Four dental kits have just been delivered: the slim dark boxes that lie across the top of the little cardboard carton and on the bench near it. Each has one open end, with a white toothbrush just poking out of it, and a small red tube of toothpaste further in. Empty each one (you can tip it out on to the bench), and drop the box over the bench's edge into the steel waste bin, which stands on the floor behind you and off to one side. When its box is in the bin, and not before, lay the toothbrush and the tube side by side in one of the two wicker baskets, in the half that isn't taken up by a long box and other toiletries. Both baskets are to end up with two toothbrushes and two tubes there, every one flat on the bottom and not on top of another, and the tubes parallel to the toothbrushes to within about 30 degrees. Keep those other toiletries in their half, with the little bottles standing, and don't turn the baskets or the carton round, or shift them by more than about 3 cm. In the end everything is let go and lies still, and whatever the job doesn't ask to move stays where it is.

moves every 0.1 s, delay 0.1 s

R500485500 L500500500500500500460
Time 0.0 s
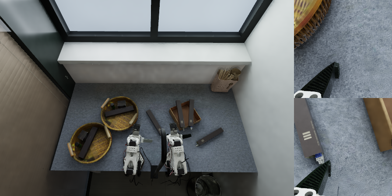C560 R540730320494587549599499515114 L486734321503586551599505486114

R500472499 L501500499500501500460
R487462510495491500460 L501500499500501500460
R474460521490482499460 L500500500500500500460
R464489525490477498460 L500500500500500500460
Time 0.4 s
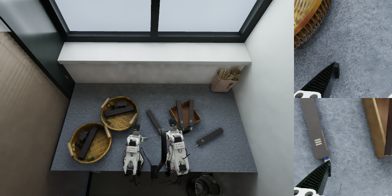C560 R536718323490589544597499524094 L486734321503586551599505486067

R458520523490477497460 L500500500500500500471
R470529511491484497470 L500500500500500500486
R484523504495492498483
R494512501498497499495
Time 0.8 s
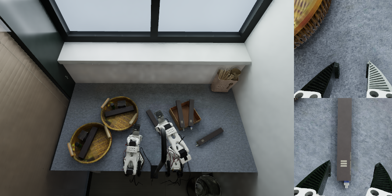C560 R522721332482593532587500549046 L486734321503586551599505486032

R499506497497499499500
R500502498
R500503498
R501502498
R501502498
R500502499
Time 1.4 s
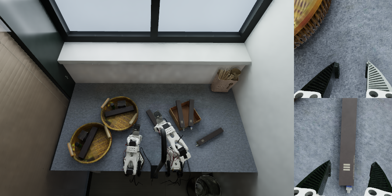C560 R521723332482594531586500550043 L486734321503586551599505486031

hold
hold
hold
hold
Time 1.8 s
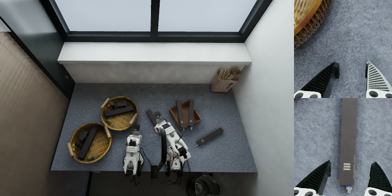C560 R521724332483594530586500550043 L486734321503586551599505486031

R497510505
R494520510
R494526509
R494526509
R496522507
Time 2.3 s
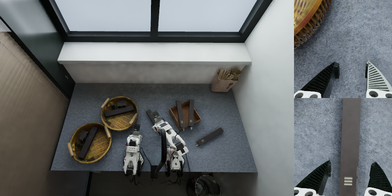C560 R518733336482594530586500550043 L486734321503586551599505486031

R498517505
R499509503500501500469
R500502501500501500469
R500499501501500500479
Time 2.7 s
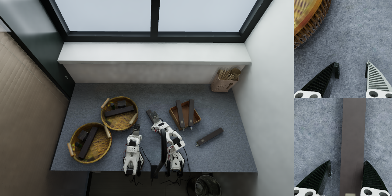C560 R517738337483594529587501550026 L486734321503586551599505486031

R500500501501500500487
R500500501500500500487
R500499501500500500487
hold
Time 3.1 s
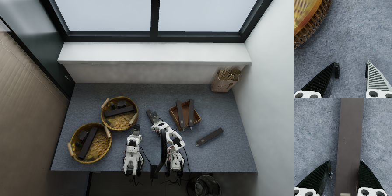C560 R517738337483594529587501550026 L486734321503586551599505486031

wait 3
R498490505503500501490
R496479510506501503490
R491475523515501508490
R487474534524501512490
R492478522528501514490
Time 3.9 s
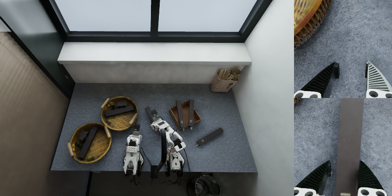C560 R515732342477589539587500550026 L486734321503586551599505486031

R499481506528501514490
R502490500519501509490
R500492505512501506490
R497493511507501503490
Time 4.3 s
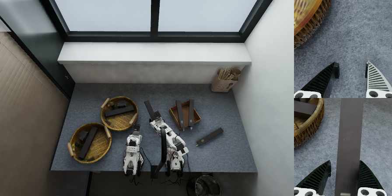C560 R512725347462564567587500550026 L486734321503586551599505486031

R496494514504501502490
R492495522
R489492529503501501490
R487491533
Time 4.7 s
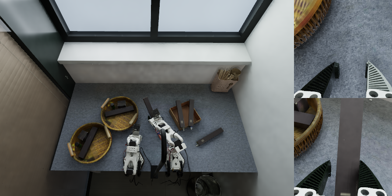C560 R508724355461562568587500549026 L486734321503586551599505486031

R487491534
R486492534
R486492534502501501490
R489484531506501503490 L500491500
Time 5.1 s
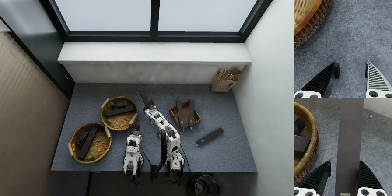C560 R501722368461561569587500549026 L486734321503586551599505486031

R495485517506501503490 L500491500
R500492505502501502490 L500496501
R502499501
R502499501
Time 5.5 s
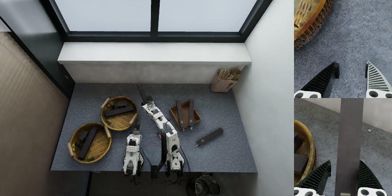C560 R500719372460557572587500549026 L486732321503587550599505486031

R502498501
R502498502
R501499501
hold
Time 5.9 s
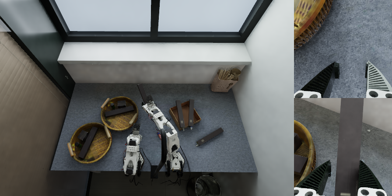C560 R500718372460557572588500548026 L486732321503587550599505486031

hold
hold
R498491504504500502490 L500500500500500500495
R496481508509500504490 L500500500500500500495
R500463502517500507490
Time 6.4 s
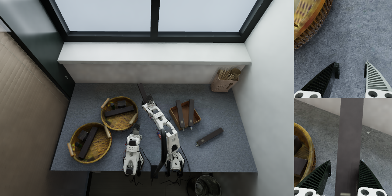C560 R499716373460554574588500548026 L486732321503587550599505486028

R506449494523500510490
R532457501521509508490
R555475512514518505490
R571484515510523502490
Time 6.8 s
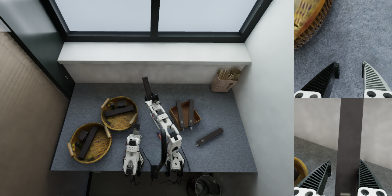C560 R508700375462528588592499539026 L486732321503587550599505486027

R575486512509524501490
R579490506507525500490 L503495506498499499500
R577489499507525500490 L505490512496499498500
R576489491507524499490 L512485523492494495500
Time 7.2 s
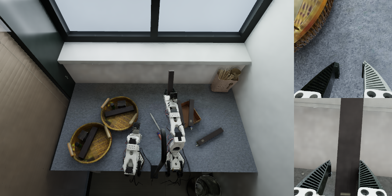C560 R544694380501516599600499499026 L486730323503589546599504487027

R575488485508524498490 L519484531488489493500
R574489476508525498490 L525489532487484492500
R571489469507525497490 L529494529487481493500
R567491461506525497490 L533496526486480495500
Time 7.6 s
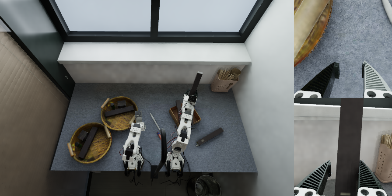C560 R577690372537506593593499463026 L495726336505595530599491512027

R563492456506525496490 L535497523486479497500
R562496451506525495490 L534498519487481499500
R560499448506525495490 L532497515489483501500
R553504443504525495490 L524497510493488501500
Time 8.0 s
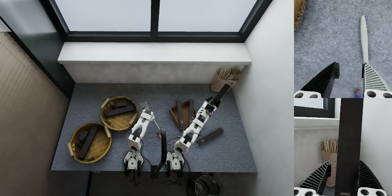C560 R605687353569495573573499431026 L508725345501599511590494542027

R547504438504525495490 L517497506496493501500
R539503433504525494490 L509499502497496501500
R534506430503525494490 L504499500
R526506426502525494490
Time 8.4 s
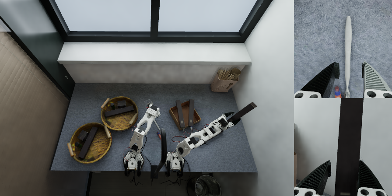C560 R622688329587486546547499412026 L512725348500600508587496548027

R520505424502525494490 L500501498
R511504424501524493490
R506505422501525494490
R498505424500524494490
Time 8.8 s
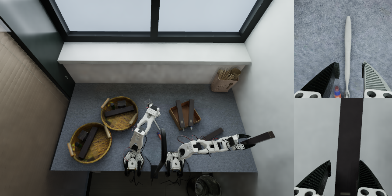C560 R631690292597476507507499400026 L512725348500600508587496549027

R492505424499524493490
R487502436499521494490
R485502447499517495490
R488499463498512495490
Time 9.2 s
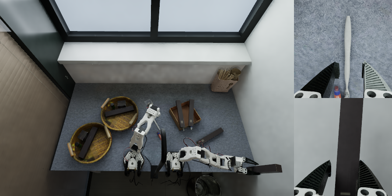C560 R628693266593471480478499402026 L512725348500600508587496548027

R490500472499509497490
R495498488499504497490
R498498497
R500498502
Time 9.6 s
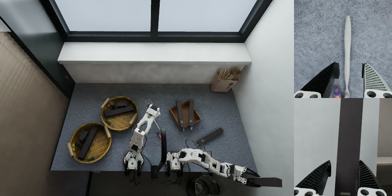C560 R625693257590468470468499405026 L512725347500600508587496548027

R500498502
R500498502
hold
hold
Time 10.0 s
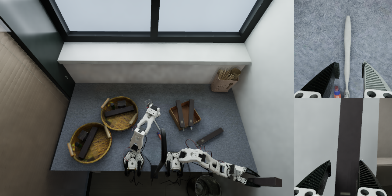C560 R625693257589467470468499405026 L512725347500600508587496548027

hold
hold
hold
R500500500500500500519 L505505493499501500500
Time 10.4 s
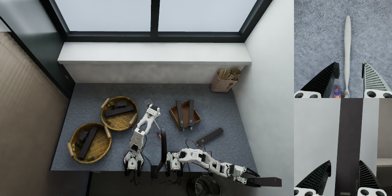C560 R625693257589467470468499405026 L512725347500600508587496548027

R500500500500500500519 L509511487498502501500
R500500500500500500515 L511519484497504502500
L511521485498503501500
L506521491
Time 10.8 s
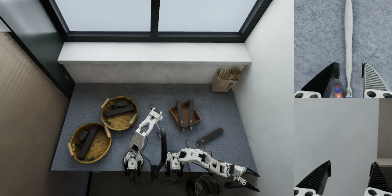C560 R625693257589466470468499405043 L516732341497600502589502545027

L501521497
L500518501
L500516500
L500510501500500500474
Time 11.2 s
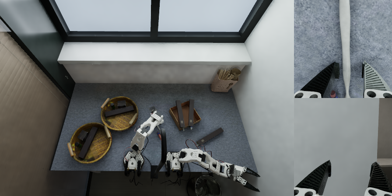C560 R625693257589466470468499405043 L517737342500600505589498545027

L498508498498500501474
L495507496497499503485
L495507496497499503492
L496507497497499502492
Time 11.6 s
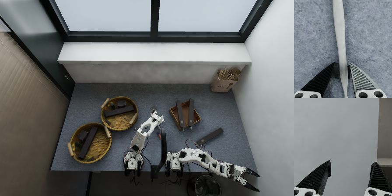C560 R625693257589466470468499405043 L518737342501600507590496544010

L496507497497500502492
L496506497497500502492
L497506497497500502492
L497505497498500502492
L497505498
L497505497498500502492
L497505496497500502492
L497505497497500502492
L497505497
L496492498499499501492
L495478500499498501492
L481461514506486496492
L469447531516473489492
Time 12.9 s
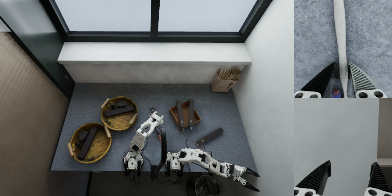C560 R625693257589466470468499405043 L514733341497600502587501550010

L457442534519467489492
L455443528520468490492
L448451524518466492492
L443459519515465494492
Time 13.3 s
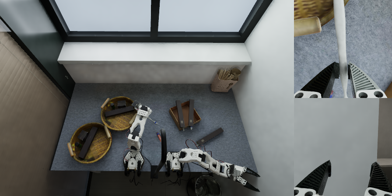C560 R625693257589466470468499405043 L494714351501597523552479583009

L438480513508463497492
L437496508502463497492
L440505501498465497492
L445508495497468497492
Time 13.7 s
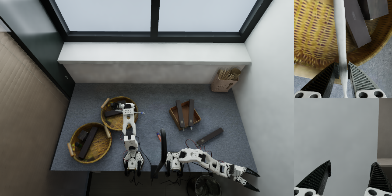C560 R625693257589466470468499405043 L471711352493597524508477597009

L460504494499477498492
L472501495500484499492
L487495500503492501492
L493492501504497501492
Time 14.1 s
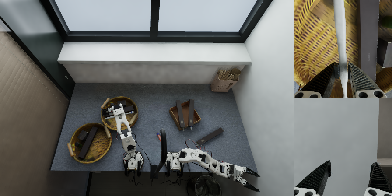C560 R625693257589466470468499405043 L457716348491599514477484596009

L497491503504500502492
L498491503504500502492
L498492502504500502492
L497491502504499502492
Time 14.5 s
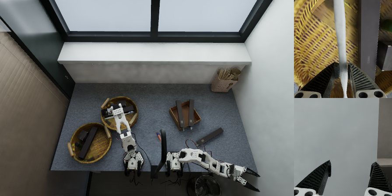C560 R625693257589466470468499405043 L457716349491599514477484596009

L498494501503499501492
L498496501
hold
hold
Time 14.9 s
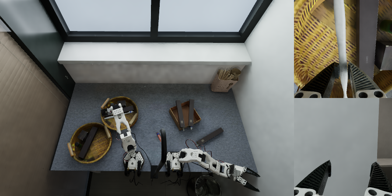C560 R625693257589466470468499405043 L456715349490598515477483596009

hold
hold
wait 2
L501512507498500499492
L501525514495500498492
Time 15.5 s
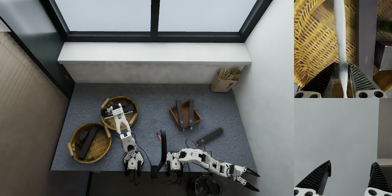C560 R625693257589466470468499405043 L456716349490598516476482595009

L502541513491500496492
L502548509489500496492
L502540505492501497492
L502525504497501499492
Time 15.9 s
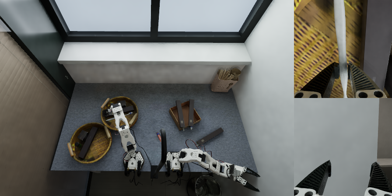C560 R625693257589466470468499405043 L455734352496600501473498596009

L503512500499501500514
L504505498500501500507
L504503498
L503502499
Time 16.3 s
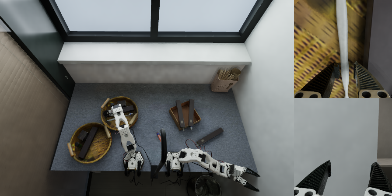C560 R625693257589466470468499405043 L454735353495600503473495596017

L503502500
L503503500
L503502500
L503501500
L503502500
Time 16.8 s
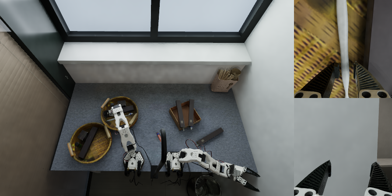C560 R625693257589466470468499405043 L454735353495600503473495596017

L502502500
L502501500
hold
hold
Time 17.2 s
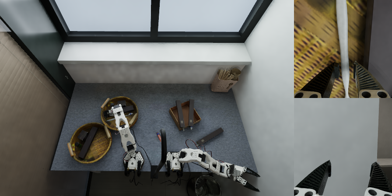C560 R625693257589466470468499405043 L455735353495600504474495596016

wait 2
R502502515501496505500 L500492500501500500500
R504504531502491510500 L500484501503500501500
R504506548502486515500 L501471501506500502500
R503509556501483518500 L502459500508501503500
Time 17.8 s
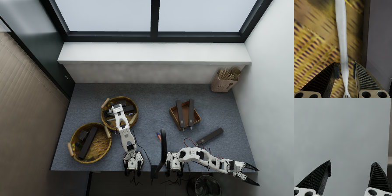C560 R626692265593472478476499403043 L455732353494600506475493596016

R497510565500480521500 L517458501510507503500
R491511568498478523500 L530461502512513503500
R483510569496476523500 L539465498511517503500
R478510568494475523500 L539468495510518502500
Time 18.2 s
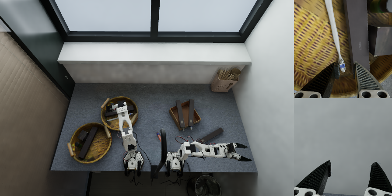C560 R622696296599506511512495401043 L466713355491596525491474596016

R471510564491475523500 L544478491506521501500
R465510562489474522500 L547487487502523501500
R461508555488474520500 L546501482497525501500
R457507552487473519500 L545510480494525502500
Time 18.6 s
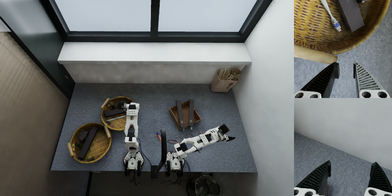C560 R607703321580545541550490414043 L487708351500595530523471593016

R453505546485473517500 L542516476491525503506
R450506540484472516500 L540516473492525504506
R448505532483473514500 L536516469492525504508
R446507527481472514500 L533516466493526505505
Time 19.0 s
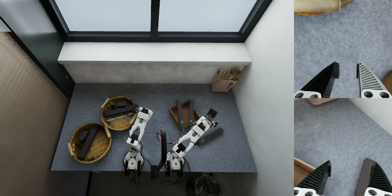C560 R586706337547571553581489443043 L505715340503599515557486581022

R446508520479472512500 L528516466494526505505
R446508515479472511500 L524516465494525505500
R452507509481475508500 L517513470495521505500
R456507504482477506500 L513511474496518504500
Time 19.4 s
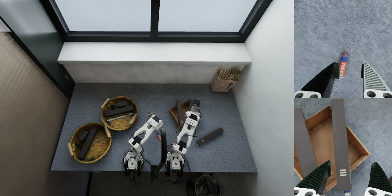C560 R564709343516590540598491482043 L516722327500600504582498557027

R465505500485481504500 L508508482498512503500
R473504499488484503500 L505505488498509502500
R486502498493492501500 L502502495499504501500
R496501499497497500500
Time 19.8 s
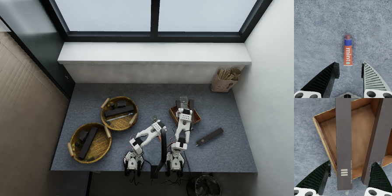C560 R554711343505596526600494503043 L519724321498600502589501546027

R499500498
R499500498
hold
R499500498
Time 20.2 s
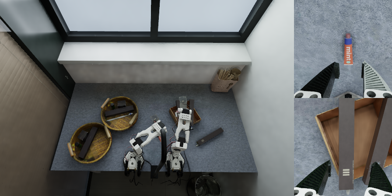C560 R554711343505596526600494504043 L519724321498600502589501546027

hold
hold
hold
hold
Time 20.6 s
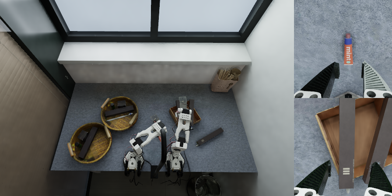C560 R554711342505597525600494504043 L519724321498600502589501546027

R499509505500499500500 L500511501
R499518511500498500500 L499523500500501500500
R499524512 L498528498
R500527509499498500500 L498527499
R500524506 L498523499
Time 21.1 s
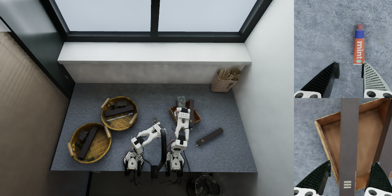C560 R553718347505596527600493507043 L520734322498600503590500545027

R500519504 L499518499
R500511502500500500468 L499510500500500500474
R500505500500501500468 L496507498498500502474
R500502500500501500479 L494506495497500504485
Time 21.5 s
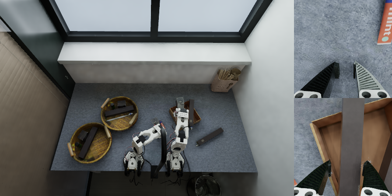C560 R553722349505596527599493508026 L521737323503600506590495544000

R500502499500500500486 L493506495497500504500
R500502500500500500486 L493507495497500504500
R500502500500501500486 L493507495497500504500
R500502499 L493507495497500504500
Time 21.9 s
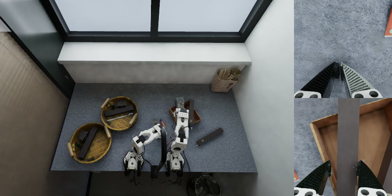C560 R553722349505596527599493508026 L521737323503600506590495544000

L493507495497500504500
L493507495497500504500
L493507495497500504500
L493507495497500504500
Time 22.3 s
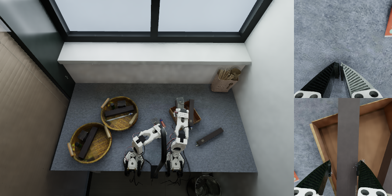C560 R553722349505596527599493508026 L521737323503600506590495544000

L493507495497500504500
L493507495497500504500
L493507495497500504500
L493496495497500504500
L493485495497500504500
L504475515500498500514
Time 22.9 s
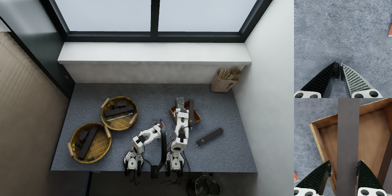C560 R553722349505596527599493507026 L519736321496600501590503544000

L516470536504497495513
L514476544505496495523
L511483543505496495515
L506489533504496497514
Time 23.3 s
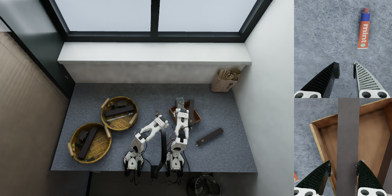C560 R553722349505596528599493507026 L525726336503600508588493546023

L503492522503497498507
L501495511
L499497504
L498499501
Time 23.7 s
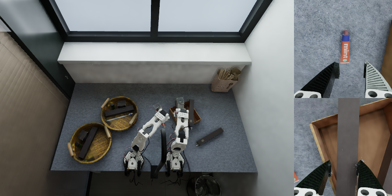C560 R553722349505596528599493507026 L526724342506599511587490547029

L497500501
L497500500
L498499501
hold
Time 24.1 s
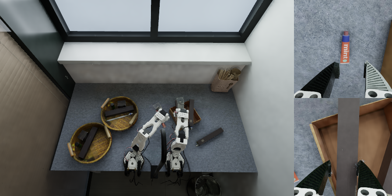C560 R553722349505596528599493507026 L526724342505599511587490548029

hold
hold
hold
L499512503499503502500
L500523505497507504500
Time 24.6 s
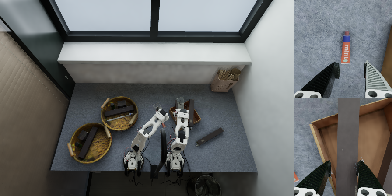C560 R553722349505596528599493507026 L525725342504599510588491547029

L501527505497506503500
L502525504499504501500
L501522502
L501519501
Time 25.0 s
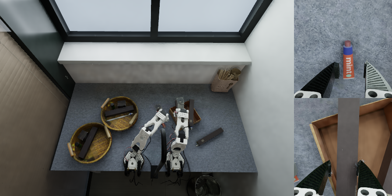C560 R553722349505596528599493507026 L525735344501600507591496541029

L501511500500500500471
L500505500500500500471
L499505499499500501482
L499505499499500501488
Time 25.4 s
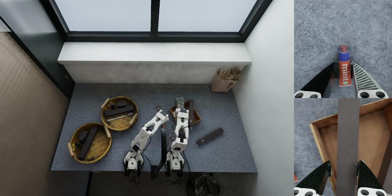C560 R553722349505596528599493507026 L526737345502600508591494541013

L499505498499500501488
L499505498499500501488
L499505499
L499504499
L499504499
L500504499
L499503499
L499503499
L499503499
L499504499
R500492500 L499492500
R500484500 L498479500500499500490
R486481508501496501490 L486459509506490495490
R473481516503492501490 L475444518512481490490
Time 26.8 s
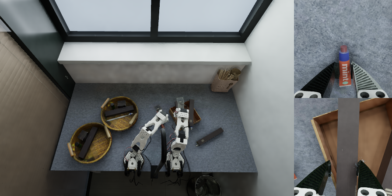C560 R551721348503597523599494511026 L523732345502600508590495544013

R460486518505489502490 L464443519514475489490
R454491517505489503490 L459448516513473490490
R450494513504488503490 L450462515508468493490
R451494509505488503490 L447478514504465495490
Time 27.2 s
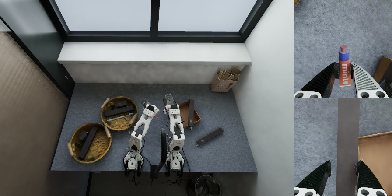C560 R532719353495597525596498527026 L505712352507596527563474573013

R454499503505488503490 L444488508500464496490
R458503499505489504490 L444493502499464497490
R469510496507491504490 L446495494499464497490
R478517492506492503490 L446495489499464497490
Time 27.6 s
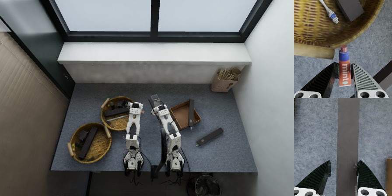C560 R516723352487595527590500543026 L481710353497596526515475596013

R486511494506494503490 L453503487495467497490
R489504497506496503490 L460510486492471497490
R494497501505498503490 L479514491491484497490
R497494503504500502490 L494516496490495498490
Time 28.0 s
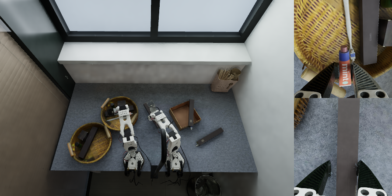C560 R512729349484595528587500548026 L465714347493599515477484596013

R498492505504500502490 L501508499495500499490
R497492505504500502490 L501498500
R498492505504500502490 L501495500
R498492505504500502490 L501495500
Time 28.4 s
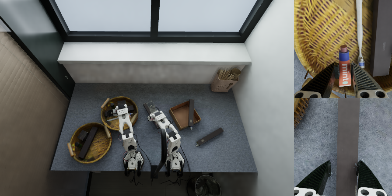C560 R512728349484595528587500548026 L465718347495600508477491597013

R498494503503500501490 L500495501
R499497502 L501495501
R500498502 L501497500
hold
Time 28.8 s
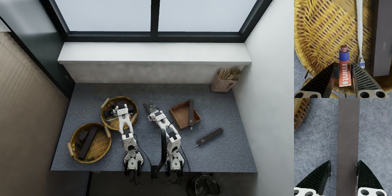C560 R512728349483594529587500548026 L465718346495600507477492597013

hold
hold
R500498499508500504490 L501511500496499499490
R501497497516500508490 L500524499491499498490
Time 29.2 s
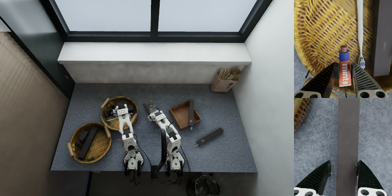C560 R511725351479590537587500549026 L465718346495600507476492597013

R505497490520500510490 L500536499491500498490
R505494488523500511490 L500542501495500499490
R502494495516500508490 L501533499
R500497501508500504490 L501523499
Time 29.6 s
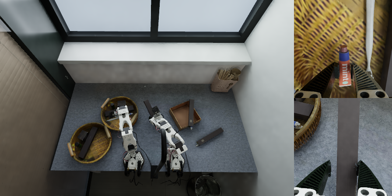C560 R512723349467573560587500549026 L465731346497600499476500597013

R496496509504500502490 L500512499500500500514
R495498512 L500505496500500500507
R492499520500501500490
R489497526 L501502500
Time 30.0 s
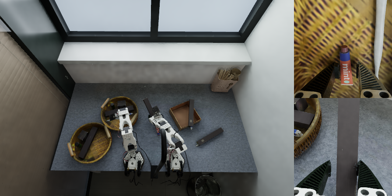C560 R509721354465568564587500549026 L465735345497600498476501597020

R487497529 L501490500
R487497531 L500478500
R487498532500501500490 L500459501507500502500
R486497532 L499443503514500503500
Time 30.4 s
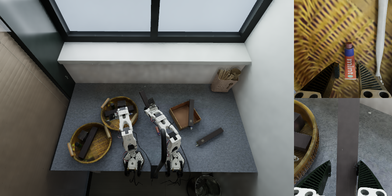C560 R503719367464566565587500549026 L465727345497600499476500597020

R489489526503501502490 L506443505520506505500
R492480522508501504490 L513447508526512507500
R499465507515501507490 L526466510518524506500
R506456492519501509490 L536484513509533506500
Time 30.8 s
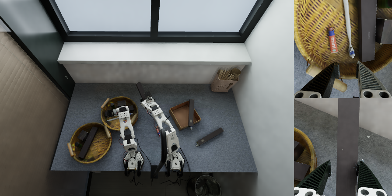C560 R498709375460555573587499549026 L470705348491595531492468594020

R529459497519508508490 L542495510504535506504
R550473508514515506490 L543500506502535506500
R568486514509522503490 L543505502500535506505
R576492514506524502490 L544509500499535506500
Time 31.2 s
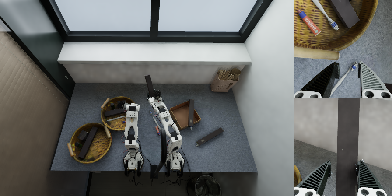C560 R516694378470530591595499531026 L487704351500594535541468585024

R582497508504526501490 L544520498494534507500
R580495501505526500490 L542529497491533508500
R581495493506526500490 L536535495489529508500
R580495486505526500490 L530537493488525508500
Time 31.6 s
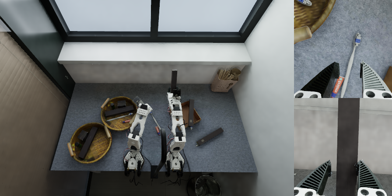C560 R550691380507521598600498494026 L503715351504598520578485561025

R578495477505526499490 L521528495491518506500
R576494471506526498490 L515518496494512504500
R571496462505526498490 L508508499498506501500
R567498456504526498490 L504504499500503500500
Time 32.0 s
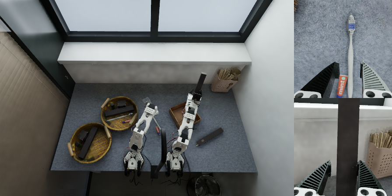C560 R582688369543512590590498457026 L510724350501599510588494548025

R564501450504526497490 L502501499
R562502448505526497490
R556505442504526496490 L502501500
R551509437503526497490 L502502500
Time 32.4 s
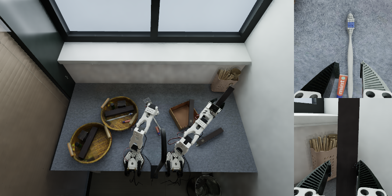C560 R609685348574499568568499426026 L510724350501599510588494547025

R544510431502526497490
R538510428502526496490
R529510424502526496490
R523511422501525497490
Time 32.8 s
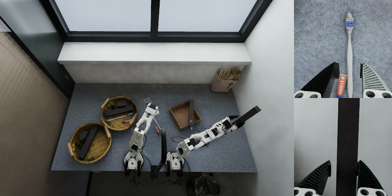C560 R624686323591490540540499408026 L510724350501599510588494546025

R515510421501525496490
R508510420501525496490
R499510420500525496490
R493511421500525496490
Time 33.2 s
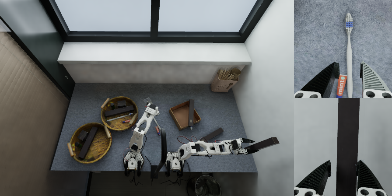C560 R631688285598480499499499400026 L510724350502599511588494546025

R489509432500522497490
R486508443500518498490
R488506459499513498490
R490507470500510499490
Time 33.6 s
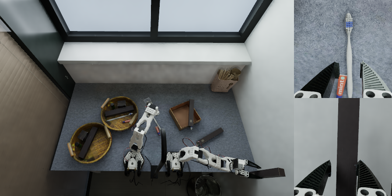C560 R626690261593475473472499404026 L510724350502599511588494546025

R495505486500505500490
R498504494
R501505499
R501506499
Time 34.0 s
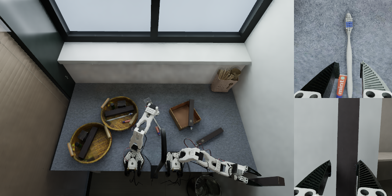C560 R625691257592474470468499405026 L510724350502599511588494546025

R500505499
R500503499
R500503499
R500502499
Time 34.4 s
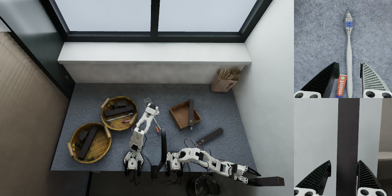C560 R625691257592475470468499405026 L510724350502599511588494546025

R500502499
hold
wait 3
R500500500500500500519 L504511499497500502500
R500500500500500500519 L509522498494500503500
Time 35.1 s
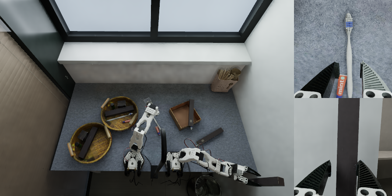C560 R625692257592475470468499405028 L511726349500600508589496546025

R500500500500500500515 L508527498494500503500
L505525500496499502500
L502523500
L501519500
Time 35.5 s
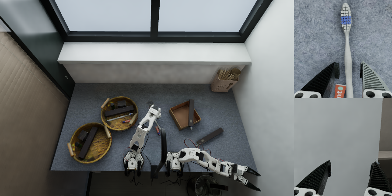C560 R625692257592475470468499405043 L514736350498600503590500544025

L499510499500499500476
L498505497498499501476
L496505496497498502486
L496504497497498502492
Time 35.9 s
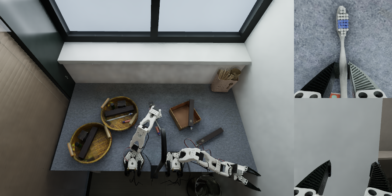C560 R625692257592475470468499405043 L515737351500600506590497544009

L496505497497499502492
L497505497497499502492
L497504497498499501492
L497504498
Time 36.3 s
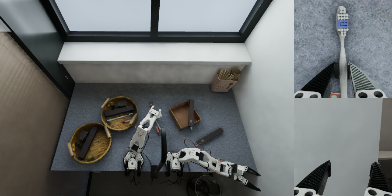C560 R625692257592475470468499405043 L515737351500600506590497544009

L498504497
L498503497
L498503498
L499502498
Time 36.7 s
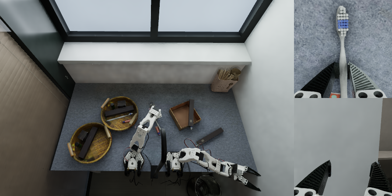C560 R625692257592475470468499405043 L515737351500600506590497544009

L499502498
L499502499
L498490499
L498478499499499500492
L488459508508491495492
L481441521520483489492
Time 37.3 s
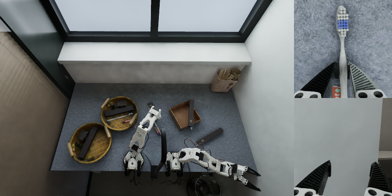C560 R625692257592475470468499405043 L512734348496600500588503547009

L468437525523476488492
L462442521522474490492
L452455518517470493492
L447469516512467495492
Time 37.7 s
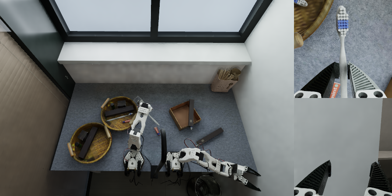C560 R625692257592475470468499405043 L495714355502597525563480575009

L443479510508465496492
L442484505508465497492
L443487499507466498492
L443487494506466498492
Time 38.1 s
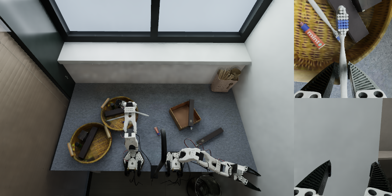C560 R625692257592475470468499405043 L471712354493597523517478596009

L448490490505468499492
L453494488504470499492
L473500494501483499492
L489505500499494499492
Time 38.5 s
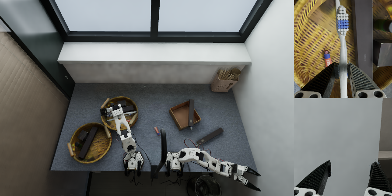C560 R625692257592475470468499405043 L454714348488598518478480595009

L496499503
L497490504505500502492
L496488505506500503492
L497489504506500503492
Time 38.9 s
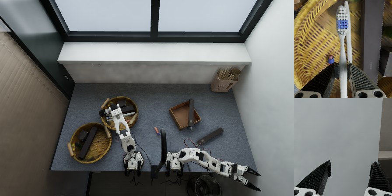C560 R625692257592475470468499405043 L454717347490599513477485596009

L497489504506499503492
L496488505506500503492
L497493503504500502492
L498495501503499501492
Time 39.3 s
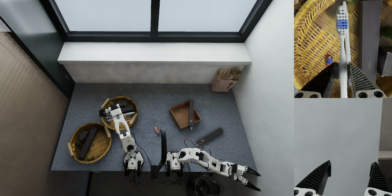C560 R625692257592475470468499405043 L453716348489598515477483596009

L499497501
L499497501
L500499500
hold
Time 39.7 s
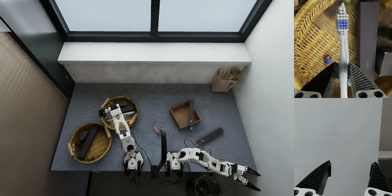C560 R625692257592475470468499405043 L453715348489598516477482596009

hold
hold
hold
L500514500495500498492
L501527500489501495492
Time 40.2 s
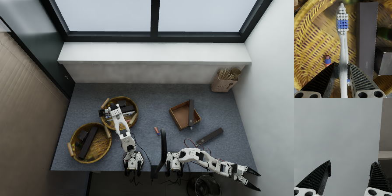C560 R625692257592475470468499405043 L453715348489598516477482596009

L501541499486501494492
L500547499487500494492
L500538499492500496492
L501525500
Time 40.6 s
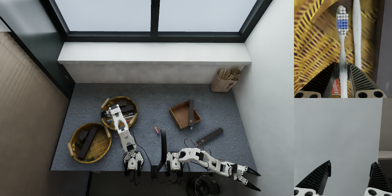C560 R625692257592475470468499405043 L454734347498600496476504597009

L501511499500500500514
L501505496499500500506
L501502497
L500502498
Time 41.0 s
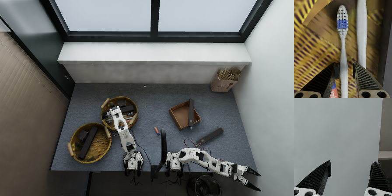C560 R625692257592475470468499405043 L453735348497600498476501597016

L500502498
L500502499
L501502499
hold
hold
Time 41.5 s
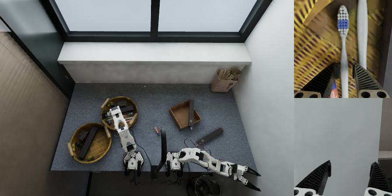C560 R625692257592475470468499405043 L453735347497600498476501597015

R502502514501496505500 L500491499501500501500
R504504529502491510500 L500481500503500501500
R505506549502485516500 L500464501508500503500
R504510559502482520500 L500451501511500505500
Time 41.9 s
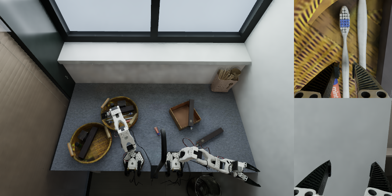C560 R626693267597486479478499402043 L453728347495600503476496597015

R498510567500479522500 L510449503515506506500
R493511571498477524500 L520450506518512508500
R486511571495475525500 L540470506511522504505
R480510569493475524500 L556489506502531502505
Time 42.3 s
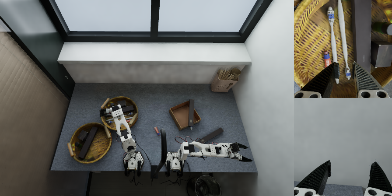C560 R622698295597522510512493401043 L460709350487596526490473596016

R474508566492474523500 L560498499498533501507
R469507562491474521500 L558498494498532501505
R464506557489473520500 L557500487497533502507
R460507553487473520500 L555500482498534502505
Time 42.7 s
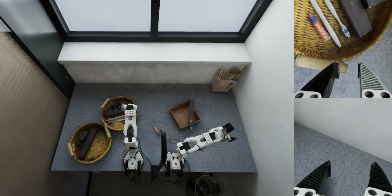C560 R608704320573557536550490414043 L484709350498596526534476591024

R456506547485473518500 L550505476496533502506
R454508542484473518500 L547510473494532503500
R451509536482472517500 L543518471492532505500
R451509531481472515500 L539523470491530506500
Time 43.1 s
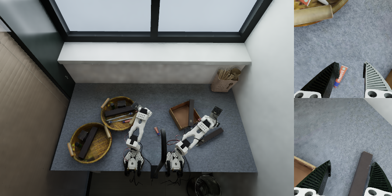C560 R589707336540582541581489443043 L504713341504598517572485568029

R453508524482475513500 L531525472490526507500
R456507518484477511500 L524525474491522507500
R465505512487481507500 L516518481494516505500
R473504508489485505500 L511512486496512504500
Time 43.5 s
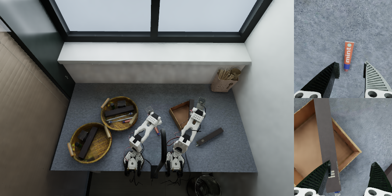C560 R572710343515595528596493474043 L514722332499600505589498545029

R485502504494492503500 L506506493498507502500
R494500502498497501500 L504502496499504501500
R498499500 L503501498
R498500499 L503500498
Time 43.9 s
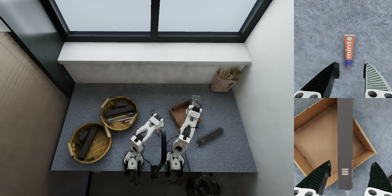C560 R569711344511596524598493480043 L515724331498600502591501541029

R498500500 L503500498
R498500500 L503500498
hold
hold
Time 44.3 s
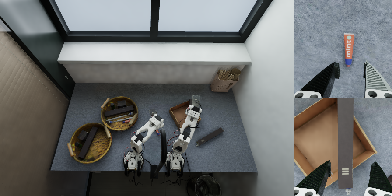C560 R569711344511597524598494480043 L516724330498600502592501540029

hold
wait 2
R500509506500498500500 L500511500500501500500
R501518511 L501523501500503500500
R501523513500498500500 L499529500
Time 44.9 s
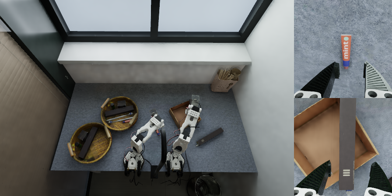C560 R569713347511596525598493483043 L517728331498600503593500537029

R502525510500498500500 L499527500
R502522506 L499522499
R502518503 L499518499
R501510502500500500469 L499510500500500500471
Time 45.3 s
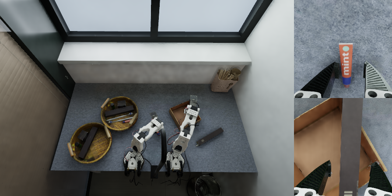C560 R569721350511596525598493484043 L517737331499600504593499537029

R500504501500500500469 L498506498499500501471
R500501501500500500479 L495506496497500503482
R500501500500500500487 L494505496497500503488
R500502500500500500487 L494505496497500503488
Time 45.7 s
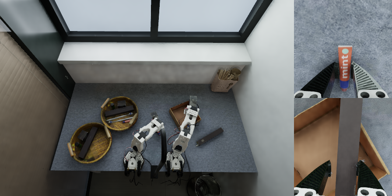C560 R569722350511596524599493484026 L518737332501600506593497536013

R500502500500500500487 L495505496497499502488
L495504497498499502490
L495504497498499502490
L496504497
L497503497
L497503497
L496504497
L496503497
L496503497
R500491500 L496491498
R500482500 L496479498
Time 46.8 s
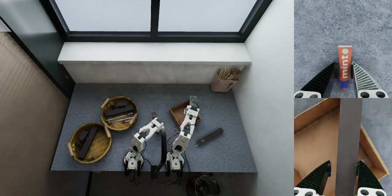C560 R569722350511596525599493484026 L518737331499600504593499536013

R483482507500495501490 L488459512505490496490
R467482517503490500490 L483443529513480489490
R454489518503486501490 L472440536516473488490
R451493515503486501490 L465444535516471490490
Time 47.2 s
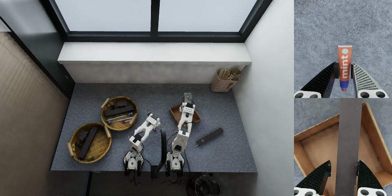C560 R557718355505597525600495500026 L508721336501600509584494554013

R447496510503485502490 L455460533513466493490
R447496507503485502490 L447473532511463495490
R447495503503485502490 L440485523507462497490
R447495499503486503490 L436490516506462498490
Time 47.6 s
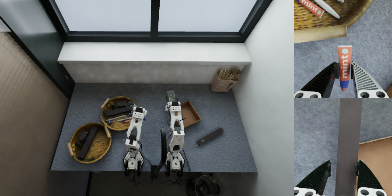C560 R534718357496597525597498523026 L486710346498598522547482586013

R451499494504487503490 L434498506503462499490
R455502489504486503490 L434502501501462499490
R466510487504488503490 L441507495498466499490
R475516488506491503490 L448509492497471498490
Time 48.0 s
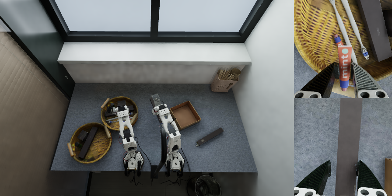C560 R516722353487595528590500543026 L460714344492599512498488599013

R486514490504494502490 L464506493499479499490
R491508493504496502490 L475501496501486500490
R496500499504499502490 L487497500503493501490
R498495501 L493494502504496502490
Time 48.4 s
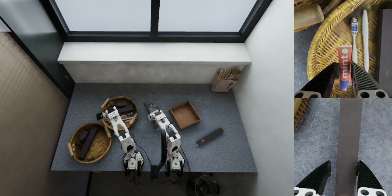C560 R512728349483594529587500549026 L450719340493600504478494597013

R499493503 L496492502504498502490
R499494502 L496492503505498503490
R500494502 L496493503504498502490
R499493503 L496493503504498502490
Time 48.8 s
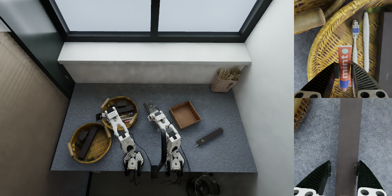C560 R512728349483594530587500549026 L450719340493600505478494597013

R500496501 L497494501503499502490
R501498500 L499496501
hold
hold
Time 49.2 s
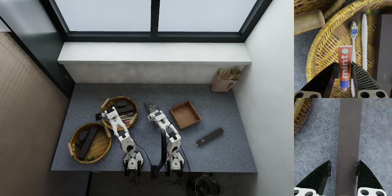C560 R512727350483594531587500549026 L450718341493600506477493597013

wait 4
R501499498508500504490 L499512500496500498490
R501497497515500508490 L498525500492500495490
R503495492520500510490 L499536500492500495490
R504491491524500512490 L499542500494500497490
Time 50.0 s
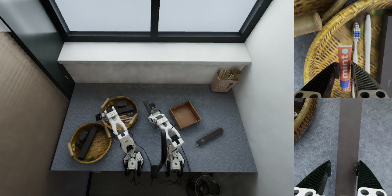C560 R512725349472582550587500548026 L448724342494600502476496597013

R502493496518500508490 L501535498496500498490
R499496503510500504490 L501525497497500499490
R496496510505500502490 L501513497499500499514
R495497513 L502506495499500499507
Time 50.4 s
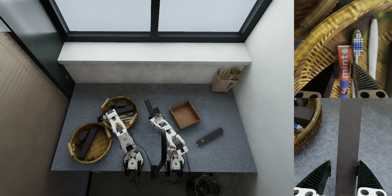C560 R512723349465570563587500548026 L448735341497600499476500597014

R491497521501500500490 L501502496499500499505
R488495527 L501503498
R487496531 L501492498500500500500
R486496532500500500490 L501482499
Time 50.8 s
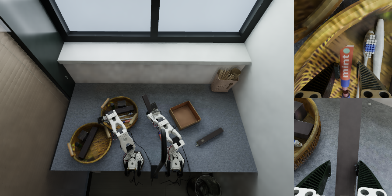C560 R507721358464568564587500549026 L449735341497600499476500597020

R486495533 L505466501503503502500
R486495533501500500490 L508454505506506503500
R489487529505500502490 L525456513511516506500
R492479524509501504490 L540463520514525507500
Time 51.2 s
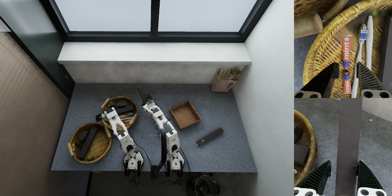C560 R499717372463565566587500549026 L452718343491599509482490598020

R499464508516501507490 L551473518512531505500
R506455494521500509490 L554482514508532504500
R528458499520508508490 L558491510505533502500
R549472508515515506490 L560498506502534502500
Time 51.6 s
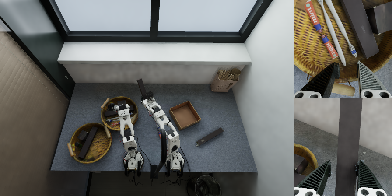C560 R502699374459540582589500545026 L473710351493597525526477594020

R568484514510522503490 L560503498499534502506
R576490514507524501490 L559507492497533502506
R580495509506526500490 L555517487493532503505
R581492502507526500490 L552527485489530505500
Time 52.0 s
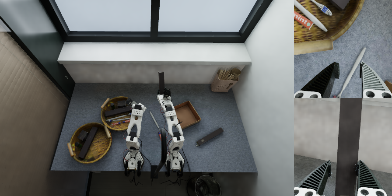C560 R533693380488527596599499513026 L497712350502597523566481573025

R580493493506526499490 L541529485488524506500
R580492487506526499490 L533528485489520506500
R578493478506526498490 L522521488492515505500
R575493472506525497490 L516514491495511503500
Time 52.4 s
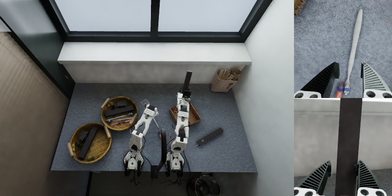C560 R566690376525518595597499475026 L510722346500600507584496554026

R572495462506526497490 L509507495498506502500
R568495456505526497490 L505503496499504501500
R564498451504526496490 L502501498
R563500448505526495490 L502502498
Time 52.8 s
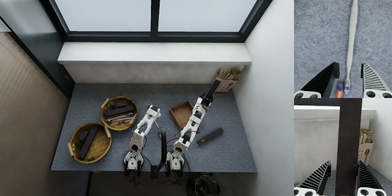C560 R596687360559508580580499441025 L512724345500600506586497551026

R557504442504526495490 L502502498
R551507438503526495490 L502502498
R544508431503526495490 L502501498
R537509428502526496490
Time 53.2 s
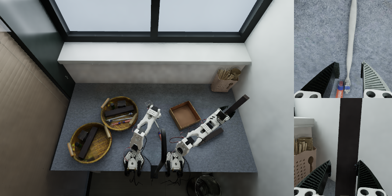C560 R616686338582496557557499418025 L512724345500600506586497550026

R529509425502526495490
R523508424501525495490
R515508420500526495490
R509507419500526494490
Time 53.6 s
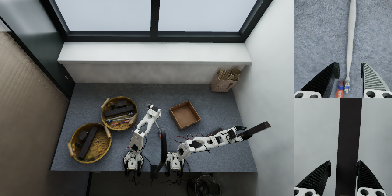C560 R630688302597485518518499402025 L513724345500600506587497550026

R500508420500525495490
R493508420500525495490
R488507432499522496490
R487507444499518497490
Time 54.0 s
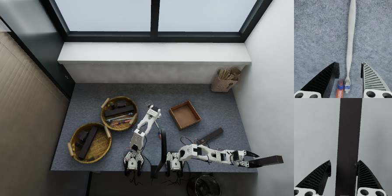C560 R629689270596477483482499402025 L513724345500600506587497550026

R488505460499513498490
R490505470499510499490
R495503485499505499490
R499504494
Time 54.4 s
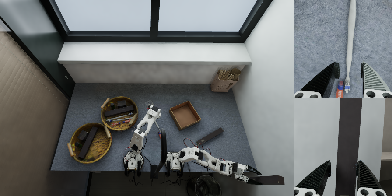C560 R625691257592474470469499405025 L513724345500600506587497550026

R500503499
R500503499
R500503499
R500503499
R500502499
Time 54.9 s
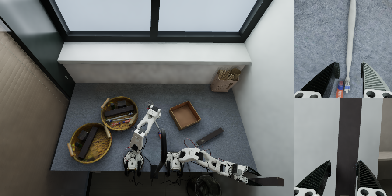C560 R625691257592474470469499405025 L513724345500600506587497550026

hold
hold
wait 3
R500500500500500500519 L504512499498503501500
R500500499500500500519 L507523499497507502500
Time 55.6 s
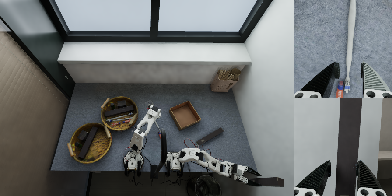C560 R625691257592475470468499405028 L513725345499600505588498548026

R500500500500500500516 L506527499497506502500
L503526499498503501500
L501523498
L500519498
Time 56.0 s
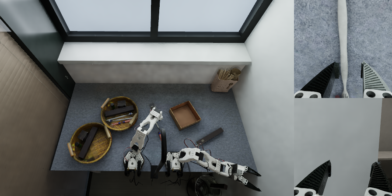C560 R625691257592475469468499405044 L516735345499600504590500543026

L499510499499500501475
L498506498498500501475
L496505497497500502485
L496505497497500502492
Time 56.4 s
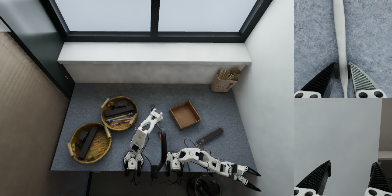C560 R625691257592475469468499405044 L517737346500600506591498542010

L496504497498499502492
L496505497497499502492
L497504497
L497503498
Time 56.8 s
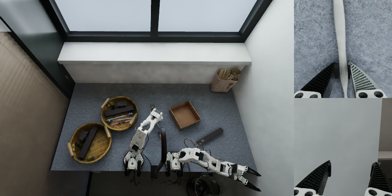C560 R625691257592475469468499405044 L517737346500600506591498542010

L498503498
L499503498
L499502499
L499502499
L499502499
hold
L498489500500499500492
L497476501
L482458513508487495492
L468444527518476489492
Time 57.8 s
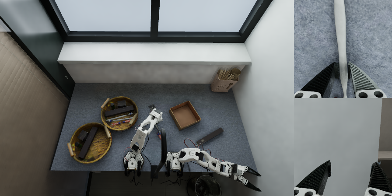C560 R625691257592475469468499405044 L514735344496600499590504543010

L456440528522470489492
L454442522521470490492
L447446517520467492492
L441453513519465494492
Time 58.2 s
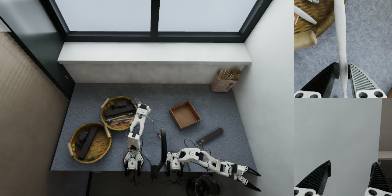C560 R625691257592475469468499405044 L492714352501597524560481578010

L437467507514464496492
L434478501510462497492
L435484492507462498492
L435486485507462499492
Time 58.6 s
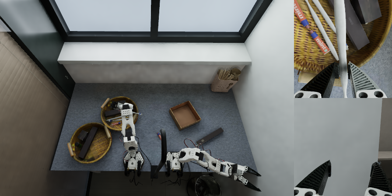C560 R625691257592475469468499405044 L465708351489595528511473596010

L438487476507462499492
L441487470507461500492
L448490463506462500492
L452493457504462500492
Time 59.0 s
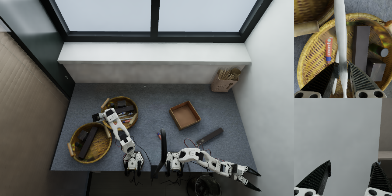C560 R625691257592475469468499405044 L443707339478595523464471589010

L456500453502462498492
L460505451500463496492
L469507453499466495492
L475508454500468495492
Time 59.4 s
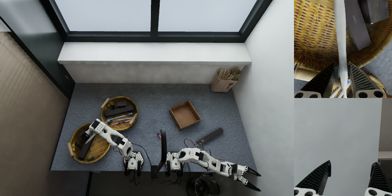C560 R625691257592475469468499405044 L427713316481598506417481553009

L484503465500477498492
L489499476501484500492
L494494489501492503492
L496491496502497505492
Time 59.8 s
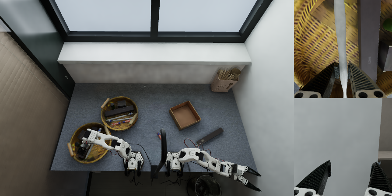C560 R625691257592475469468499405044 L423717305488599500406489532010

L497490500502499506492
L496489500502498506492
L496489500502499505492
L496489500502499506492
L497493499501499504492
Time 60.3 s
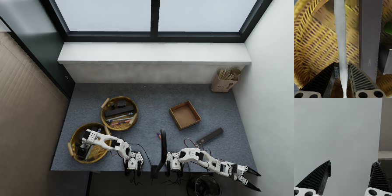C560 R625691257592475469468499405044 L423717305487599500406488532010

L498495500
L499497500
hold
hold
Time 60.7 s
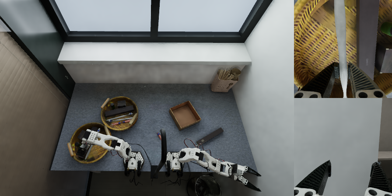C560 R625691257592475469468499405044 L423716304485599500406486531009

hold
hold
L496512506499500497492
L493525512498500493492
L495541512497501488492
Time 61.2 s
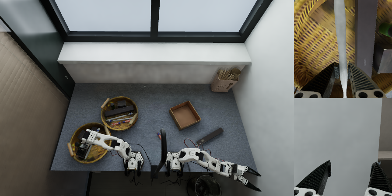C560 R625691257592475469468499405044 L422717305487599500405488529009

L496548510496502488492
L499539507497502492492
L501525505499502497492
L504513503500501499514
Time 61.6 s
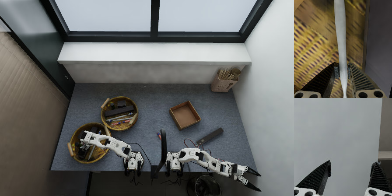C560 R625691257592475469468499405044 L419734307499600497404500528009

L505505503500501500507
L505503503
L503502503
L503502503
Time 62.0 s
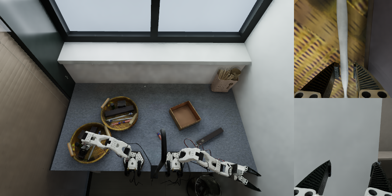C560 R625691257592475469468499405044 L420735306499600497404500528017

L503503503
L503503503
L502502503
L501501502
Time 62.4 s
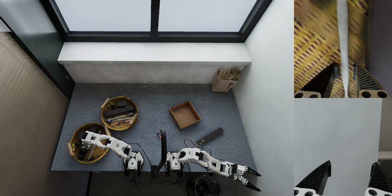C560 R625691257592475469468499405044 L420735307499600497404500529017

hold
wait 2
R500503507502498504500 L500488500501501502500
R499506515503496507500 L500475500501501504500
R498508522504494510500 L499454500504500511500
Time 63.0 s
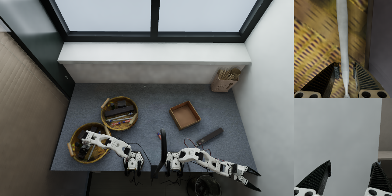C560 R624691258593477470469499405044 L421732307498600497404499529016

R499512528504492513500 L498438501506500518500
R496514533505490516500 L511446519507511517500
R493517538505488519500 L523460539506521514500
R491517539504488520500 L536480548503529506500
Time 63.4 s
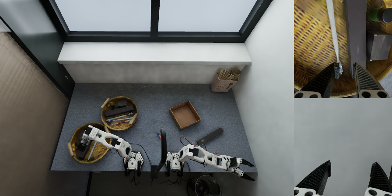C560 R622697271598499482482499402044 L424711317475596509413473542016

R489517538504488520500 L544495548500531500500
R487516537503488520500 L552499543498533498506
R485517536502487521500 L556498538498533499506
R483517535501488521500 L561498529498534500507
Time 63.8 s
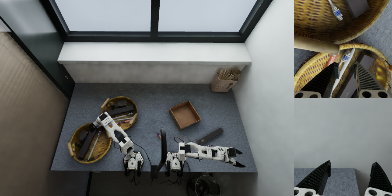C560 R617704286596529499499500400044 L443709338482597519442474577020

R482516533501488520500 L563499522498534500500
R480516531500488520500 L566499513498535500505
R479516530499488520500 L567499506498535500500
R478515528497487520500 L567499495498536500505
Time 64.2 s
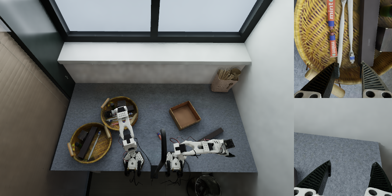C560 R608712298581557514517500401044 L471709347493597523487476596026

R477514526497488520500 L566500486498537501500
R476513524496488519500 L561505478495536501500
R476513523495487518500 L558511473493536503500
R476512519495488517500 L551518467492535504500
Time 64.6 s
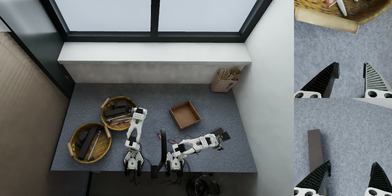C560 R597719307558579521533501406044 L499712341503598518539482591029

R476513517494489518500 L547524462491535506500
R480511514494491515500 L538523462492532506500
R484508510495492511500 L529522463493528507500
R486507507496494509500 L519515473496520505500
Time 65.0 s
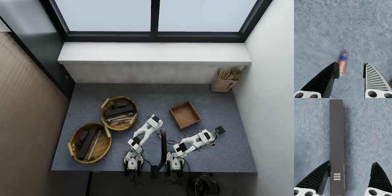C560 R589723312538590520545501411044 L517721326500600504576497565029

R487506506496495509500 L511509482498514503500
R492503504498497505500 L505504492499507501500
R497500503 L501501498
R499500501
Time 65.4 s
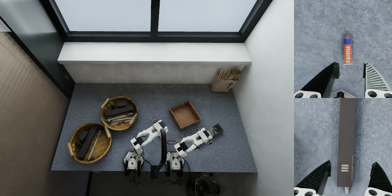C560 R586725313531593518549501413044 L521723321498600502583501555029

R499500501
R498500501
R498500501
hold
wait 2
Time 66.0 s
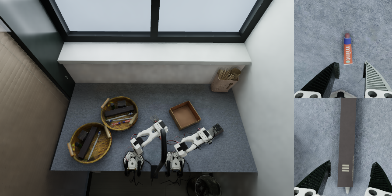C560 R586725313531593518549501413044 L521723321498600502584501554029

R504510504 L499511501
R508519507 L498523501
R510524508 L497528499
R510524507 L498528499
R508521505 L498523499
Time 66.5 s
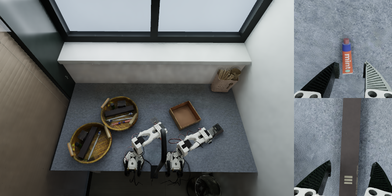C560 R589732316529594518549501413044 L521732322499600503584499554029

R507517504 L498519499
R505508502501501500468 L499510500500500501472
R503501501501501499468 L497505498499500502472
R502499501501500499478 L495505496498500503482
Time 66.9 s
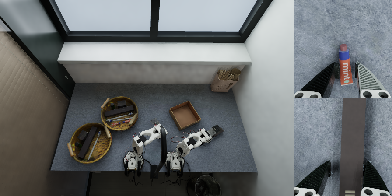C560 R590738317528594518548502413026 L523737323503600506584494553013

R501500501500500499487 L494505496497500504488
R501500501500500499487 L494505496497500504488
R501500501500500499487 L494505496497500504488
L495504497498500503490
L496504497498499503490
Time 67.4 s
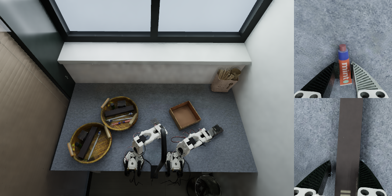C560 R590738317528594518549502413026 L523737323503600506584494553013

L496504497498500503490
L496503498
L496503498
L497503498
L497503498
L497503498
R500489500 L495490499499499502490
R500479500 L495477500499498501490
R501459502 L489458518506486493490
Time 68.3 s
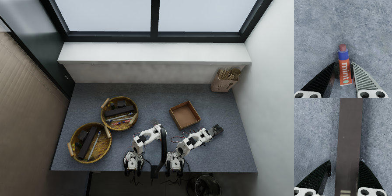C560 R591734317528594518549502413026 L518736320492600498584507553013

R500445503500499499490 L484443538514475484490
R490459524501487497490 L475439541517470483490
R478480543501476497490 L469439537518469485490
R467494547500471499490 L459449534517466489490
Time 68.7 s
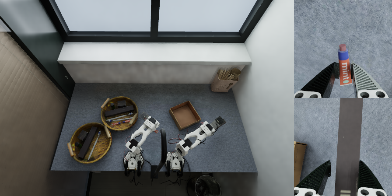C560 R588720324527594522559502419026 L508718331504599512562488577013

R463498545500471499490 L451458532515463492490
R457501540499471500490 L444473525511462495490
R455500536500472499490 L441484520508462497490
R452500531500473499490 L438489510506461498490
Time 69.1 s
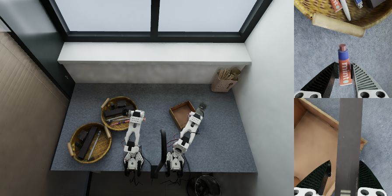C560 R568719343515593533589502454026 L483706342498596527508473596013

R448500527500472500490 L436490503507461499490
R446499521501472499490 L437492492506461500490
R444500516501472499490 L437491486506461500490
R443500510501472499490 L439490477506461501490
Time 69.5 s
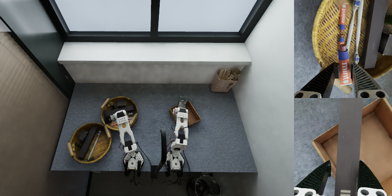C560 R545719352501593537600502493026 L457706337485596522455473585013

R442499506501473500490 L442490470506461502490
R444501499501474500490 L448491461505461503490
R446503493502475500490 L452493454504461503490
R459514489503480500490 L465508461499469496490
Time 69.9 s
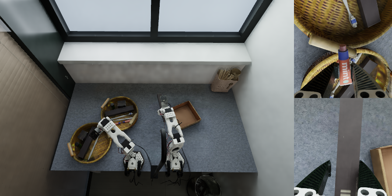C560 R522719353486591538595502531026 L437706319477596512416474547013

R470523486504484501490 L476523471494477489490
R483522487503490501490 L488521486495488490490
R489515491503493501490 L494515496497495493490
R496507495501497500490 L495503502
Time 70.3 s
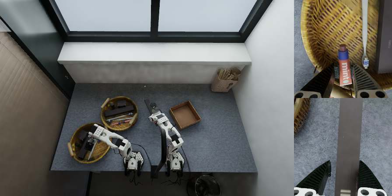C560 R513728349478589539589502546026 L433718311498600498405499532013

R500502498 L494494502502499504490
L494491502503499506490
L494492502503499506490
L494491502503499506490
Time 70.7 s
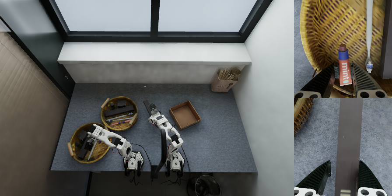C560 R512728348478589539589502546026 L433719311499600497405500532013

L494491502503499506490
L496494501502499504490
L497497501
L498498501
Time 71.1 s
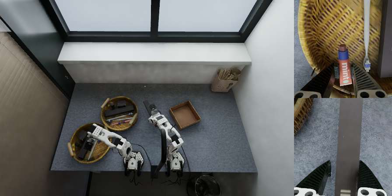C560 R512728348478589539588501547026 L432718311497600498405498532013

hold
hold
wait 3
R500499499508500504490 L500512500499500497490
R501498497516499508490 L500524500497500494490
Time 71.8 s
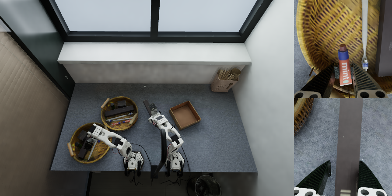C560 R512728348475586544588501547026 L431718312493600500405493531013

R504496493521500510490 L502536499497500493490
R504493492523500511490 L502544499497500495490
R501494498516500508490 L503535498498500496490
R499497504509500505490 L504524498499500497490
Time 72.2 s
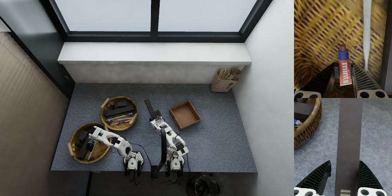C560 R513725347463565567588501548026 L430732312498600497405499532013

R496497509505500503490 L504512498499500498514
R495500511 L506505497499500498507
R492499519500500500490 L504502498499500499505
R488495527 L503503499
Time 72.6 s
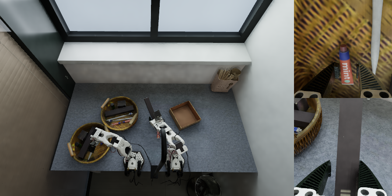C560 R510724352461561569588501548026 L431735312499600497405500532020

R486495531 L503490499
R486495533 L503476499
R486496533500501500490 L502455499503500505500
R486496534 L500438500507500513500
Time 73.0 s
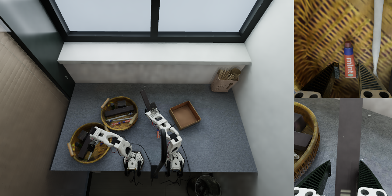C560 R503722365461559571588501548026 L432726311498600498405499531020

R489488530504501502490 L504441511510509519500
R491480525507501504490 L509450521511517521500
R498466509514501507490 L519472535506529513500
R505454495521501510490 L526490544500537507500
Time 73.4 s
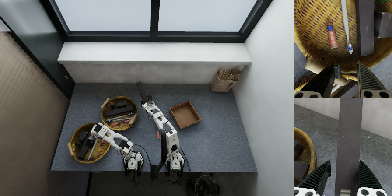C560 R498712374457547577588501548026 L434704319471595514417468546020

R528457500520508509490 L532498544497539504500
R549472510515516506490 L535500541497539503500
R568483515510522504490 L541502537497539503500
R576489514506525502490 L544502534497538503500
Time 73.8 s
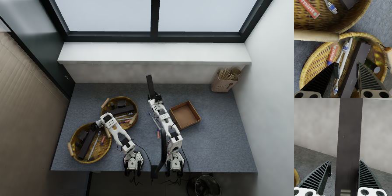C560 R516697377470520593595500531026 L446703337476594526455465583020

R581492509505526501490 L549502530497539504505
R580491502507526501490 L551502526498539504505
R580492493506526500490 L555504519498539504505
R580493487505526499490 L557505513498538504500
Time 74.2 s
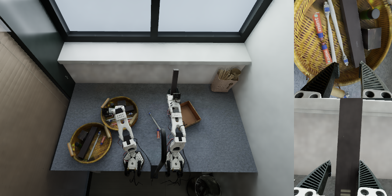C560 R550693380507512599600500493026 L466703349488593534507466594024

R578491479506526499490 L558512508495539504500
R576492472506526499490 L557520505492538505500
R571493463506526498490 L557527500489537505500
R568495456505526497490 L556533495487536506500
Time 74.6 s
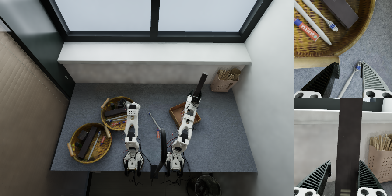C560 R582689370543502590590500457026 L489710353500596528556477579025

R564498451505526497490 L551533490487534506500
R562500448505526496490 L546530487489531506500
R556505443504526496490 L534522488492523505500
R552508438504526497490 L523516489494516504500
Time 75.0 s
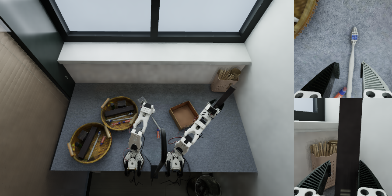C560 R609687348573490567568500426026 L507722351502599513585492553025

R543507433503525496490 L511507494497509502500
R539508427503526496490 L506504495498505501500
R530507424502526496490 L502502497
R523508422502526496490 L502502497498503501500
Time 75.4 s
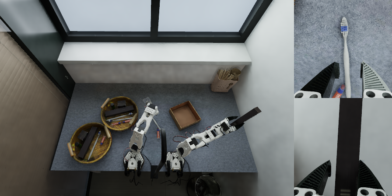C560 R626688319592480535536500407026 L510724351502599512588493548025

R514507422502525495490 L502501497498503501500
R509509420501525495490 L502502496498502501500
R500508420501525495490 L502502497
R494508421500525495490 L500501498
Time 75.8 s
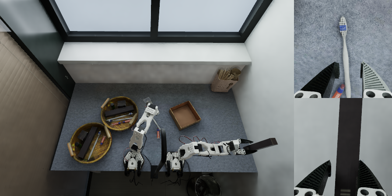C560 R630690285596472499499500400026 L510724351502599512588493546025

R489505432500522495490
R487506443500518497490
R489502460500513497490
R491503471500509498490
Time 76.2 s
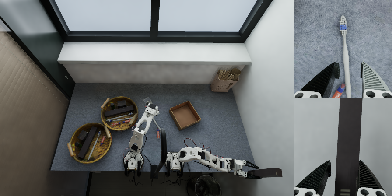C560 R626692261591467474473500404026 L510724350502599511588493546025

R496501485500505498490
R499501494
R501502499
R501502499
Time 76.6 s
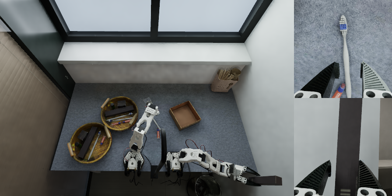C560 R625692257589465471469500405026 L510724350502599511588494546025

R500502499
R500502499
R500502499
hold
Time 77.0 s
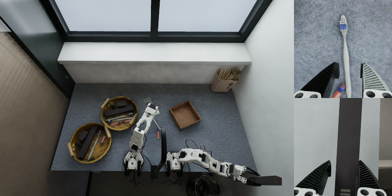C560 R625693257589465471469500405026 L510724350502599511588494546025

hold
hold
R500500499500500500519 L503511497497498501500
R500500499500500500519 L506523494494496503500
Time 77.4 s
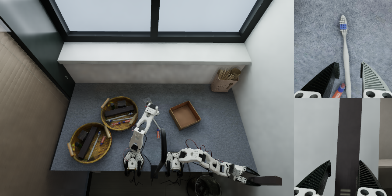C560 R625693257589465471469500405028 L511725350501600509589495546025

R500500500500500500515 L505527495494496503500
L503527498497497502500
L501523500
L501519501
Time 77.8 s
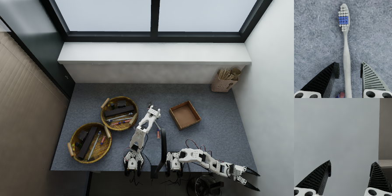C560 R625692257589465471469500405043 L512736348497600502587501548025

L500511501501499500475
L499506500500499500475
L496505498498498501485
L497504498498498501492
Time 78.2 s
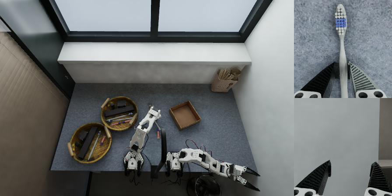C560 R625692257589465471469500405043 L513737349499600505588498548009

L497505498498499501492
L497505498498499501492
L497504498
L498504498
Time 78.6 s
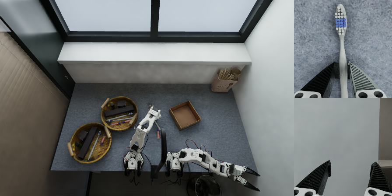C560 R625692257589465471469500405043 L513737349499600505588498548009

L498504498
L498503499
L499502499
L500502498
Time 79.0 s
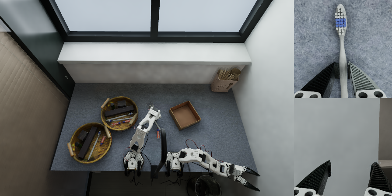C560 R625692257589465471469500405043 L513737349499600506588498548009

L499502498
L499503498
L499503499
R500502511502497504500 L498490499499499500492
R501505522503493509500 L496477500500498500492
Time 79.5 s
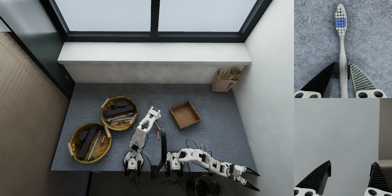C560 R625692257589464471469500405043 L513737349499600504588499548009

R500506535504490513500 L481460510507488496492
R499510542505487516500 L467448523517478492492
R494511550504485520500 L455443524521472491492
R490514555504482523500 L453444518520472492492
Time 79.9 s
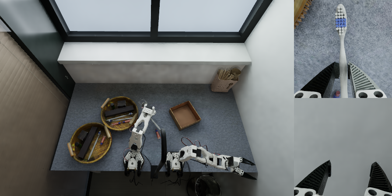C560 R623694274598486486485500401043 L500722352501599516572488568009

R486514555503482523500 L447450512519470494492
R482514554501481524500 L441454508518468496492
R478513551499481524500 L437468501513465497492
R475513548498481524500 L434480497508463498492
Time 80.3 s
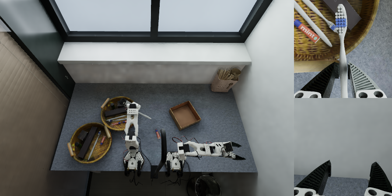C560 R616699295597520511512500401043 L476708353494595532533472590009

R471513544497482523500 L435486488505464498492
R469511542495481523500 L436488481505464499492
R467510537493481522500 L441491473505463499492
R466508534493481520500 L443491467505463500492
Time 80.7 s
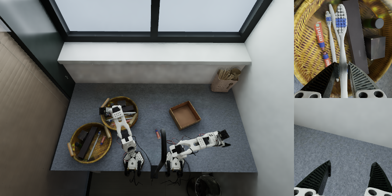C560 R602707311577555531537501407043 L450706344481594527480470593009

R464508529491482520500 L450493460504464500492
R461509526490481520500 L454496455503463499492
R461508522489481518500 L460502452500464497492
R461509519487481518500 L463507450499464495492
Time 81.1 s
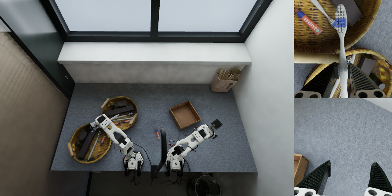C560 R586711321548579537560501420043 L431708324474596514434472569009

R466508513488484516500 L471510451499467494492
R471508508488487513500 L478510453499470494492
R477506506490489510500 L487505466500479497492
R481505504492490508500 L491501477500486499492
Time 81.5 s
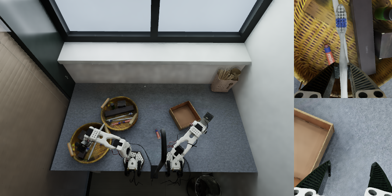C560 R575713325526592530574501433043 L424714305483599501408484536009

R489503502495494504500 L495497490501493501492
R495501500498498502500 L496494496501497503492
R497501500 L497492499501499504492
R497500500 L496491500501500504492
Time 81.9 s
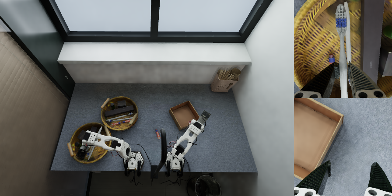C560 R572714325522593528577501436043 L423716303487599500406487531009

R497500500 L496491500501500505492
R497501500 L497492500501500504492
L498495500
L498496499
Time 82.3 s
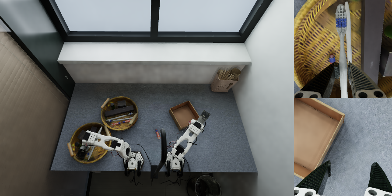C560 R572714325522594528577501437043 L423716303487599500406487531009

L499498499
L499498500
hold
hold
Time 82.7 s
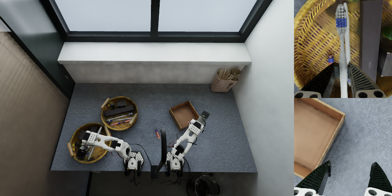C560 R572714325522594527578501437043 L423716302486599500406487531009

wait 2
L500513500498500494492
L500527499497500488492
L501541499497500488492
L500547500498500492492
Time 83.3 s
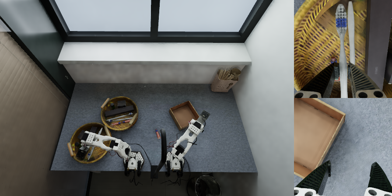C560 R572714325522594527578501437043 L423721302494600498405495531009

L502540500498500494492
L501527499
L502513499500500500514
L505505499500500499507
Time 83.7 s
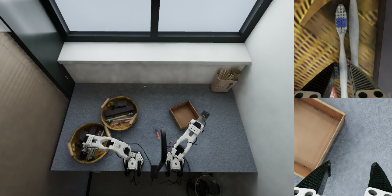C560 R572714325522594527578501437043 L423735302501600496405502531010

L502502499
L501503500
L501502500
hold
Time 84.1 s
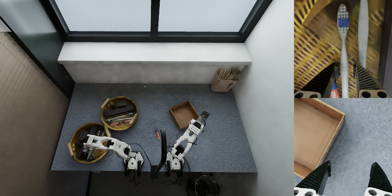C560 R572714325522594527578501437043 L423735302500600497405501531016

L501502499
hold
hold
L500488500500499501500
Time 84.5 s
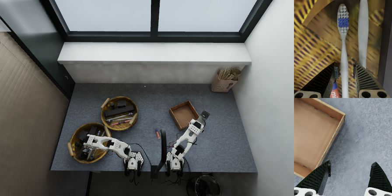C560 R572714325522594527578501437043 L423735302500600497405501531016

L500475500
L499452500503500510500
L496434501505501519500
L508447523505514517500
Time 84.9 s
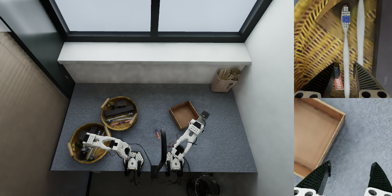C560 R572714325522594527578501437043 L424719302490599499405490530016

L519464544505527514500
L533482556502537507500
L539494554500538502500
L547499549498539500506
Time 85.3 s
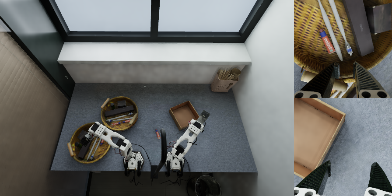C560 R572714325522594527578501437043 L433709322477597511428476566016

L552499543498539500506
L557499534498539500507
L560499529498540501500
L562499520498539501505
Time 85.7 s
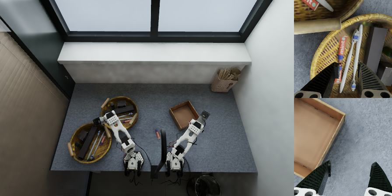C560 R572714325522594527578501437043 L454709340486597519475478594023

L564499513499539501500
L564500503498539501505
L563501495498539501500
L561506488496539501500
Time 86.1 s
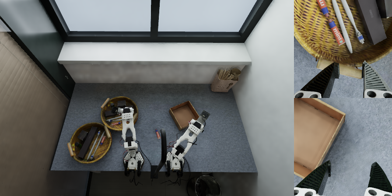C560 R572714325522594527578501437043 L480710344496597522528480594028

L559511483494539502500
L555517477493538503500
L552522473492538504500
L545524469492536505500
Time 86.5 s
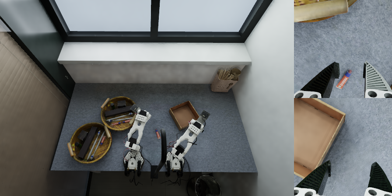C560 R572714325522594527578501437043 L504716337502599512574490567029

L538522466492534506500
L526516473494525505500
L517511481497517503500
L509505490499509501500
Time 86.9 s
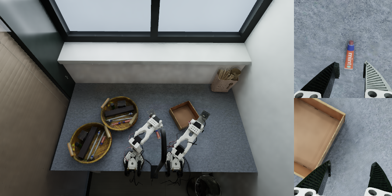C560 R572714325522594527578501437043 L515723328499600504592500540029

L504502495499505501500
L503500498
L503499499
L502499498
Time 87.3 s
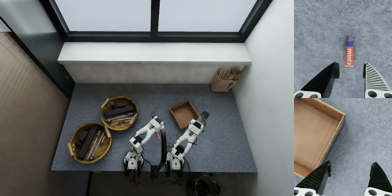C560 R572714325522594527578501437043 L516724327498600502593502536029

L502500498
L502500499
hold
hold
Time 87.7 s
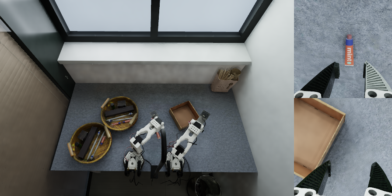C560 R572714325522594527578501437043 L516724326497600502594502534029

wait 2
L501511500
L501523500500502500500
L500528500
L500527500
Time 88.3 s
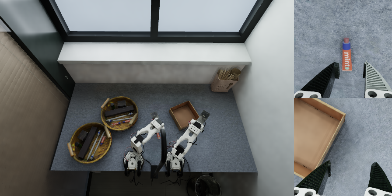C560 R572714325522594527578501437043 L517731327498600503595501532029

L500522500
L499518499
L500510500500500499472
L498506498499500501472
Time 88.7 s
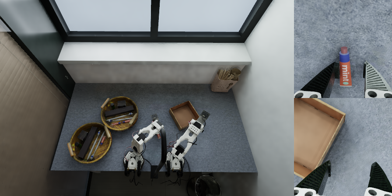C560 R572714325522594527578501437043 L519737328502600507595496531019

L494505497498499503482
L494505496497499503488
L494505496497499503489
L494505497497499503488
L494505497498499503490
L495504496498500502490
L496504496498500502490
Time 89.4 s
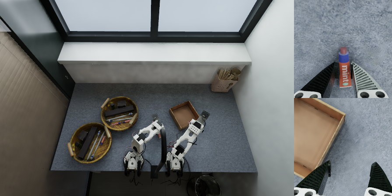C560 R572714325522594527578501437043 L520737328503600507595495531013

L496504497498500502490
L496504497498500503490
L496504496498500503490
L496504497498500502490
L496504497498500502490
L495492497498499502490
L494480498498498502490
L484464515503486497490
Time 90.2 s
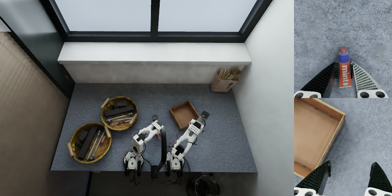C560 R572714325522594527578501437043 L516737325494600499595506531013

L477453535510474491490
L466450539513467490490
L461450534514467491490
L454457529514465493490
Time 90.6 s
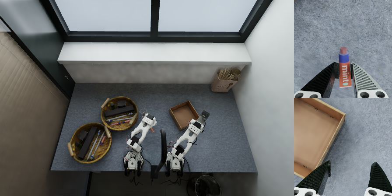C560 R572714325522594527578501437043 L501720336500600509575494565013

L449464524513464495490
L445476518509463497490
L443483514507463499490
L441489504505463499490
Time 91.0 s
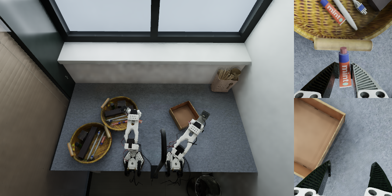C560 R572714325522594527578501437043 L478711342496598518533484593013

L440491497506463500490
L442493488505463500490
L443492483505462501490
L445492475505462502490
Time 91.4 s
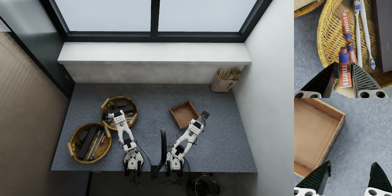C560 R572714325522594527578501437043 L457711336489598515487484598013

L447492469505463502490
L452492462504463503490
L457492458504463503490
L463493451503462503490
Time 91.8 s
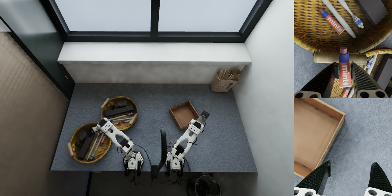C560 R572714325522594527578501437043 L436711318482598507434483573013

L469493447503463504490
L478500451501467500490
L483508457500472496490
L489512476499484494490
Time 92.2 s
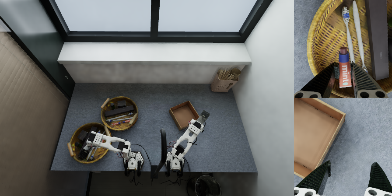C560 R572714325522594527578501437043 L429714297489599498407490536013

L494511493499494494490
L496503499
L495496500500498503490
L495493500501499505490
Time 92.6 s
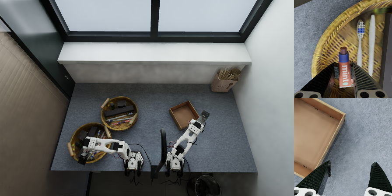C560 R572714325522594527578501437043 L429719295498600497405499532013

L495492500501499505490
L495493500501499505490
L494493500501499505490
L497495499500499503490
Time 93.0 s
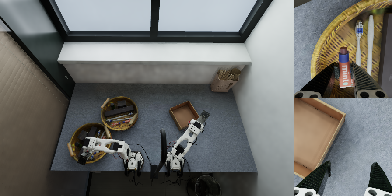C560 R572714325522594527578501437043 L428718295496600497405498532013

L498496500
hold
hold
hold
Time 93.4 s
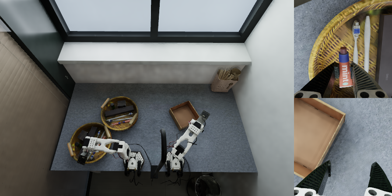C560 R572714325522594527578501437043 L428717295495600497405496532013

hold
L500512498500499497490
L500524496499499494490
L500537497499500495490
L500543498500501497490
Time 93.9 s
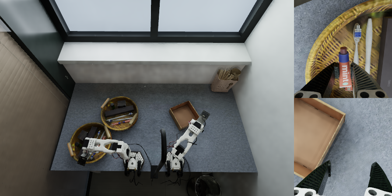C560 R572714325522594527578501437043 L426725294497600497405498530013

L502535499500500497490
L503523499
L503511499500501499514
L505504499500500499506
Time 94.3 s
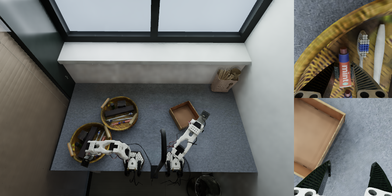C560 R572714325522594527578501437043 L427735294500600497405501530014

L502502499
L502502499
L501502500
L502502499
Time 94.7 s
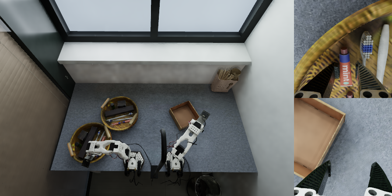C560 R572714325522594527578501437043 L427735294499600497405500530019

hold
hold
hold
hold
L501489500
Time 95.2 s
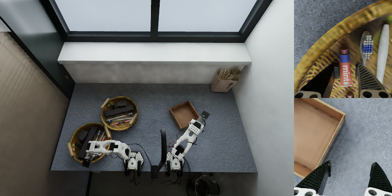C560 R572714325522594527578501437043 L427735294499600497404500530019

L501476500
L499454500501501507500
L495436501502501515500
L507446521503511517505
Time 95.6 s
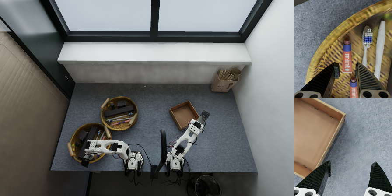C560 R572714325522594527578501437043 L429720293495600497404496529019

L519460541505521518505
L535482552504530509510
L544495552503532502508
L554500545502535499512
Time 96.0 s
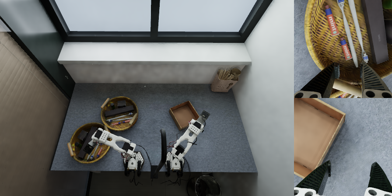C560 R572714325522594527578501437043 L439710313478597508424478561028

L560500537502537500509
L558501523502534499511
L554500513502531499508
L540500505501523499507
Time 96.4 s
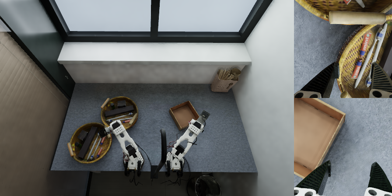C560 R572714325522594527578501437043 L461710325485597520461476589041

L528499501501516499500
L514499500501508500500
L505499500
L502498500
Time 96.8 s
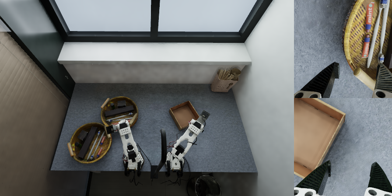C560 R572714325522594527578501437043 L467711326489597522472476593045

L502498500
L502498500
L502498500
L502498500
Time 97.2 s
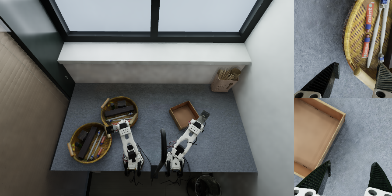C560 R572714325522594527578501437043 L468710326489597522473476593045

hold
hold
hold
hold
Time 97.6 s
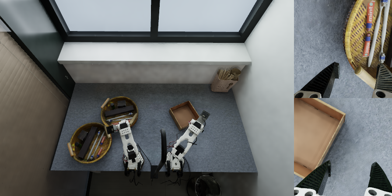C560 R572714325522594527578501437043 L468710326489597522473476593045

hold
hold
hold
hold
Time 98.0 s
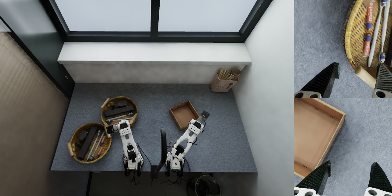C560 R572714325522594527578501437043 L468710326489597522474476593045

hold
hold
hold
hold
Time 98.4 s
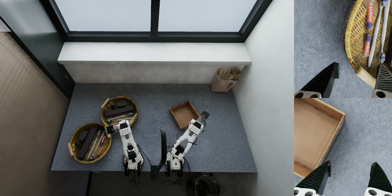C560 R572714325522594527578501437043 L468710326489597522474476593045

hold
hold
hold
hold
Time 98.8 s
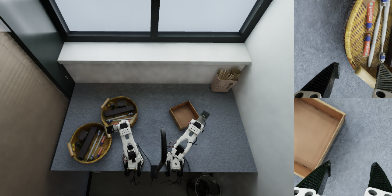C560 R572714325522594527578501437043 L468710326489597522474476593045

done
